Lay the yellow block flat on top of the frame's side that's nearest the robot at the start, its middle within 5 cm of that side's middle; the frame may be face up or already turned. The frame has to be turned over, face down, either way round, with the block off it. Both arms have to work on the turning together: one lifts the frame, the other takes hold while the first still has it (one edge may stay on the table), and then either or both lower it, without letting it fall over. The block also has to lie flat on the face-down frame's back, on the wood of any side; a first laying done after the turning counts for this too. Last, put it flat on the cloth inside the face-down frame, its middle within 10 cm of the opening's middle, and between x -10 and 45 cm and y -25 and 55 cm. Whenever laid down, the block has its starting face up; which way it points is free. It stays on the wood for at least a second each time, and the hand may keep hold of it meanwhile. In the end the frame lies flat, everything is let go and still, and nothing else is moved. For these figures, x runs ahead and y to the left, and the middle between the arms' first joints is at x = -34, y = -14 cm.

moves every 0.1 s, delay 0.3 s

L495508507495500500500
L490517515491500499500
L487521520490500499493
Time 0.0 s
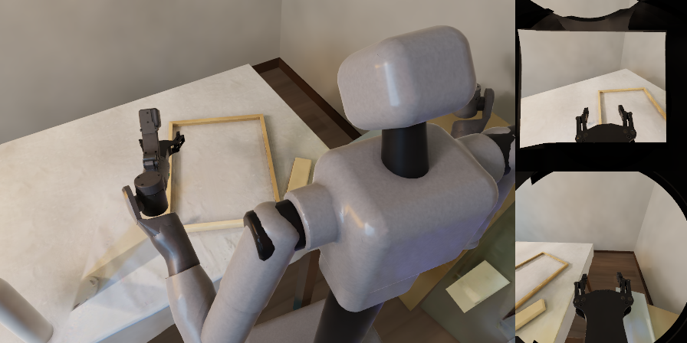C549 R585677497440525576578502562072e617707382 L435683440490527596599498511072e474701314

L488524522489500500493
L491518517492500500495
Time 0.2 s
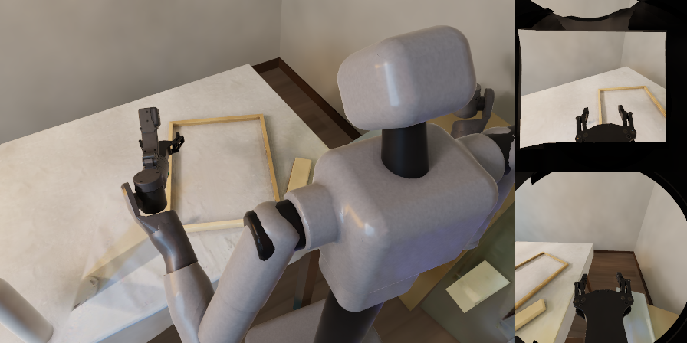C549 R585677497440525576578502562072e617707382 L434686442490532594599497511072e472700316

L493520516492500499495
L492527517490500499500e480489517
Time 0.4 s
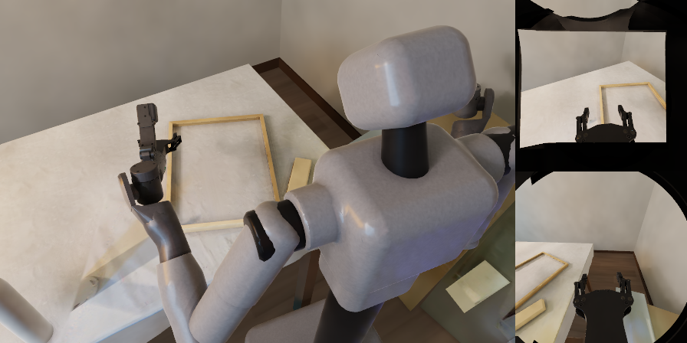C549 R585677497440525576578502562072e617707382 L431691446490539592599498511069e467699320

L494521515492500500500e482489512
L496522512491500500500
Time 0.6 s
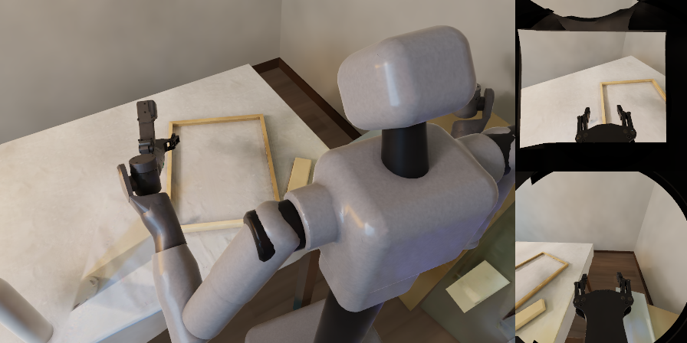C549 R585677497440525576578502562072e617707382 L429695449491545589599498511066e463698324

L499525512489501499500
L499516508493501500500
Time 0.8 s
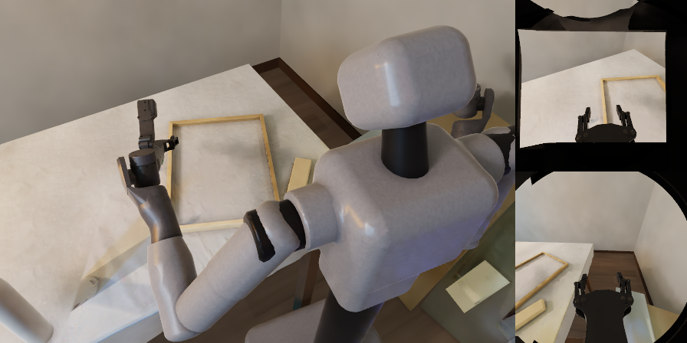C549 R585677497440525576578502562072e617707382 L428700453491550586599498512063e460696327

L500513506493500500493
L501517505491500499493
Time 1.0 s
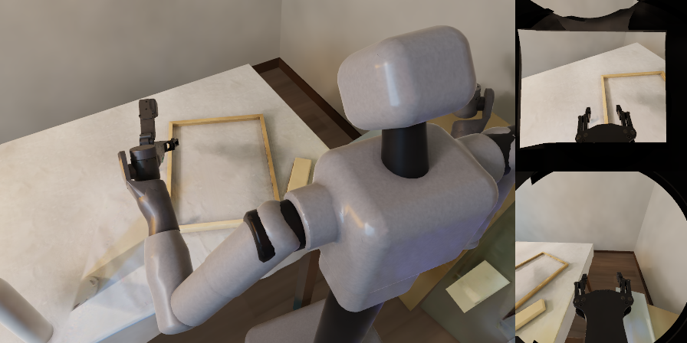C549 R585677497440525576578502562072e617707382 L428705455491556582599498512063e457694330

L501513506492500500500e489491512
L501510504492500500500e489490511
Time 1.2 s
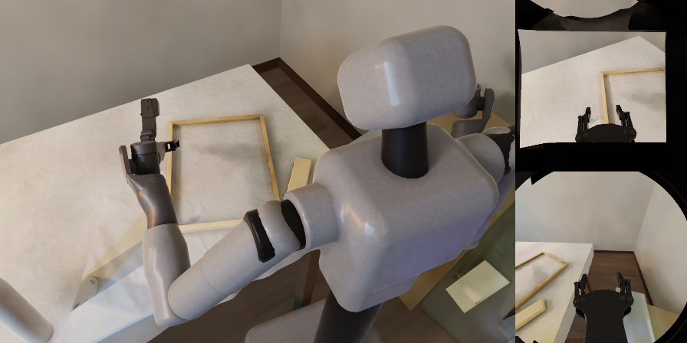C549 R585677497440525576578502562072e617707382 L428708456492561579599499511062e456693333

L501509502492500500500
L501507503494500500500
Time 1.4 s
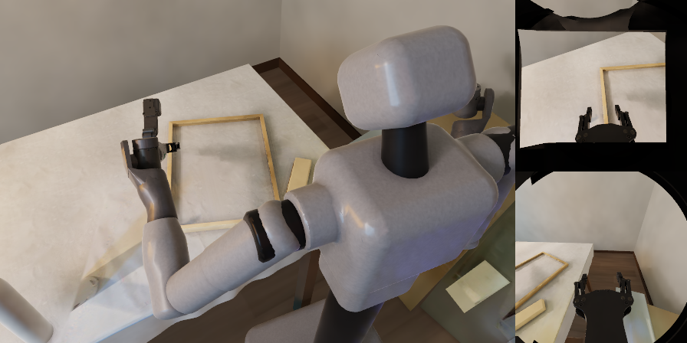C549 R585677497440525576578502562072e617707382 L428712457492566575599499511057e454692336

L501506502495500500500
L502507502495500500493
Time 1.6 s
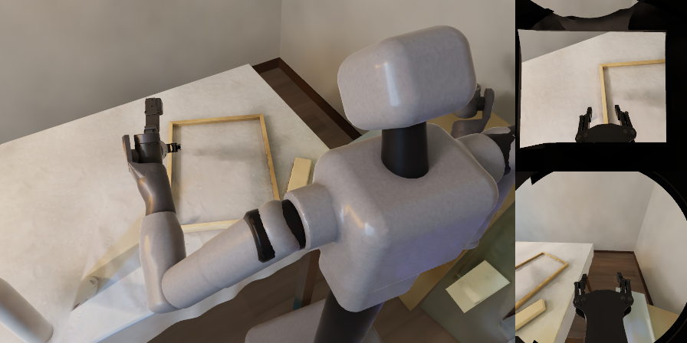C549 R585677497440525576578502562072e617707382 L428714458492570571599499511056e452690339

L501507501495500500493
L500507500495500500500
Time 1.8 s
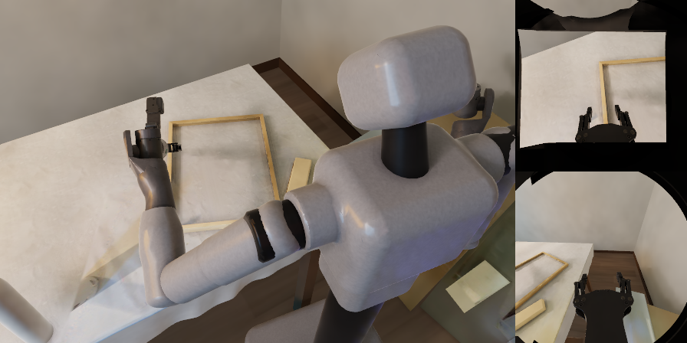C549 R585677497440525576578502562072e617707382 L429715458493573568599499511056e451689341

L499505500496500500500
L499502500
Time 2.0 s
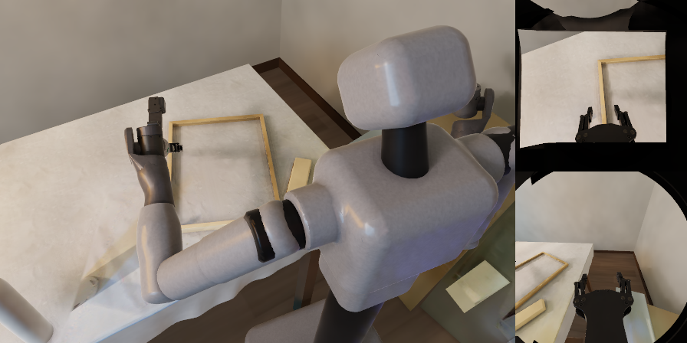C549 R585677497440525576578502562072e617707382 L429717459493575566599499511052e449687342

hold
hold
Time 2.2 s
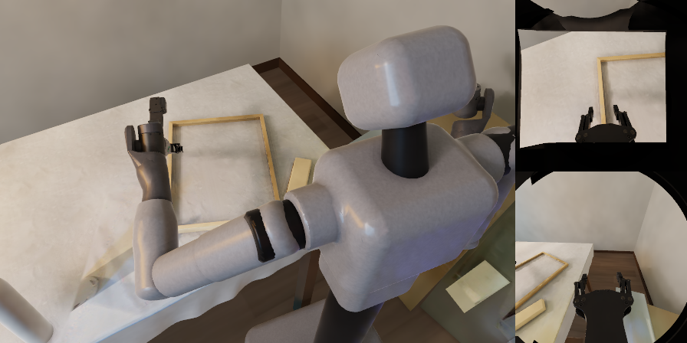C549 R585677497440525576578502562072e617707382 L430718459493577563599499511050e447685342

hold
L499506498
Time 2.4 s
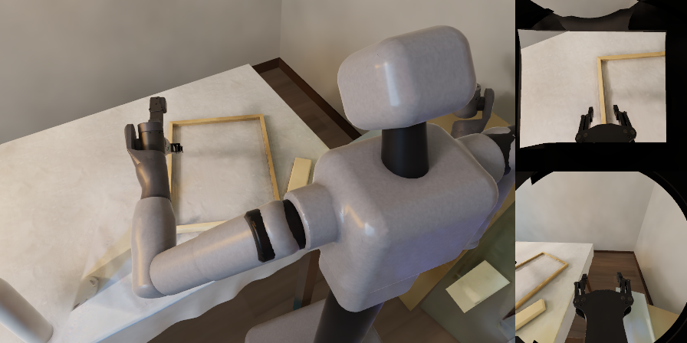C549 R585677497440525576578502562072e617707382 L430718459493578562599499511050e447684343

L499512497
L500517496500500500492
L501518497499500500492e495495492
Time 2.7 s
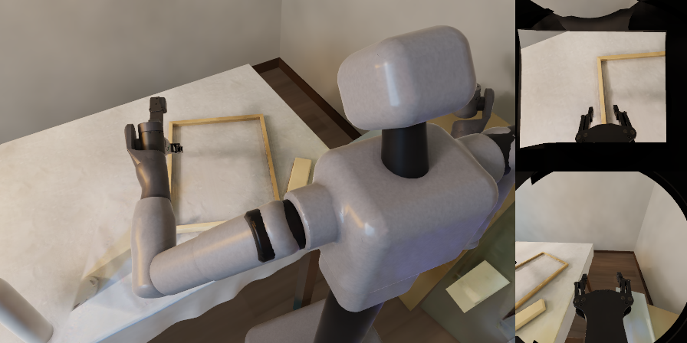C549 R585677497440525576578502562072e617707382 L429719459493578563599500511050e447684342

R489503495499497504500 L501517498499500500490e494493494
R478505490497494507500e498501492 L498516498499500501494
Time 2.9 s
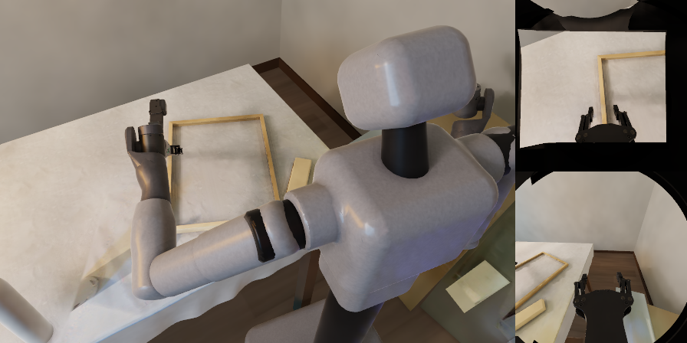C549 R585677497440525576578502562072e617707382 L429721458493577563599500512049e446684341

R471508486496493509500e496501489 L500511499500500500492
R469510485495493509500 L500509499500500500495
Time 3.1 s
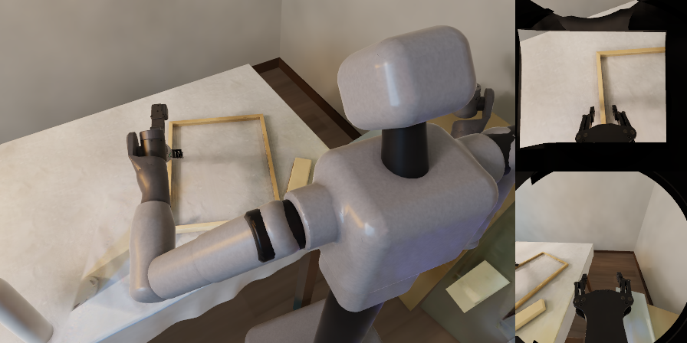C549 R584677497439524575578502563072e617707382 L430725458493578562599499511042e446683340

R475509488496494508500 L500506499e494493498
R475507488496493509496 L501504499499500500465e493490498
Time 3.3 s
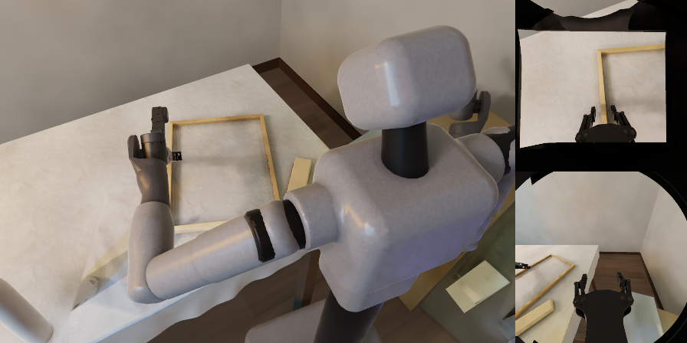C549 R579678495434521572575508566072e616707380 L429727458493578562599500512038e445683340

R470508486495492510500e498500491 L498500499499500501465
R475507489495494508500e503500492 L500499501500500501479
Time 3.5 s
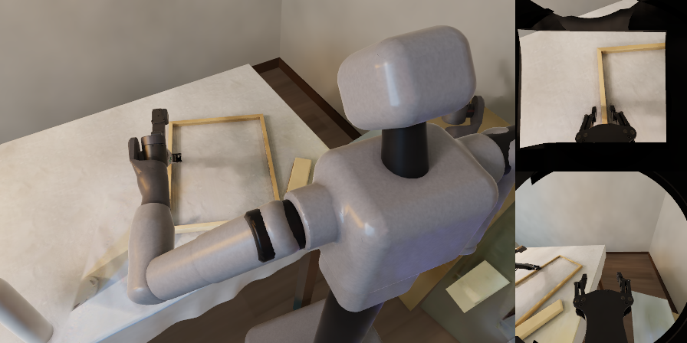C549 R573679492429519568571515569072e614708378 L429728458493578563599499512035e445682339

R475510489495494508500 L501493501501500498488
R470509486494493510500 L501486501501499494488e493490499
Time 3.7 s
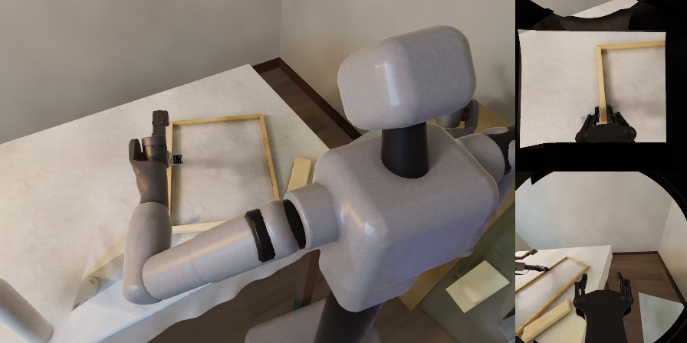C549 R567680489425516564566522572070e612708377 L429729458493578562599500512017e444681339

R474508488495494508500e501500494 L501486501501499495488e492488499
R475506489494494508500e505500495 L501479503502498494490
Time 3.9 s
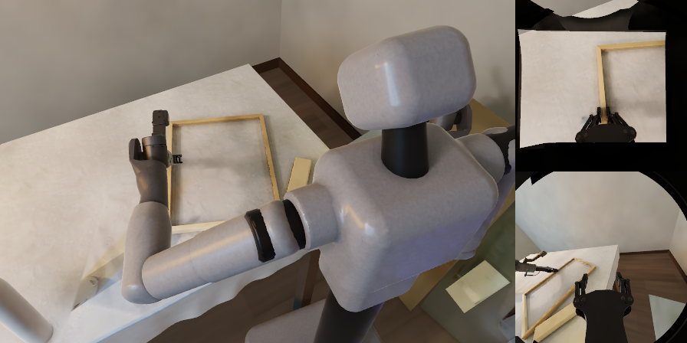C549 R562682487421513560561528574069e612708375 L429729458493578562599500512012e443680339

R471510487493493508500 L510473505502498489490
R475508489494494508500 L507473507502499491490
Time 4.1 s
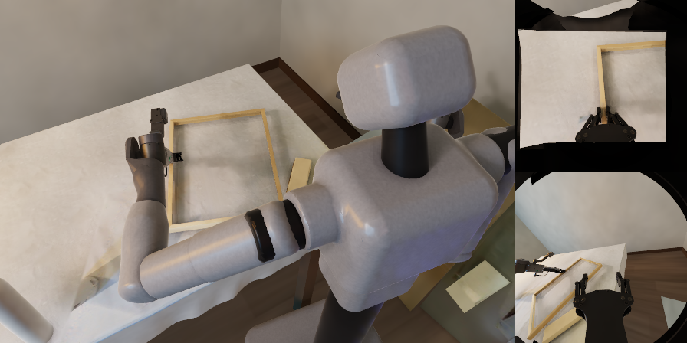C549 R556683484417509556555535576069e611708374 L430726458496578562599495512012e442679339

R475506489494495508495 L512474510503499491490e495492506
R472506489493495508495e504500498 L519474511503498488490e496493508
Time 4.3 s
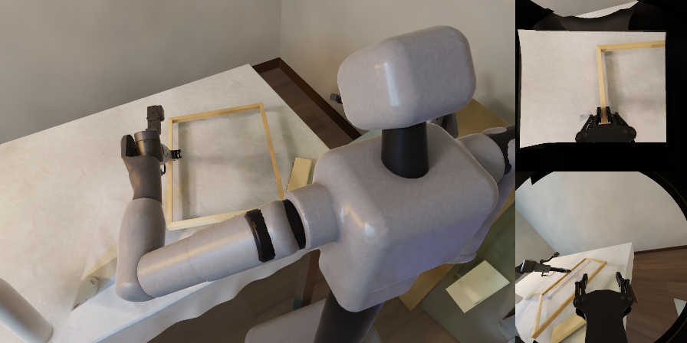C549 R551684482415507551549541577069e611708373 L431723457500578562598489514012e442677339

R473506489493494508500e509500500 L517474511502498490490
R474511489492494506500 L521476513503498489490
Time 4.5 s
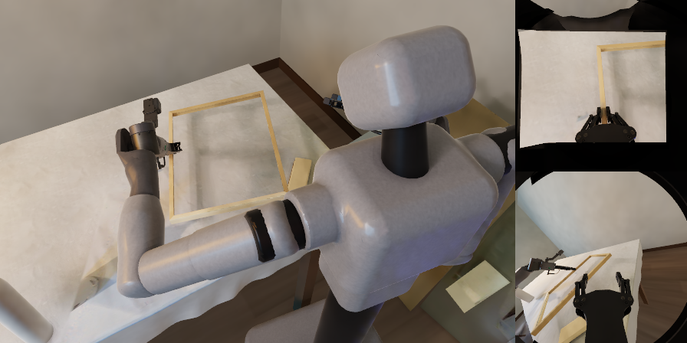C549 R545686479412503547543548576067e609708372 L435717460507577564597479515012e441677341

R471508489491495507500 L526477515504498487490e501500510
R472505490492495508500e499500501 L525480513503498488490e497494507
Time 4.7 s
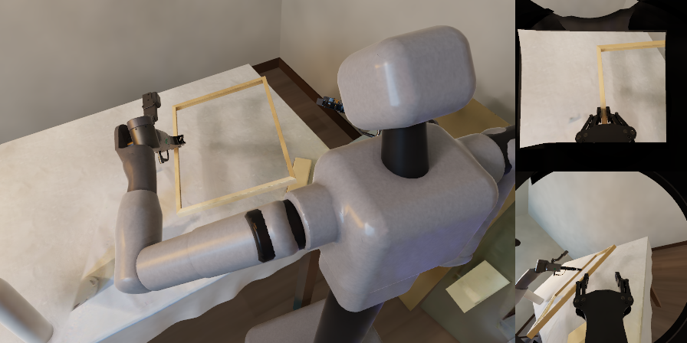C549 R540686478410500544537554576065e609708372 L437713461511576564595473516012e441676342

R472504491492495508500e503500503 L523484513502498490490
R471509490491495505500 L528486515503498488490
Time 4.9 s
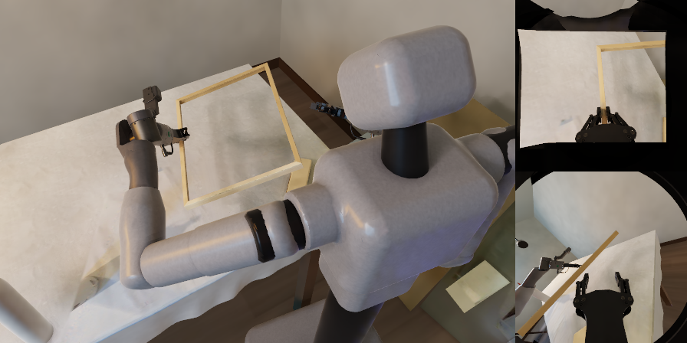C549 R535688476409499541532560574064e609708372 L443708464517573566592464516012e442677345

R472506491491496506500 L529487515503499488490e499497506
R471504492490496507495 L528488514503498488490e497494504
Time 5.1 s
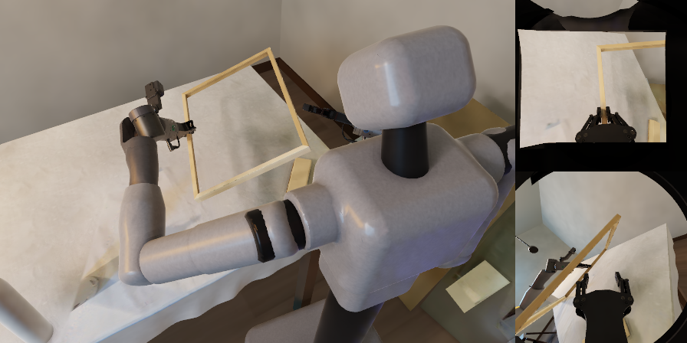C549 R529689474408495538525566571064e607708372 L447705466522570568588456517012e442677346

R468505492489495506495e495500506 L529490514503498488490
R472503493491496505500e503501508 L526493512503499489490
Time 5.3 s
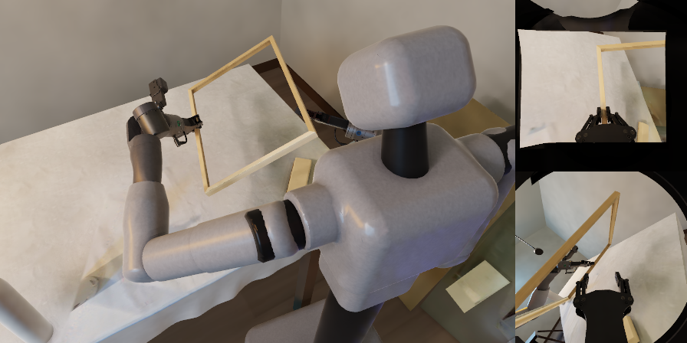C549 R523690472407494535521571567064e606708372 L454702469527567569583448517012e443677348

R472506493489496504500 L528493513503499487490
R469505494485495505500 L530493514504497483490
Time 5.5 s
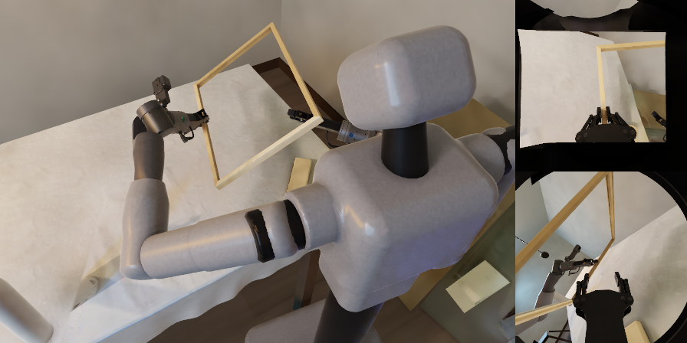C549 R517691470406491533515577562061e603708372 L459700472531563571578440518012e442677349

R469502495484495505500e482498506 L528495513505497482490e508511501
R473501498484496505500e488499507 L524497510505498482490e509512499
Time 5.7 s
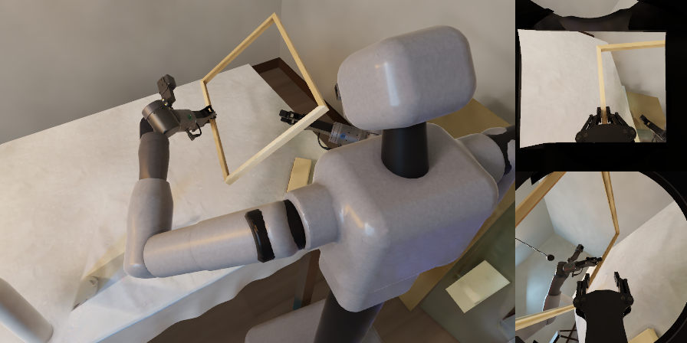C549 R512692469405491531511582556060e602708374 L465698475536558573573434517012e444678350

R477503497483496503495 L520499509504498482490
R480501498483497502495 L519499508505497482490
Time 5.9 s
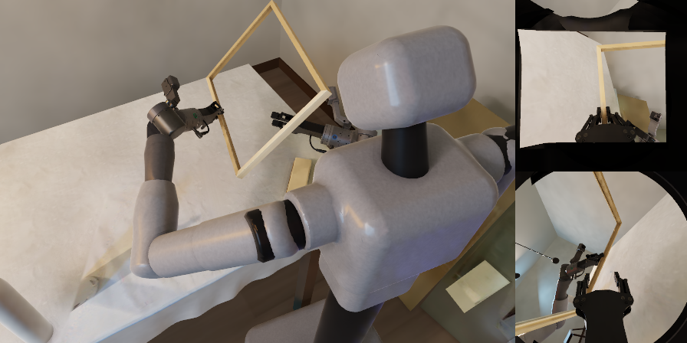C549 R505693468405491529506588546060e598707374 L470697478541551576563424516012e446681351

R489499499491498501500e504501509 L510499504503498489490
R490500499492498500500e502500508 L509500503503498489490
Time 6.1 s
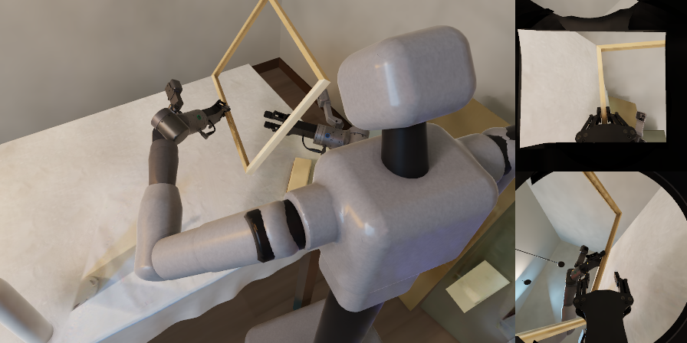C549 R500694468404491528502594535059e596707376 L475696480546543578553416514012e448683351

R489503501488498499500 L509497505505497485490
R491500500492498500500 L508501503503499489490
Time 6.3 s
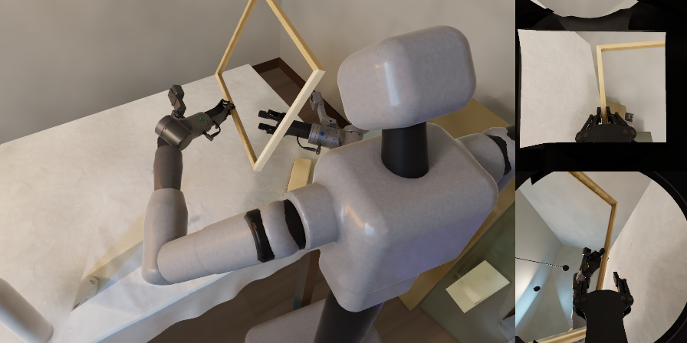C549 R497694467404493527499597525056e594707377 L478696481549535580543411513012e450686350

R493498501494499500500e502500508 L506500502503499490490
R493500501492499500500e505501509 L506496503504498487490
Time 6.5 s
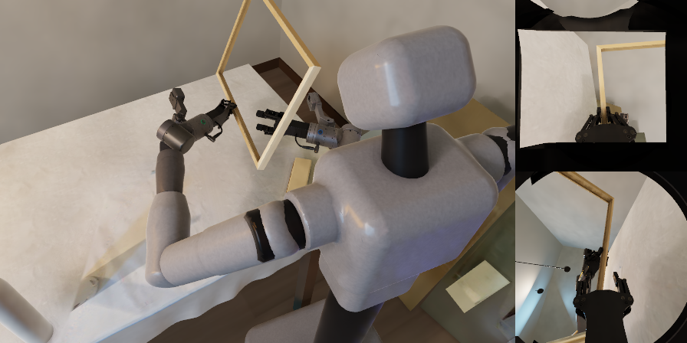C549 R495695467404495526500598517055e595707378 L480695482550528582535407511012e452688350

R494501500495499499500 L506500502503498489490
R495501501496499499489 L505500503504498489490
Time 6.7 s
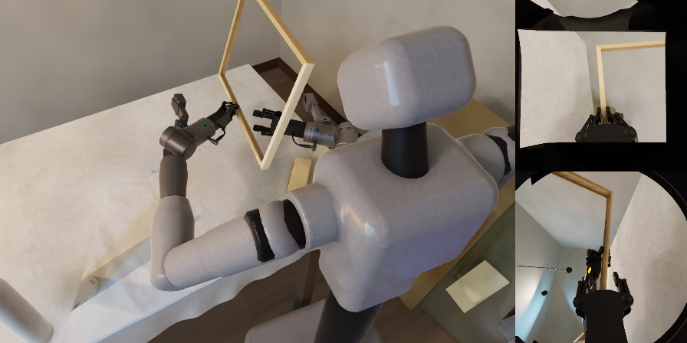C549 R493694467403496525499599512055e593706379 L481696483551523583528404509012e454690349

R494500501495499500489e506500510 L506498503505498487490
R495499501497500500494e513501512 L504501502503498491490
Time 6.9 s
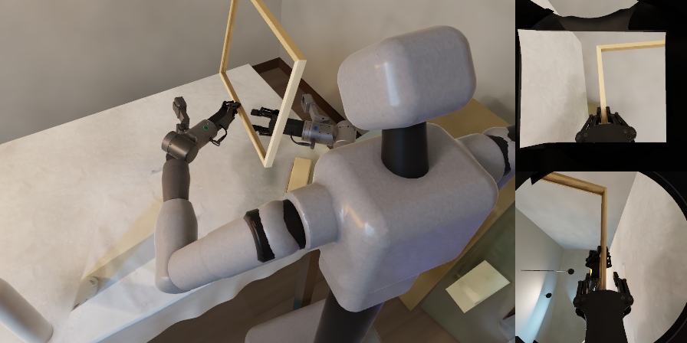C549 R492694467403498525500600506055e594707381 L483695483552516584520402507012e456692349

R496502500499500499492 L503500502502499493490
R495501500499499500493 L503497502503499493490
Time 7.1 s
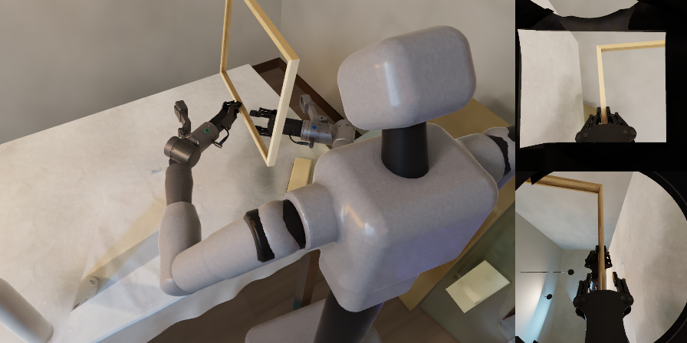C549 R491694468403499524500600503049e594707382 L484695484552509585512401503012e458694349

R497500501499499500495e508500509 L503499501502499495490
Re508500507 Le506504500
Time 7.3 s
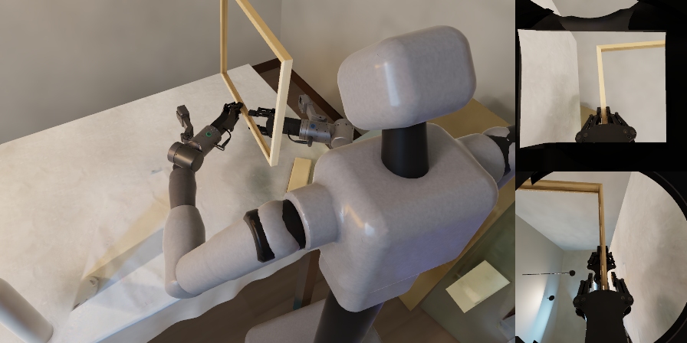C549 R490694468403499524500600501044e596707384 L485695484551505586506400502012e460695348

hold
hold
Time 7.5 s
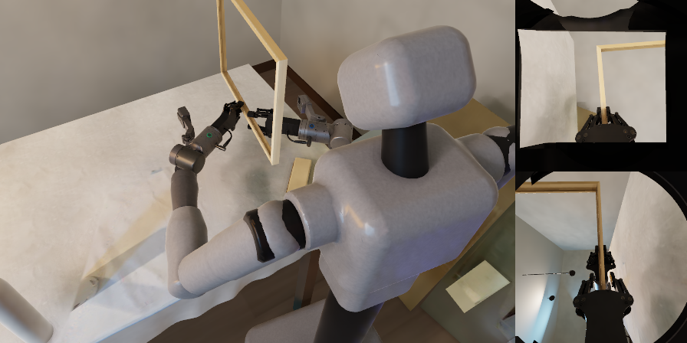C549 R489694468403499524499600500039e597707385 L485695485551501586501400500012e461696349

hold
hold
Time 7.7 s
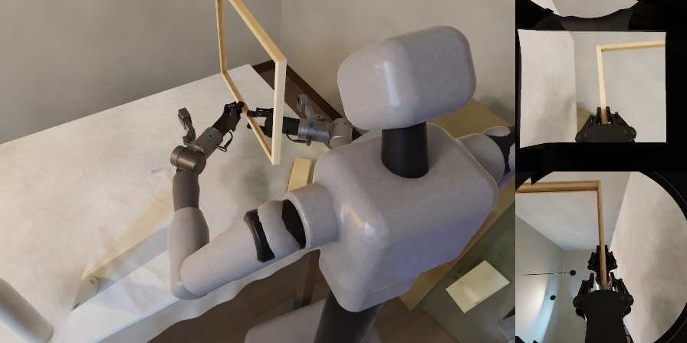C549 R489694468403499524499600500038e598707386 L485695485550500586500400500012e462697349

R500501500500500500462
R500501500500500500462
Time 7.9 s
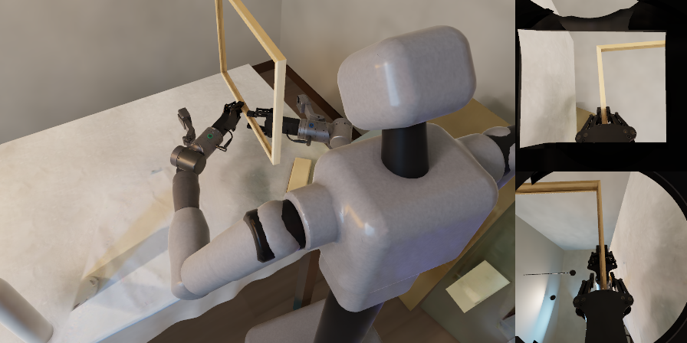C549 R489694468403499524499600500038e598707386 L485695485550500586500400500012e462697349

R500501500500500500476
R500499500500500500488
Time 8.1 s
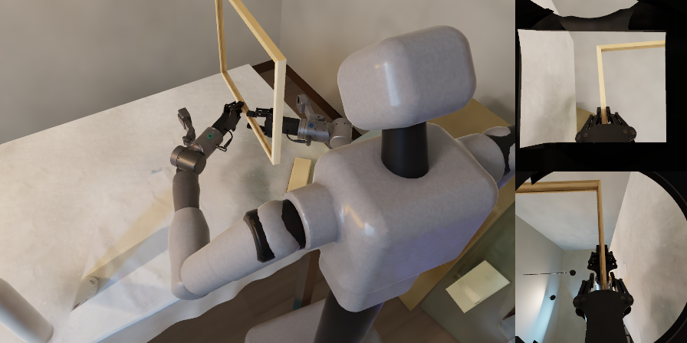C549 R489694468403500523499600500031e598707386 L485695485550500586500400500012e462697349

R500499500500500500488
R500499500500500500488
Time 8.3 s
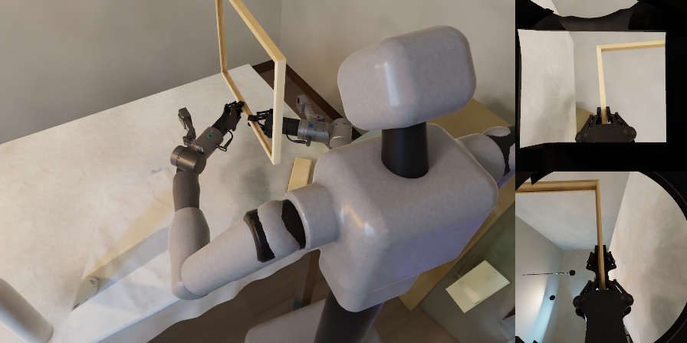C549 R489695468403500523500600500012e598707386 L485695485551500586500400500012e462697349

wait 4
L499500500500500500524
L499500500500500500524
Re515500510 L492500489500498500527
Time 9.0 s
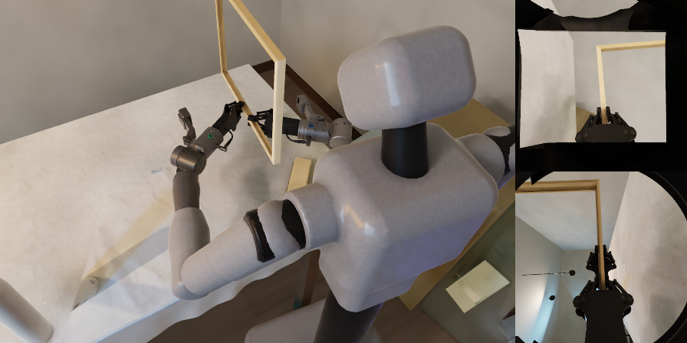C549 R489695468403500523500600500012e598707386 L485695485551500586500400500012e462697349

Re520500513 L485500479499497500513
R501502509503499496490 L478501474499494500506
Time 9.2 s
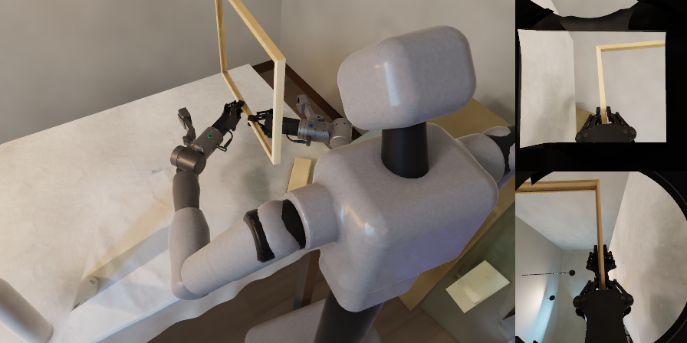C549 R489695468403500523500600500012e599707386 L485695485550500586500400500023e462697348

R501500518504498494490 L475501475500492500500
R502500520504499495490e516493533 L481502479500494500500
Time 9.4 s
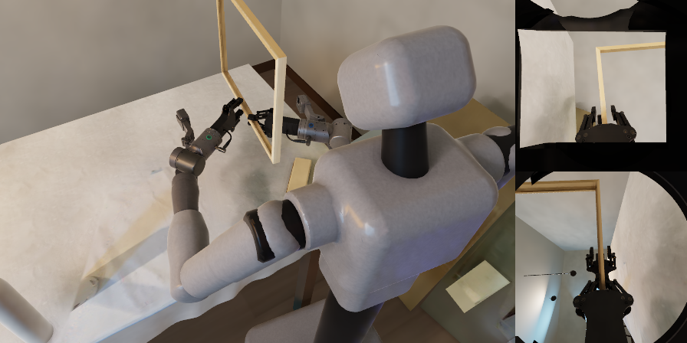C549 R489695468403500524500600500012e601707389 L482694481548500588500400500042e461697344

R502501521505499494490e518490536 L480501480500494500500e505502477
R502505522508497490490 L475499479500492500500e507502475
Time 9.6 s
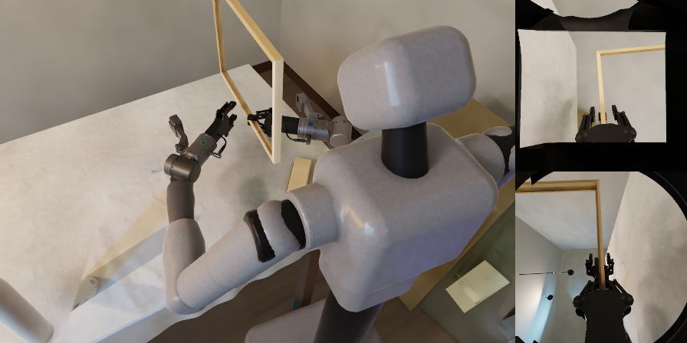C549 R489695470403503522503600502012e602706391 L478694477544500590500400500043e460697339

R502502519506498491490 L478500483500493500500
R503503521506498491490 L478501483500494500500
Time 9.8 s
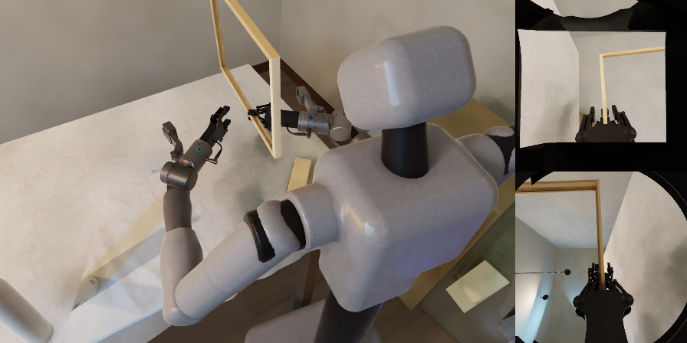C549 R489695474402505521507600505012e604705398 L474694473540500592500400500043e460697334

R503505522508497490490 L473500481500493499500
R504504522507498491490 L477500483500494499500
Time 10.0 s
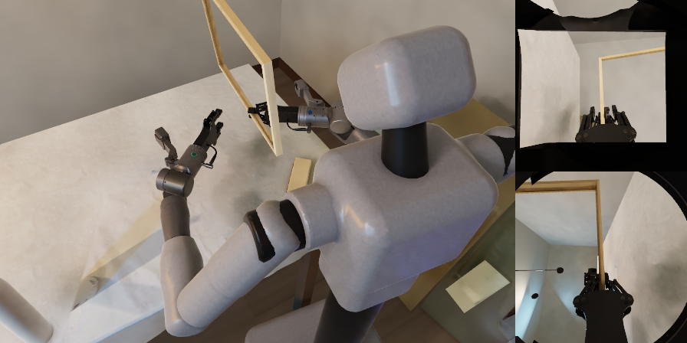C549 R490695478403511520514598511012e605703404 L469694469535500594500400500043e461697329

R504504521507498491490 L477500484500493500500e508501484
R504507524508498489490 L472499482500492500500e510502484
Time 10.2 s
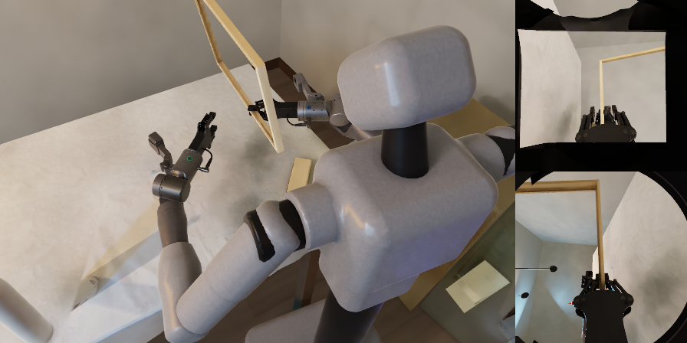C549 R490696481403517518520597516012e605701408 L464694466530500595500400500043e462697325

R504505522506499491490 L476500485500493500500
R504506524507498490490e506479529 L476500486500492500500
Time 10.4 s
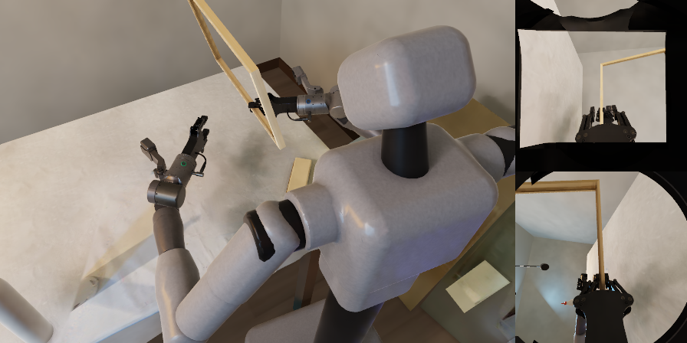C549 R490697484404522516526594522012e605698413 L458694462526500597500400500043e462696321

R505511528510497487490e505473533 L473499484500491499500
R507512532512497485490 L473500484500490499500
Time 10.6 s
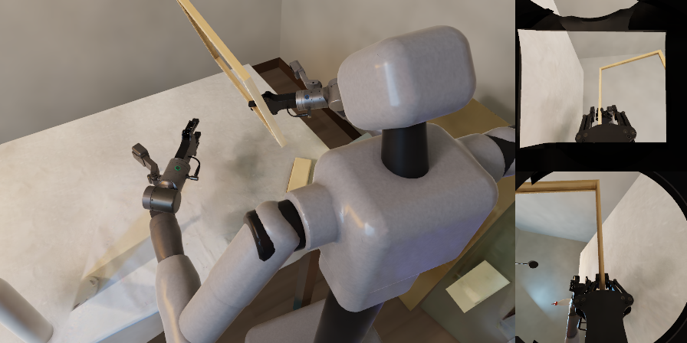C549 R490698488405529516532591527012e604695418 L453694459520500598500400500043e464696318

R506512531511497485490 L476500486500490500500
R506514531511497486490 L480499488500490500500e517507492
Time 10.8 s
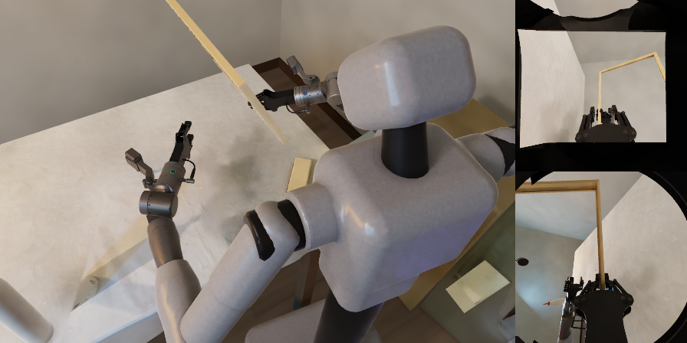C549 R490700492408535515538586534012e604691423 L447694456514500599500400500043e465696315

R507515530511497486490 L482499489500490500500e518508495
R508518529511497486490 L485499491501489499500
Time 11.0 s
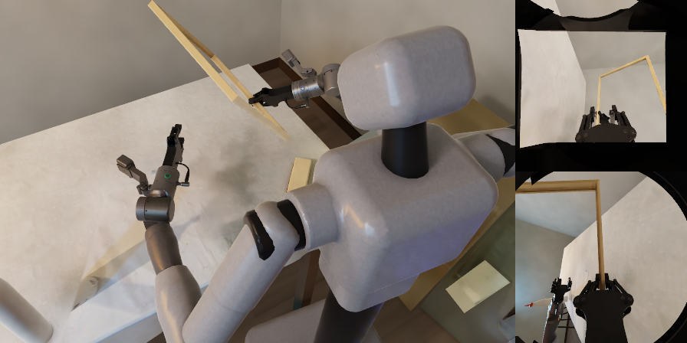C549 R491703497412544515546578542012e603686429 L441694453506500600500400500043e467696313

R507519528511497486490 L486500492500490499500
R507521525511497486490 L489500493500490499500
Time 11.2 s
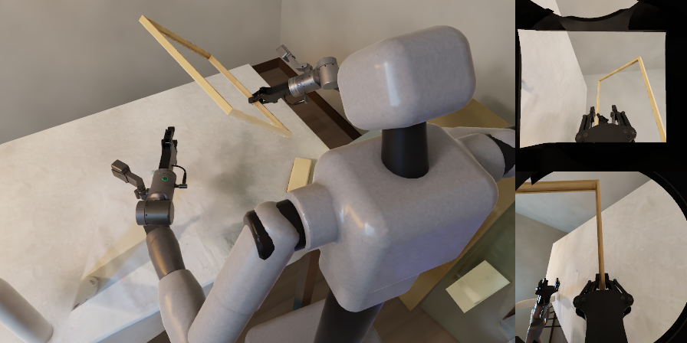C549 R491706502416552515552569550012e601681434 L437693451499500600500400500043e470697311

R507522523512498487490 L489499494500490500500
R507522520512498487490 L493500495500490500500
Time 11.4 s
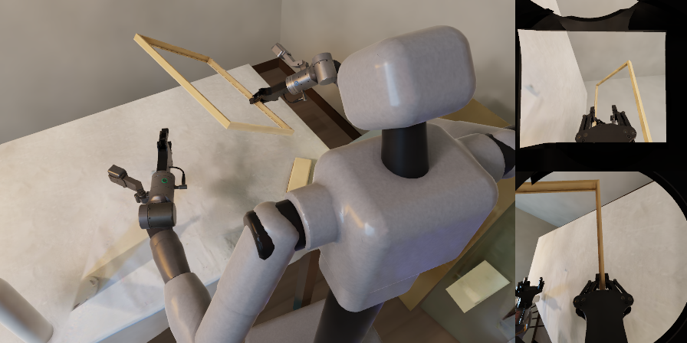C549 R492711506422560516557559557012e599675437 L433693449491499600500400499043e473699310

R506520516510497488490e490482507 L494500496500491500500
R506511513507498493490 L499500498500495499500
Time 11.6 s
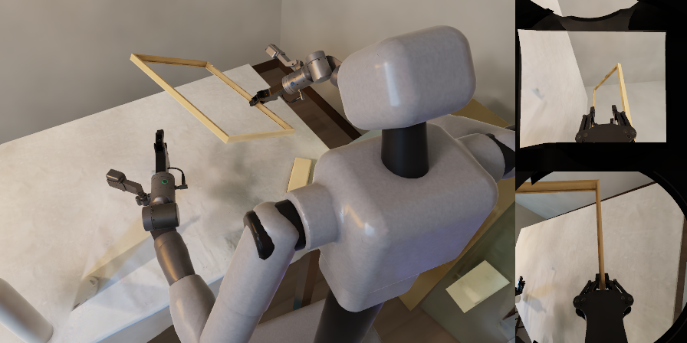C549 R492716509428567519561548563012e596671439 L431693448483500599500400500043e476700310

R508509514508499492490 L499500499500495499500
R508511513509499491490 L498500499500493500500
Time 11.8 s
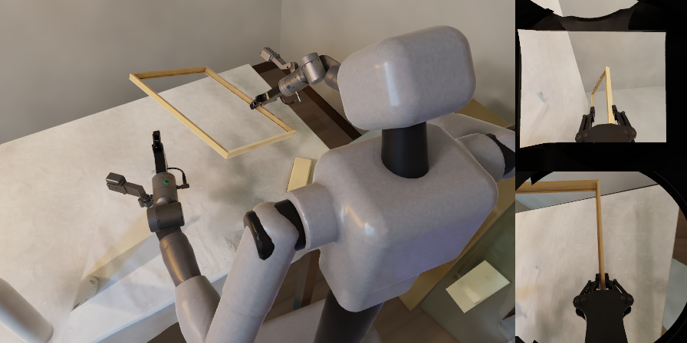C549 R492721511434572522563537568012e593668440 L428693447475499597500400500043e478701309

R506508510507499493490 L500501499500494500500
R507507510507499493490 L501501500501495499500
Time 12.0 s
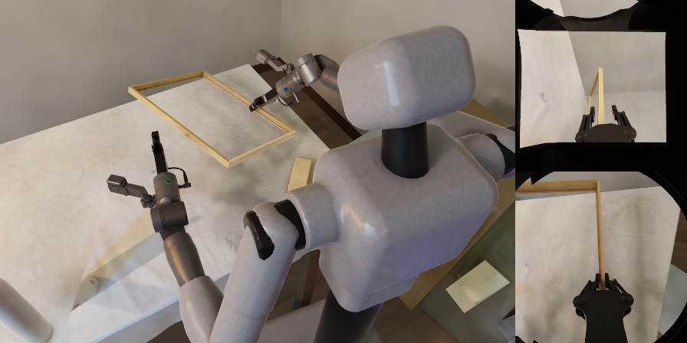C549 R492723512439575524564529571012e591666441 L427693446471500596500400500043e480701310

R507507511507499493490 L500501500500496499500
R506506509507499494490 L501500500500496500500
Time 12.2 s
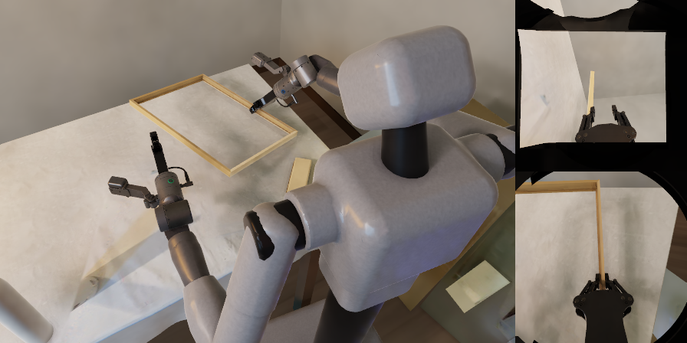C549 R492725513443578527564521574012e589665441 L426693446466499594500400500043e482702310

R507503510505500496490
R507504509505499496490 L503499502
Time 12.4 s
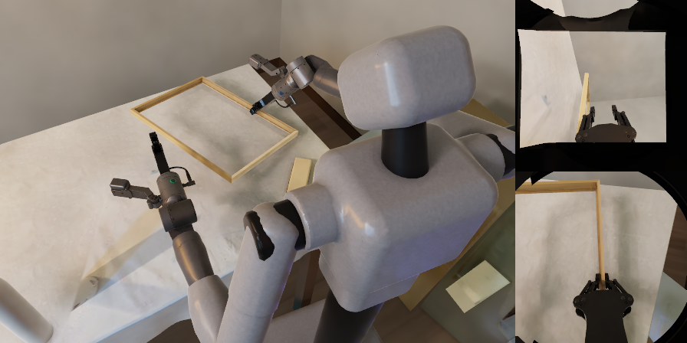C549 R492728513448580530563512576012e587664441 L426694445462500592500400500043e484703310

R507505509506499494490 L501499501
R507504509504500497490 L502499501
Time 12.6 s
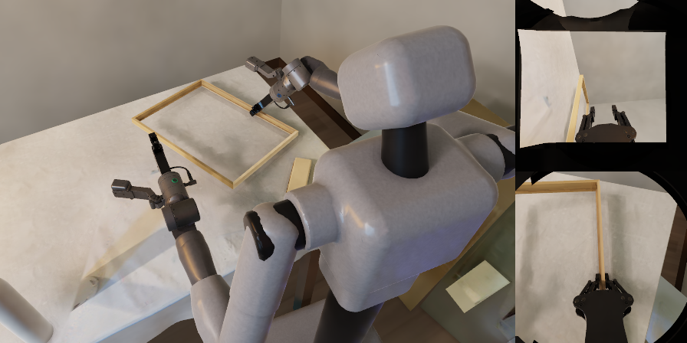C549 R492728513451581532563508577012e585663440 L426693445460500592500400500043e485703311

R506501509503500499490
R507502510503500498490
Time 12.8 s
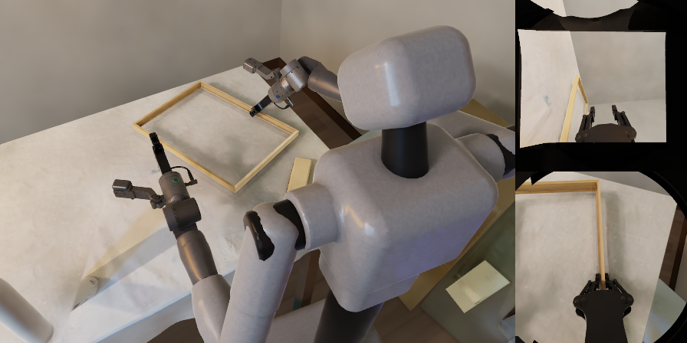C549 R493730513455582534562501579012e584663440 L426693445460500591500400500043e485703311

R507501509
R507501509
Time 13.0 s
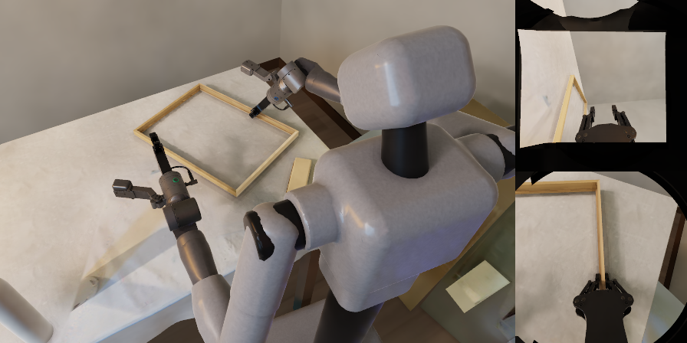C549 R493730513456583535561499579012e583663440 L426693445460500592500400500043e485703311

R508501509
R508501509
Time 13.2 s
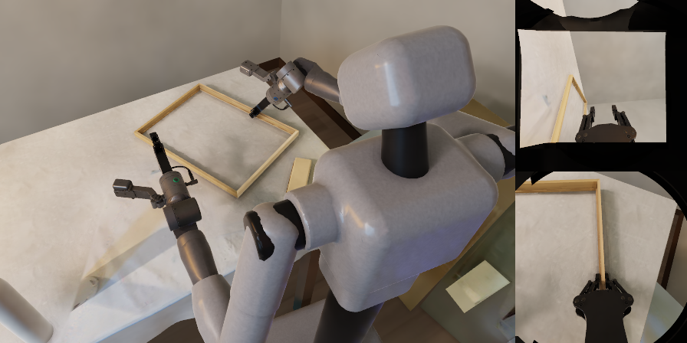C549 R492730513457583535560498580012e583662440 L426693445460500592500400500043e485703311

R508501509
R508501509
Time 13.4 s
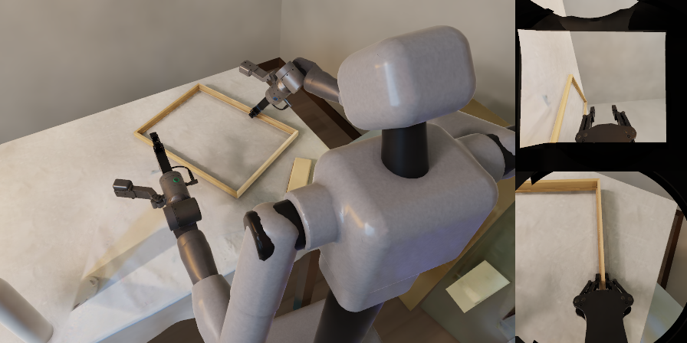C549 R492730513457583535560498580012e582662440 L426693445460500592500400500043e485703311

R507501508
R505500505
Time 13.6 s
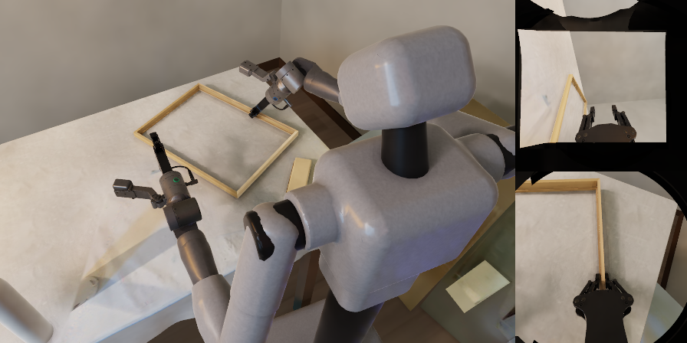C549 R492730514457583535560498580012e582662440 L426693445460499592500400500043e485703311

R503500503
R502500502
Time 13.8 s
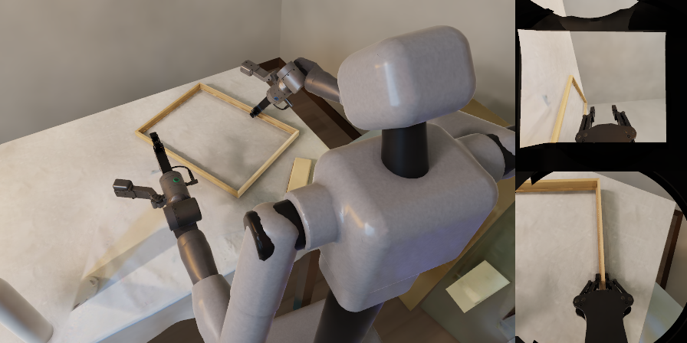C549 R493730514457583536561497580012e583662440 L426693445460499592500400500043e485703311

hold
hold
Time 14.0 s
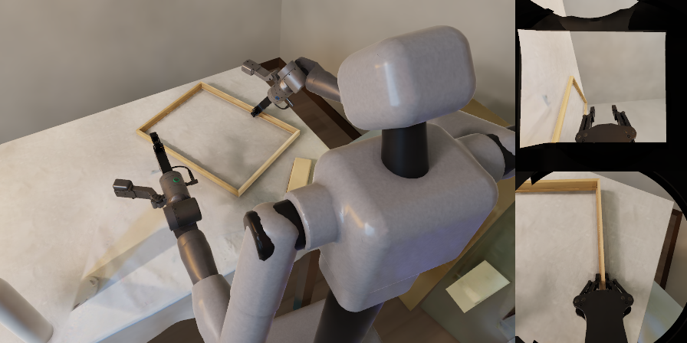C549 R494730515457583536561497579012e583662440 L426693445460499592500400500043e485703311

R500500500500501500522
R500499500500500500522
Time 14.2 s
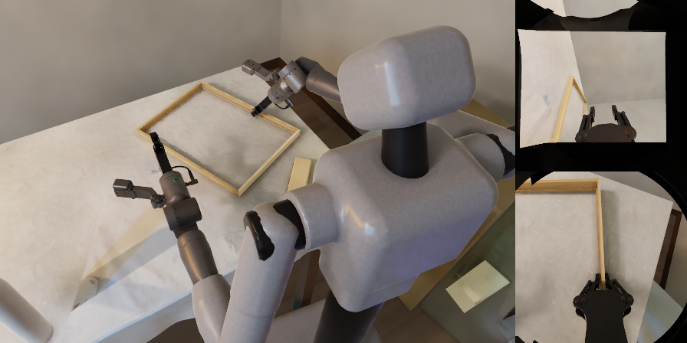C549 R494730515457582536561497579012e583662440 L426693445460499592500400499043e485703311

R499490497499498501524
R501482496500497500511
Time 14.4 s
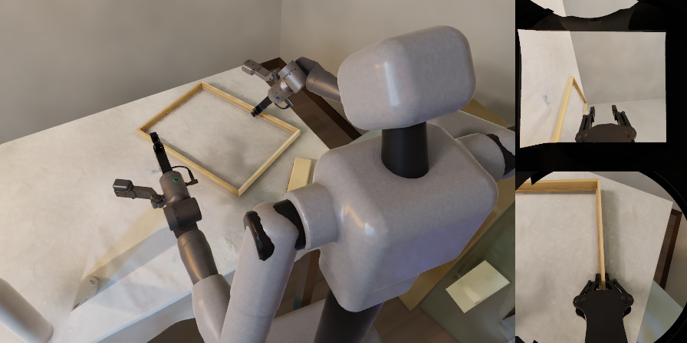C549 R494730516457582537561497579014e583662440 L426693445460499592500400499043e485703311

R502474492500493501515
R502471487500489501512
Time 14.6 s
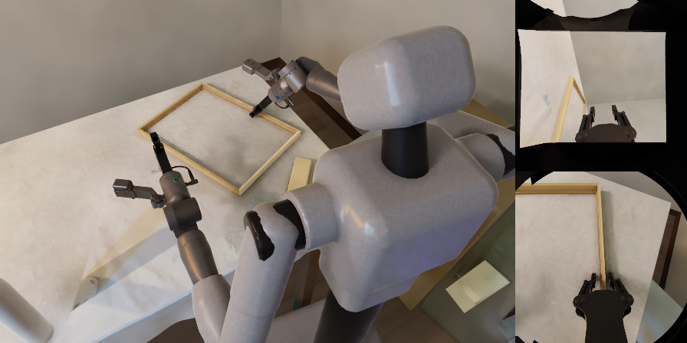C549 R494730516457582536561497579032e584662441 L426693445460499592500400499043e485703311

R507476483500485500518
R508480478500482500512
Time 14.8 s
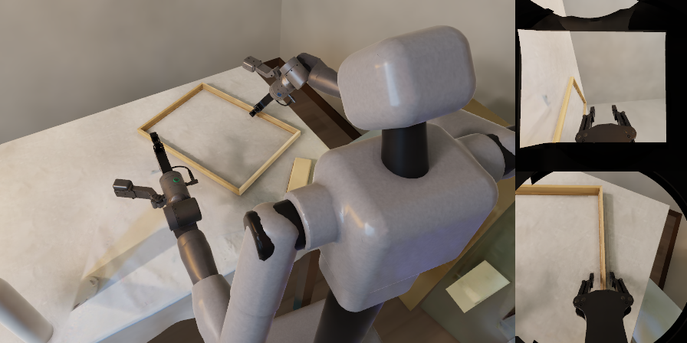C549 R495726514455583535558498581041e587661442 L426693445460499592500400499043e485703311

R511485476501482500517
R510488474501482501512
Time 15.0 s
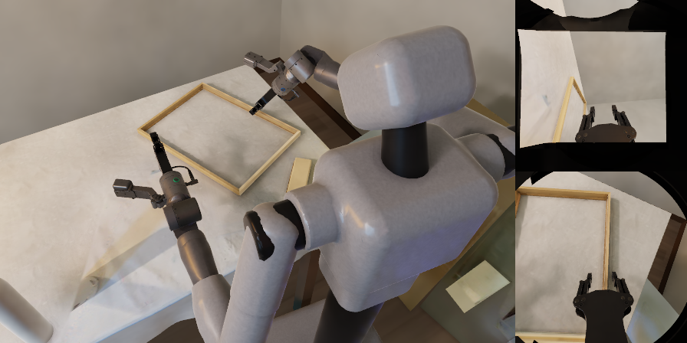C549 R495720511452582530550499586052e592659444 L426693445460499592500400499043e485703311

R511493472500481500507
R511495473500481500500
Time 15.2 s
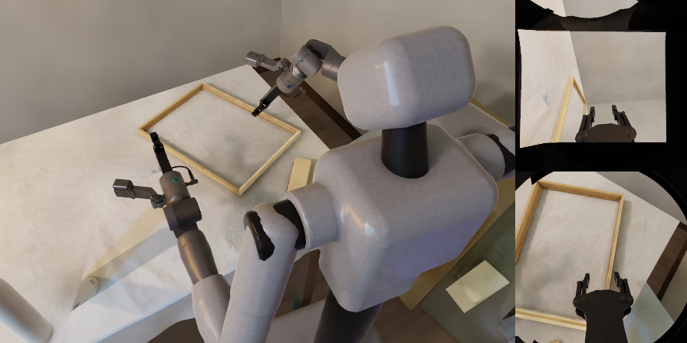C549 R498716504447582521535499594065e599656446 L426693445460499592500400499043e485703311

R511496473500481500500
R512497472500481500500
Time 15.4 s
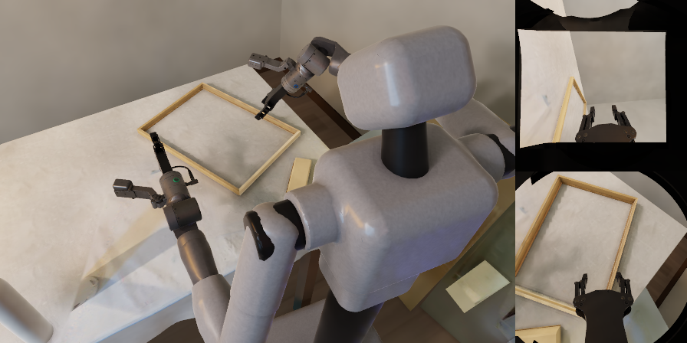C549 R499715500445582515525499597071e603654447 L426693445460499592500400499043e485703311

R512498472500482500500
R511500472500482500500
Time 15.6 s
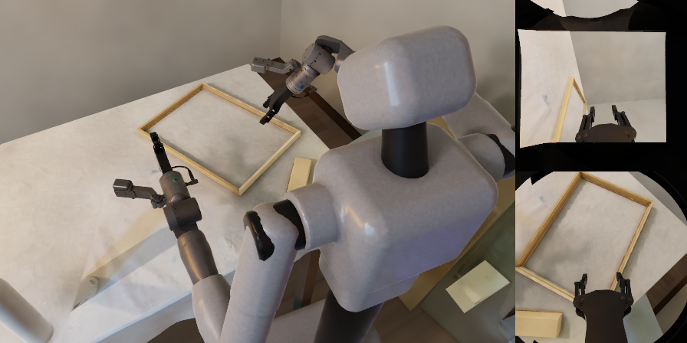C549 R501714494443582506511500599071e607651448 L426693445460499592500400499043e485703311

R511501472500481501500
R511501472500481501500
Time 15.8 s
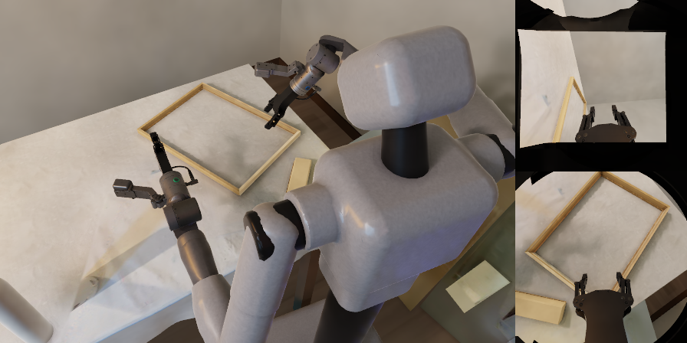C549 R504714486442582496493500600071e611649448 L426693445460499592500400499043e485703311

R511501472500482500500
R511501472500482500500
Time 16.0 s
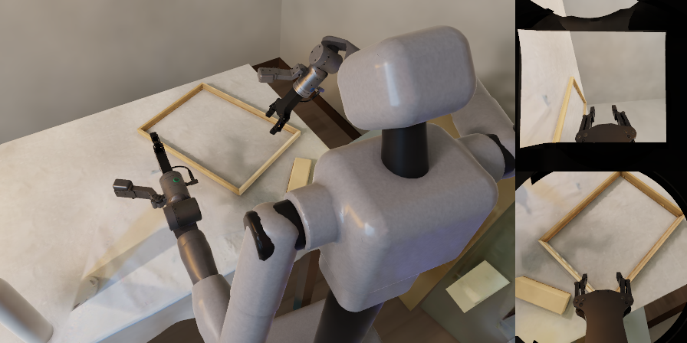C549 R506714481443581490483500598071e612648449 L426693445460499592500400499043e485703311

R511502472500481501500
R511503472500481501500
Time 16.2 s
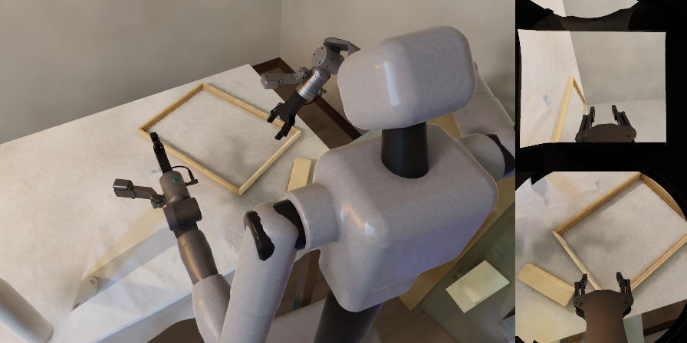C549 R508714475444581482469500595071e614647449 L426693445460499592500400499043e485703311

R511503471499482500500
R511502472499482500500
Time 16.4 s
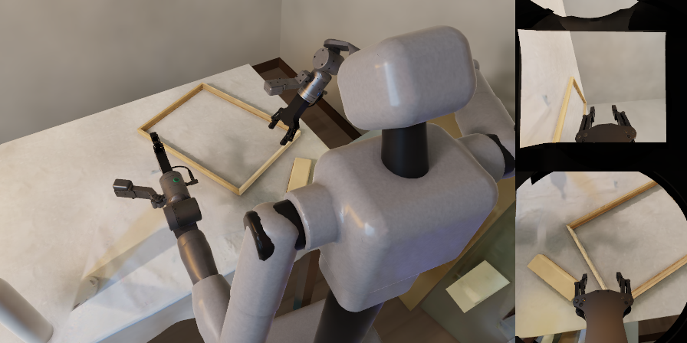C549 R511715469447581474456500590071e615646449 L426693445460499592500400499043e485703311

R510502472500481501500
R509502470500481501500
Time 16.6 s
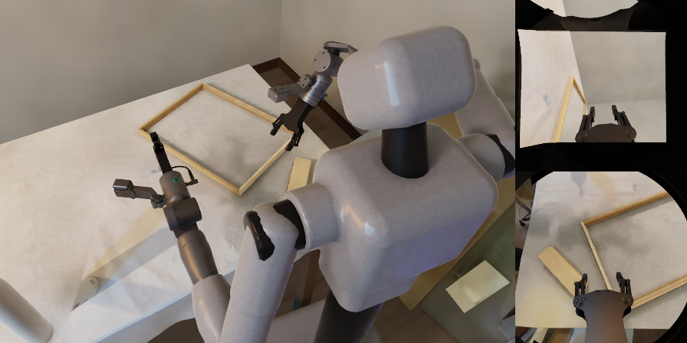C549 R513715463451581466444500583071e615646449 L426693445460499592500400499043e485703311

R510503470499481500500
R509503472499482500500
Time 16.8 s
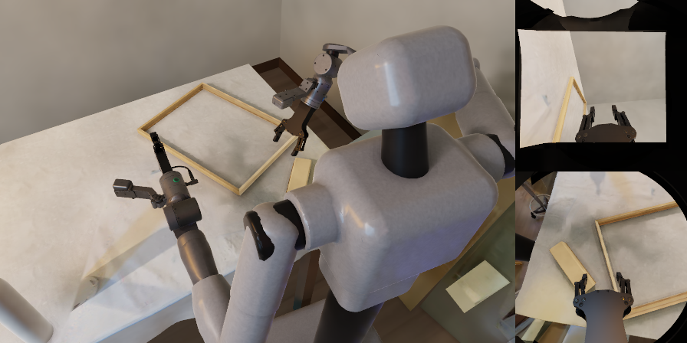C549 R516716457456580460433501574071e615646449 L426693445460499592500400499043e485703311

R504501483500489501500
R504501485500489501500e493489502
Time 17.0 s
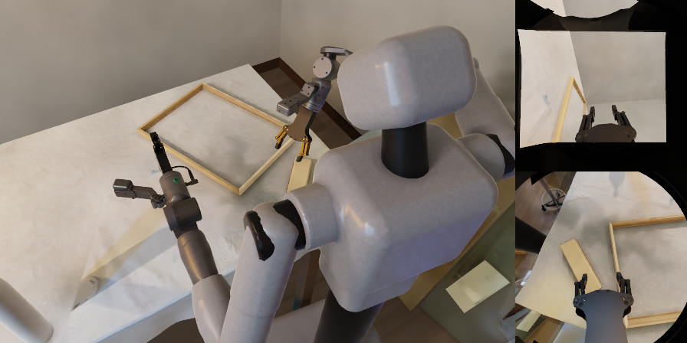C549 R519717451462580454423501564071e614646449 L426693445460499592500400499043e485703311

R506501483500487500500e489486502
R505501487501489500500
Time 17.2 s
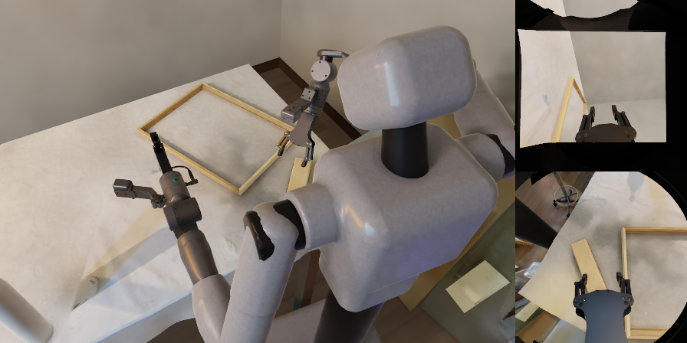C549 R521717447467580449416501555071e613645449 L426693445460499592500400499043e485703311

R503500489500490501500
R502500489499490500500
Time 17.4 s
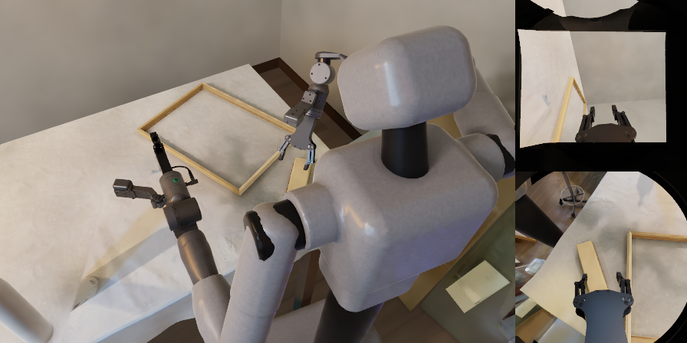C549 R522718443471579446412500548071e612644449 L426693445460499592500400499043e485703311

R501500491500492500500e487487501
R501501493500494500500e489483501
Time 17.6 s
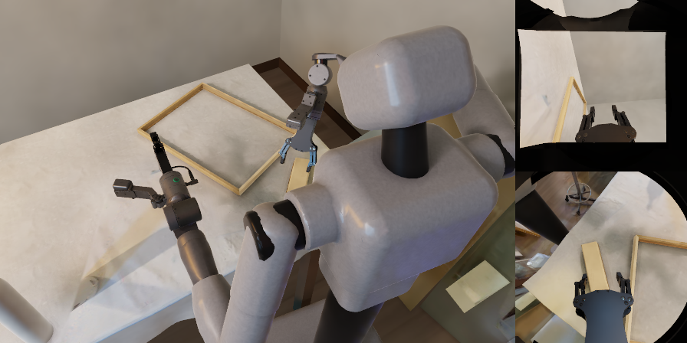C549 R523718441475579445409500541071e610642449 L426693445460499592500400499043e485703311

R503500495501495500500
R501500494500495500500
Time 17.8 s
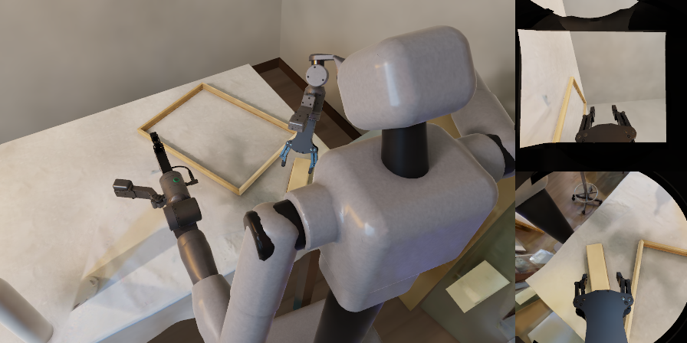C549 R524718439479579442406500534071e608642449 L426693445460499592500400499043e485703311

R501500493500495500500
R500500494500496500500e491486500
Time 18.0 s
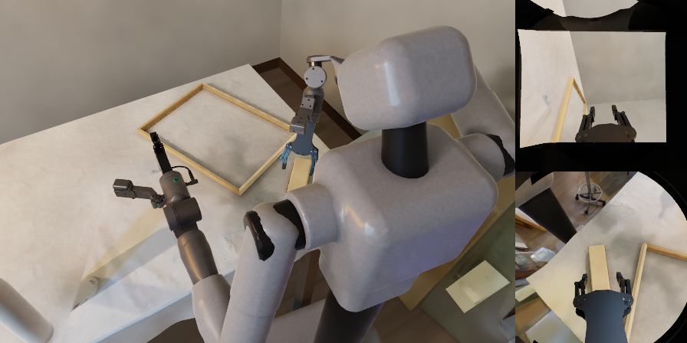C549 R525718437482579442405500530071e606639450 L426693445460499592500400499043e485703311

R500500496e493486500
hold
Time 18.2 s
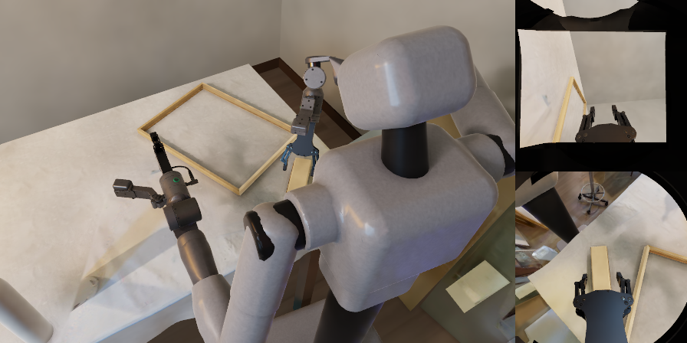C549 R525718436484579441404500527071e606638450 L426693445460499592500400499043e485703311

hold
R498499499
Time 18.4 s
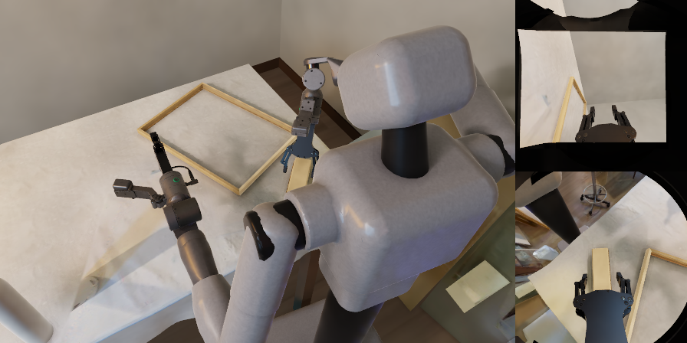C549 R526718435485579440403501524071e604636450 L426693445460499592500400499043e485703311

R498499499
hold
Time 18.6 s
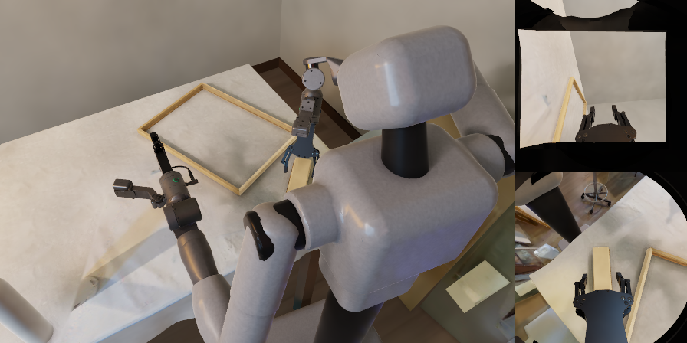C549 R526718435486579441403501524071e604635450 L426693445460499592500400499043e485703311

hold
hold
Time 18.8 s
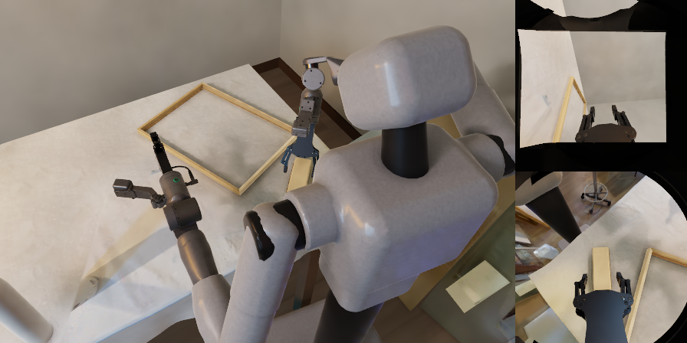C549 R525718435486579441403501524071e604635450 L426693445460499592500400499043e485703311

hold
R501506501
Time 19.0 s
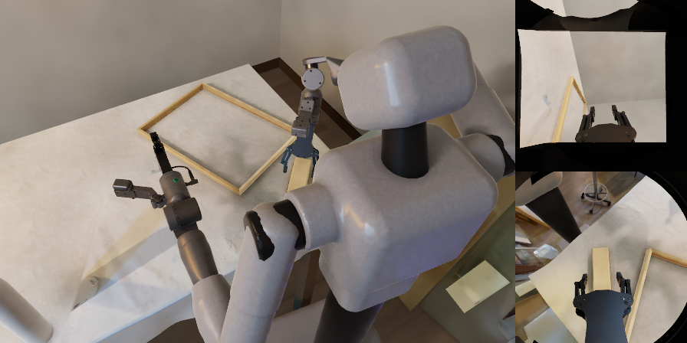C549 R525718435486579441403500524071e603635450 L426693445460499592500400499043e485703311

R501513502
R502518502
R502518500e492500499
R502517500e491497499
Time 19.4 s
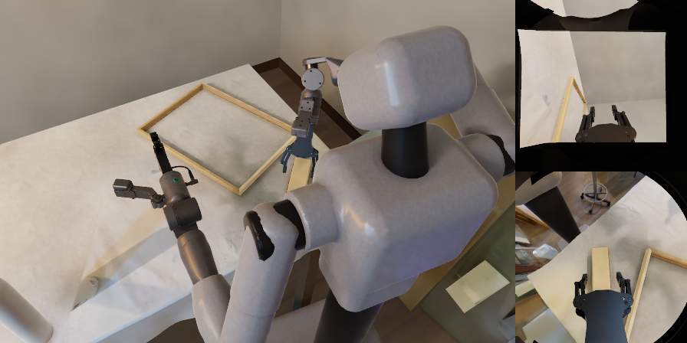C549 R525719435485579441403500524071e603636450 L426693445460499592500400499043e485703311

R503516502
R501512502
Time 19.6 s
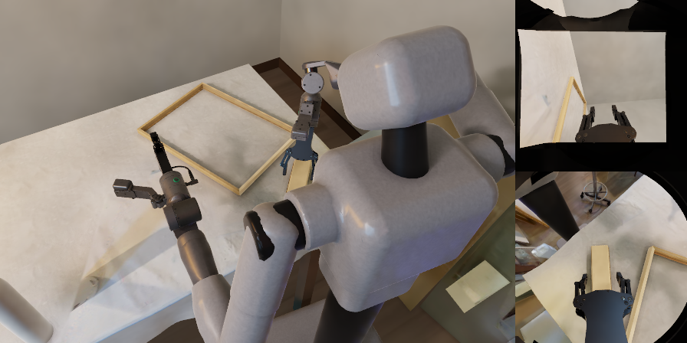C549 R525723435485579440403500524071e602637450 L426693445460499592500400499043e485703311

R501510500
R501505500500500500460
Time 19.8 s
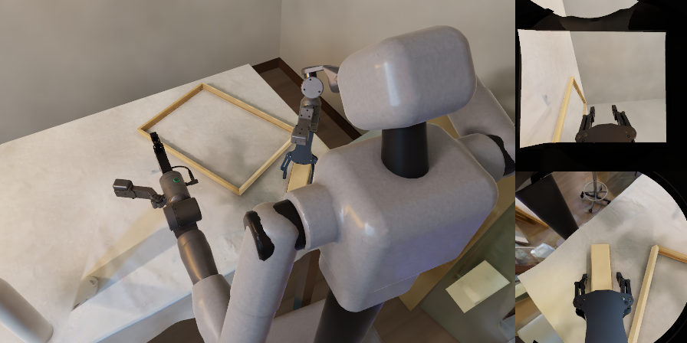C549 R525726435485579440403500524071e600637449 L426693445460499592500400499043e485703311

R502503500500500500460e498495500
R502502500500500500460e498495500
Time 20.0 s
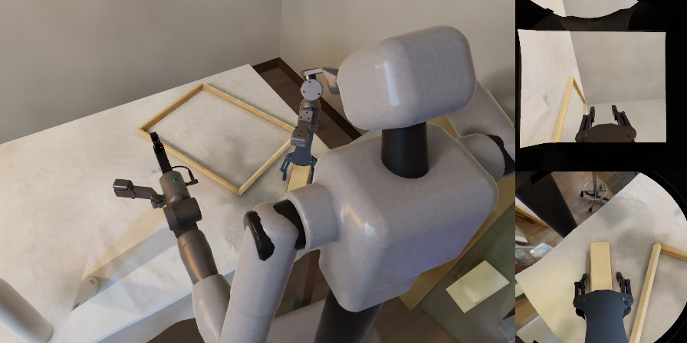C549 R525728436485579441403500524071e599637449 L426693445460499592500400499043e485703311

R502501500501500499460
R502501500500500500460
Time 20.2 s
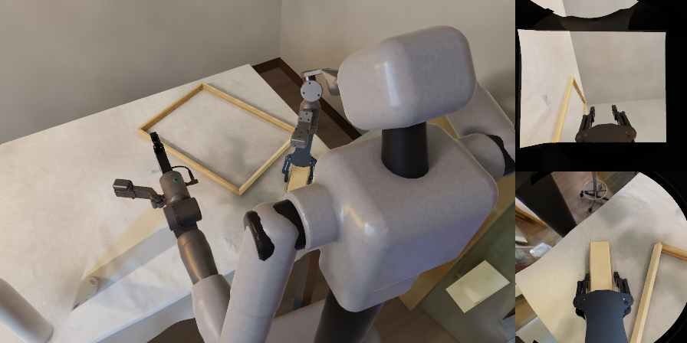C549 R525729436484579440403499525051e599637449 L426693445460499592500400499043e485703311

R502501500500500500460
R501492501
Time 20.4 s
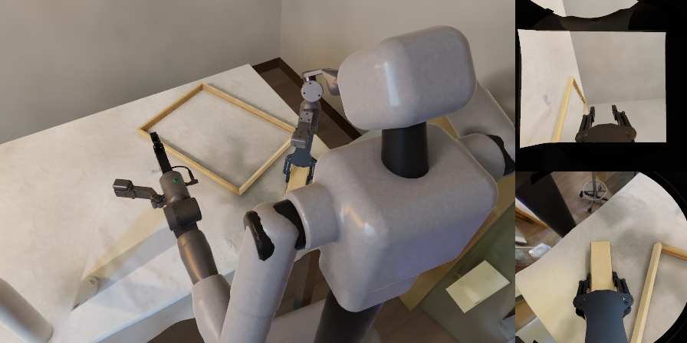C549 R525729436484579441403499525051e599637449 L426693445460499592500400499043e485703311

R499483502500501499490
R493473508500505500490
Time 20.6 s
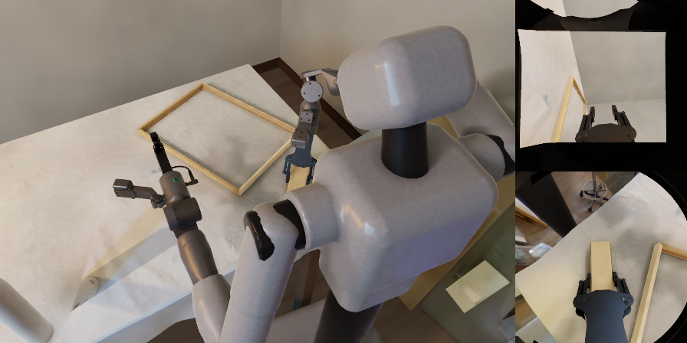C549 R525729436485579441403499524051e599636449 L426693445460499592500400499043e485703311

R488468512500508501490
R482473519501511501490
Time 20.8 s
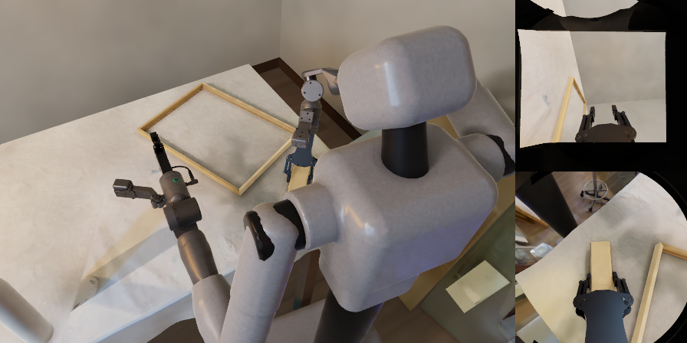C549 R526727436485579441403500525051e599635449 L426693445460499592500400499043e485703311

R478480524501513501490e494487499
R486489516500509501490e493490498
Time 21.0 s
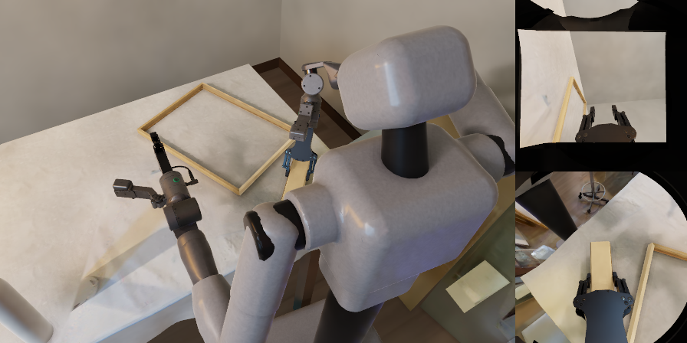C549 R524722437483579441404501529051e600633449 L426693445460499592500400499043e485703311

R486497518501509500490
R479500523500513500490
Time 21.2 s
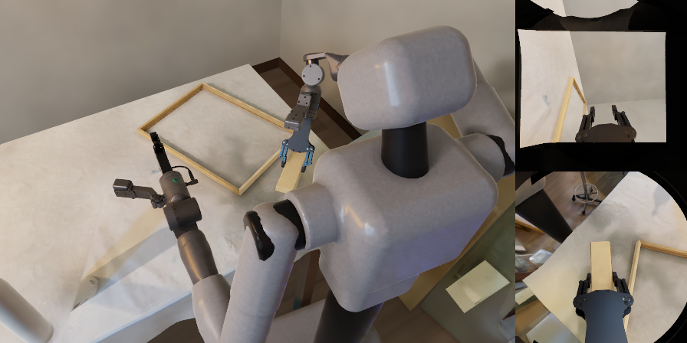C549 R520717441477579443407500537051e600630449 L426693445460499592500400499043e485703311

R484500516500508500490
R486505513500508500490
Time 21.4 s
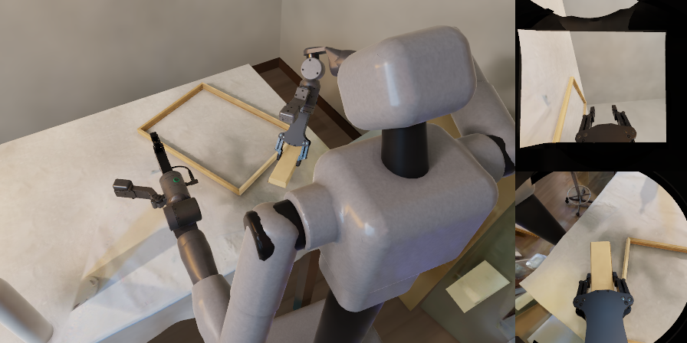C549 R517715445473579445410500543051e599629449 L426693445460499592500400499043e485703311

R484508515500511501490
R488507513500509501490
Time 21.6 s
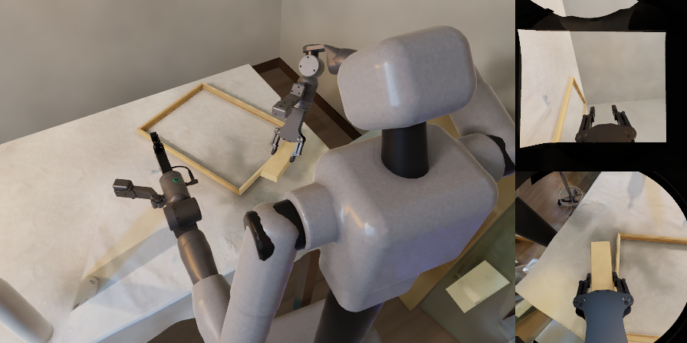C549 R514715449469579447414500550051e597630449 L426693445460499592500400499043e485703311

R490507509500509500490
R490508507500510500490
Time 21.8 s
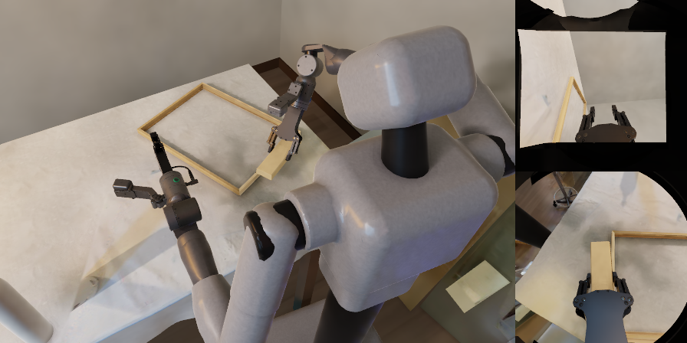C549 R511716452466579449417500556051e596631449 L426693445460499592500400499043e485703311

R493508505500509500490
R497504502499505500490
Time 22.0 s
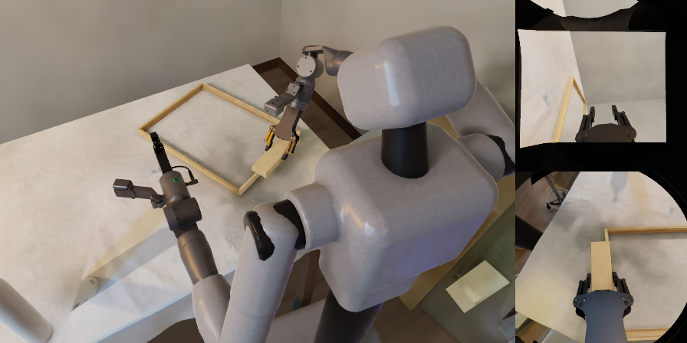C549 R509718455462579452421500561051e595632449 L426693445460499592500400499043e485703311

R499504502499503501490
R498505503500504501490
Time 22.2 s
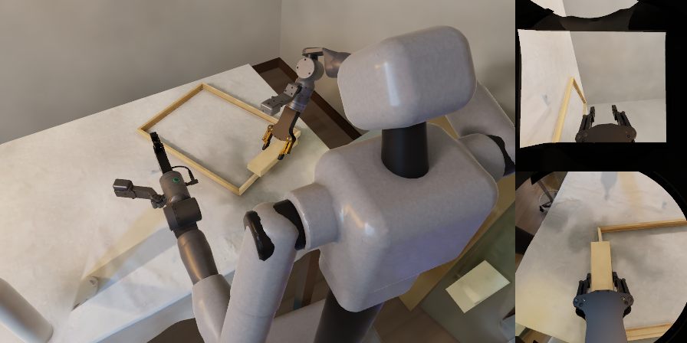C549 R507720456459579455426500567051e595633449 L426693445460499592500400499043e485703311

R497505503500504500490
R498504501500503500490
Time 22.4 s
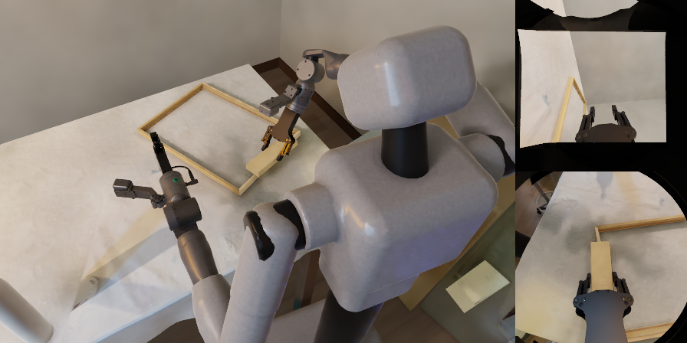C549 R506721457458579456428500569051e596634449 L426693445460499592500400499043e485703311

R498504501
R499505500500502500490
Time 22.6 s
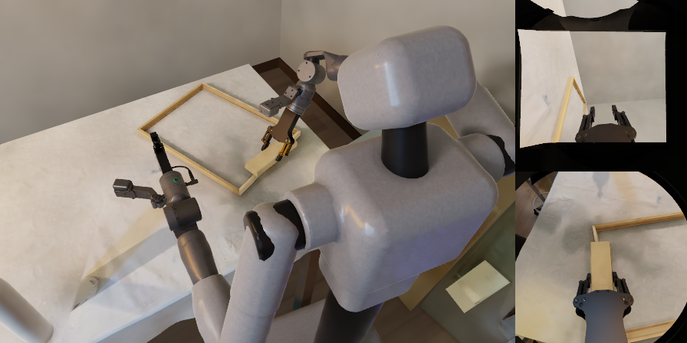C549 R506722457456579457430500571051e596634449 L426693445460499592500400499043e485703311

R499505501
R500503499
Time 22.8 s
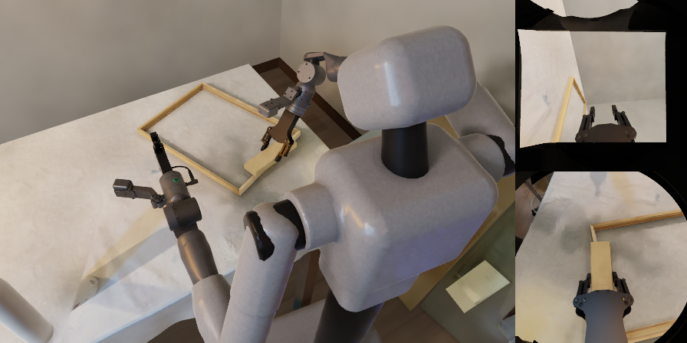C549 R505723458456579458431500572051e596635449 L426693445460499592500400499043e485703311

hold
hold
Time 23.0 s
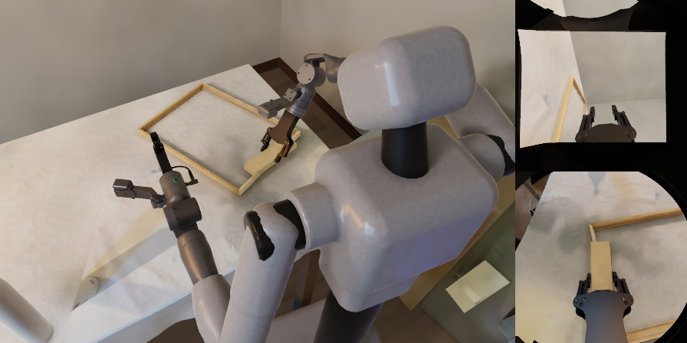C549 R505724458455579459432500573051e596635449 L426693445460499592500400499043e485703311

hold
hold
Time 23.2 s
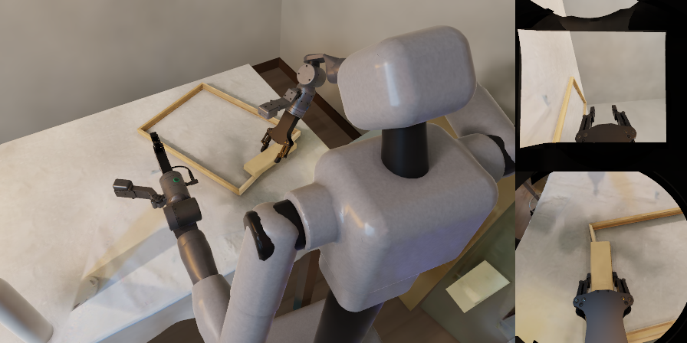C549 R505724458455579459432499573051e596635449 L426693445460499592500400499043e485703311

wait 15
R497495502
R494488504499501500490
R484483512500505500490
R474481520501509501490
R479486515501506501490
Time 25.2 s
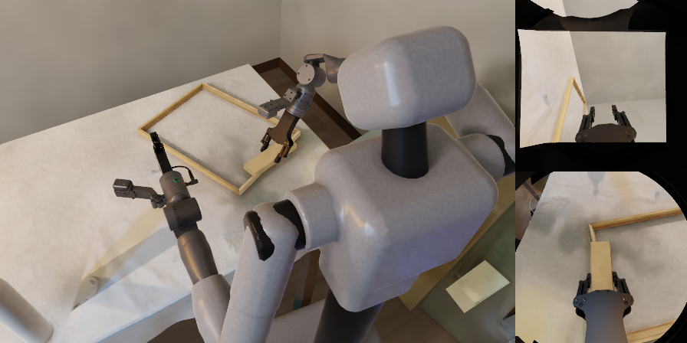C549 R505723458455579458432500573051e596635449 L426693445460499592500400499043e485703311

R479491516500509501490
R474492520500515500490
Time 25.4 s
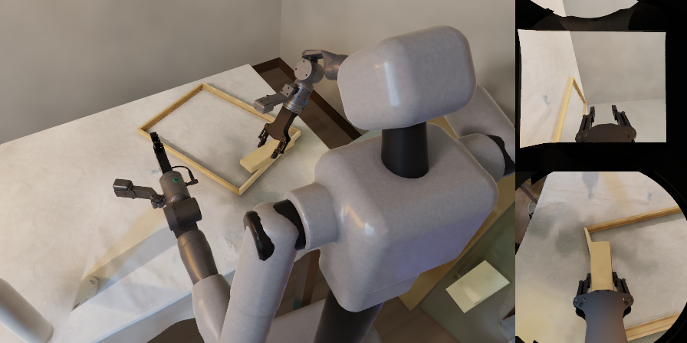C549 R502720461454579460436501577051e594635449 L426693445460499592500400499043e485703311

R479494515500512501490
R478496514500511501490e491509498
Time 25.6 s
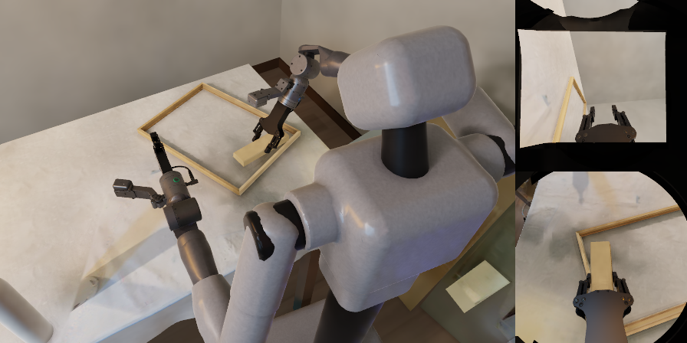C549 R497718464451579463440500580051e591635448 L426693445460499592500400499043e485703311

R473499520500515500490
R477498513500511501490
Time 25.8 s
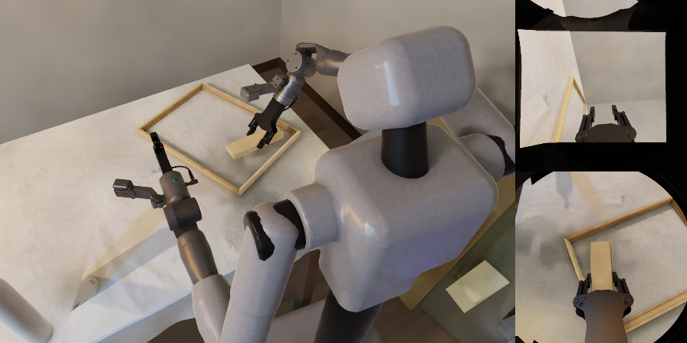C549 R492717469447579470450500587051e589636447 L426693445460499592500400499043e485703311

R479502514500511501490
R475505520500516501490
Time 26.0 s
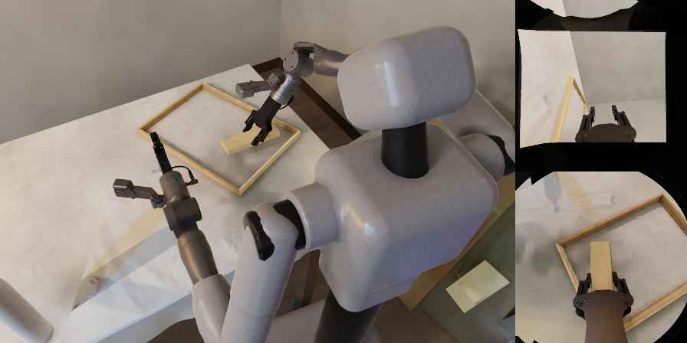C549 R488717472445580474457500590051e587637447 L426693445460499592500400499043e485703311

R479504513500511501490
R482508511499512500490
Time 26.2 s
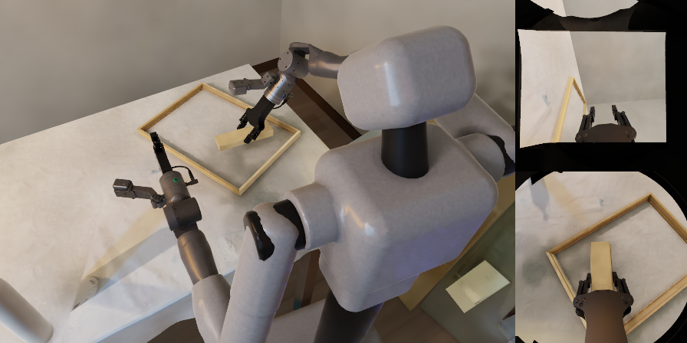C549 R484717475443579479465500594051e584639446 L426693445460499592500400499043e485703311

R480513516499517500490
R482516510500516501490e491520493
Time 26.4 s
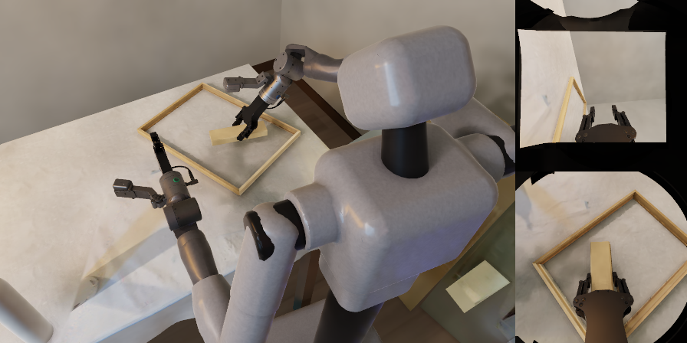C549 R479719479441579485475499597051e581641444 L426693445460499592500400499043e485703311

R488516506500514501490e497519495
R492513500498510501490
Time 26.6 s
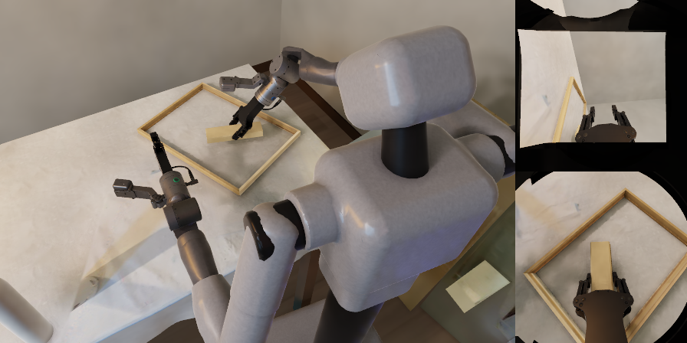C549 R476721482440579491486500599051e578644443 L426693445460499592500400499043e485703311

R496510500499506500490
R496506499500503501490
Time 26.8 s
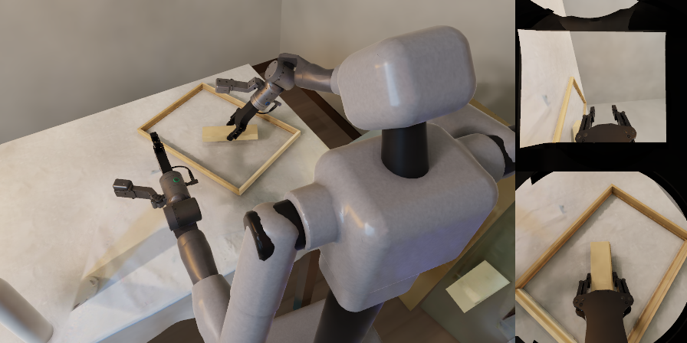C549 R473725485439579499497499600051e576647442 L426693445460499592500400499043e485703311

R498503500
R499500499499500500522
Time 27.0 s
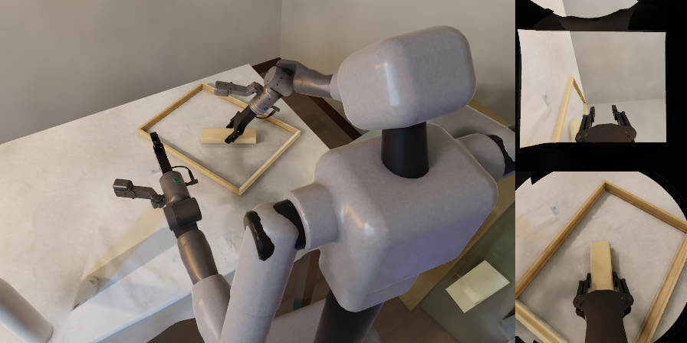C549 R472728485439579503503499600051e576650441 L426693445460499592500400499043e485703311

R500500499499500500522
R503495500500500500518
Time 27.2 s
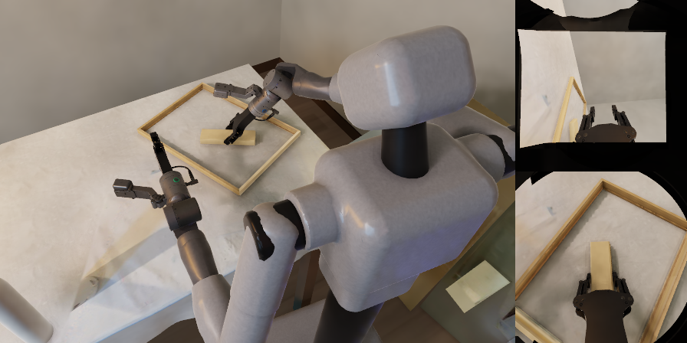C549 R471729485439579504505499600051e576651441 L426693445460499592500400499043e485703311

R505489500
R512475501
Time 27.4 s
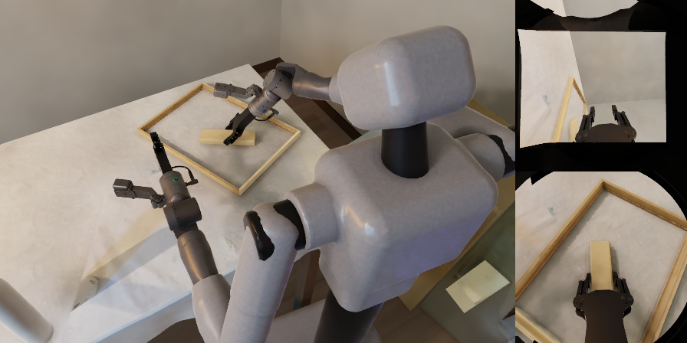C549 R471729485439579503505500600060e576651441 L426693445460499592500400499043e485703311

R516465500
R519459501e535485514
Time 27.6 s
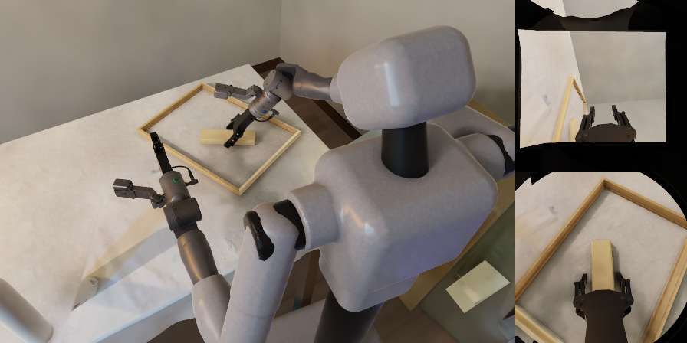C549 R472728485439579503505500600071e577650442 L426693445460499592500400499043e485703311

R519459500e534487511
R510474500
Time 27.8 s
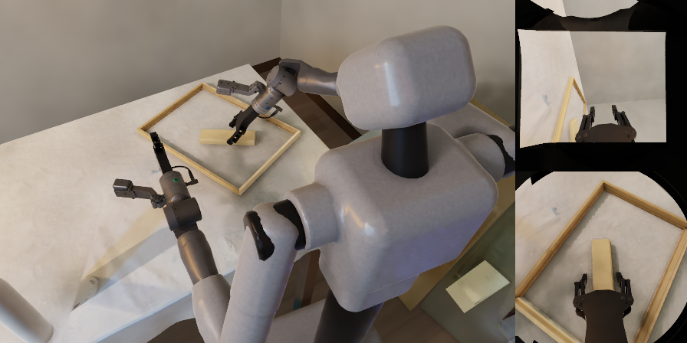C549 R475724484439579503506500600071e582647444 L426693445460499592500400499043e485703311

R502489501
R499497499
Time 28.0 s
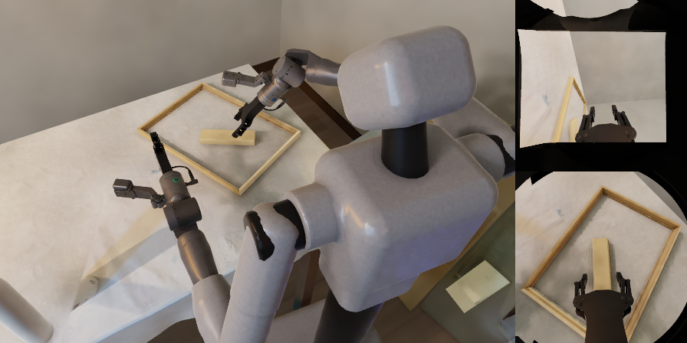C549 R479716484440580503505500600071e589644447 L426693445460499592500400499043e485703311

R499498500
R499498501
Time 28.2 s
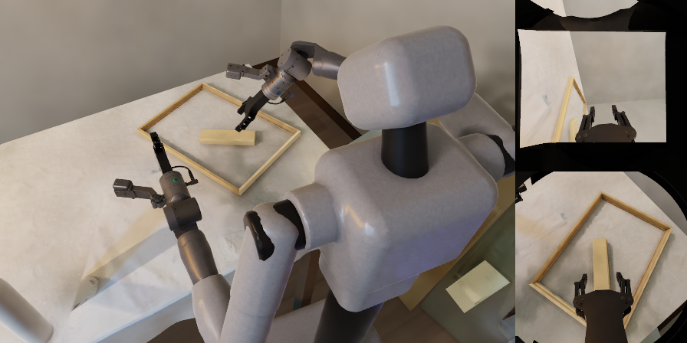C549 R481712485439579504505500600071e592643448 L426693445460499592500400499043e485703311

hold
hold
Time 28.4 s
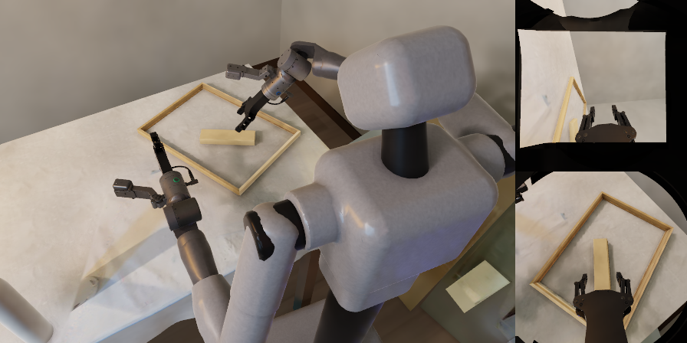C549 R481712484439579503505500600071e592643448 L426693445460499592500400499043e485703311

hold
hold
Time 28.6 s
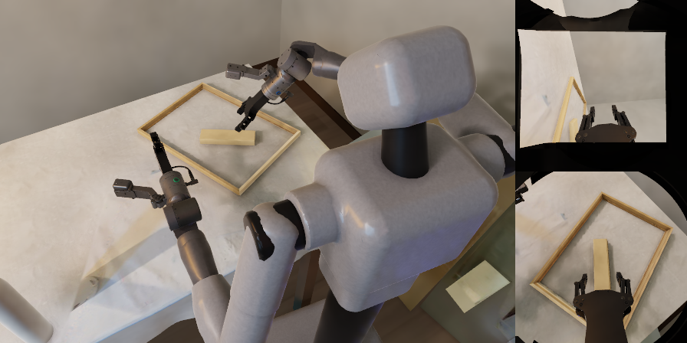C549 R481712484439579503505500600071e592643448 L426693445460499592500400499043e485703311

hold
hold
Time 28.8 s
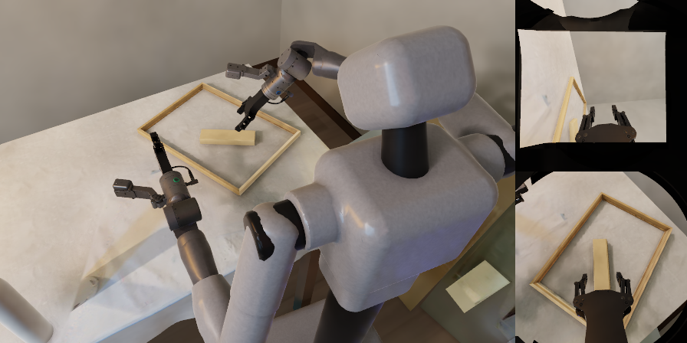C549 R481712485439579504505500600071e592643448 L426693445460499592500400499043e485703311

hold
hold
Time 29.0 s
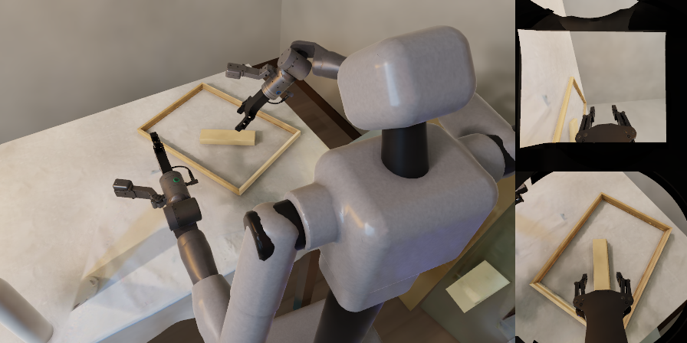C549 R481712485439579504505500600071e592643448 L426693445460499592500400499043e485703311

hold
hold
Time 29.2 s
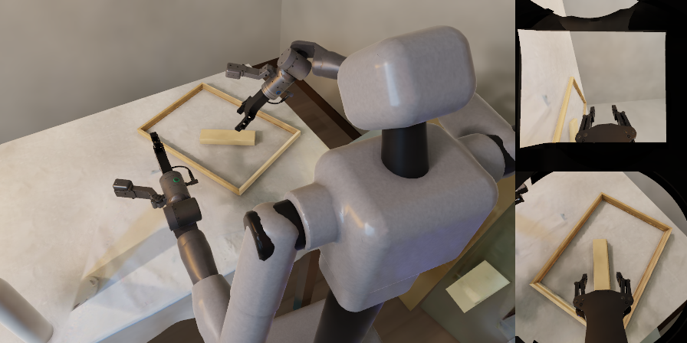C549 R481712485439579503505500600071e592643448 L426693445460499592500400499043e485703311

hold
hold
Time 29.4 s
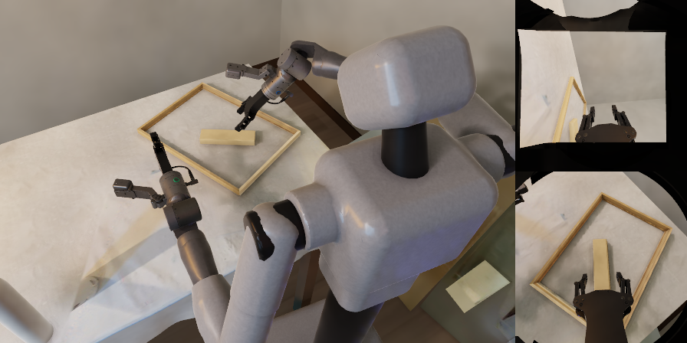C549 R481712485439579503505500600071e592643448 L426693445460499592500400499043e485703311

done
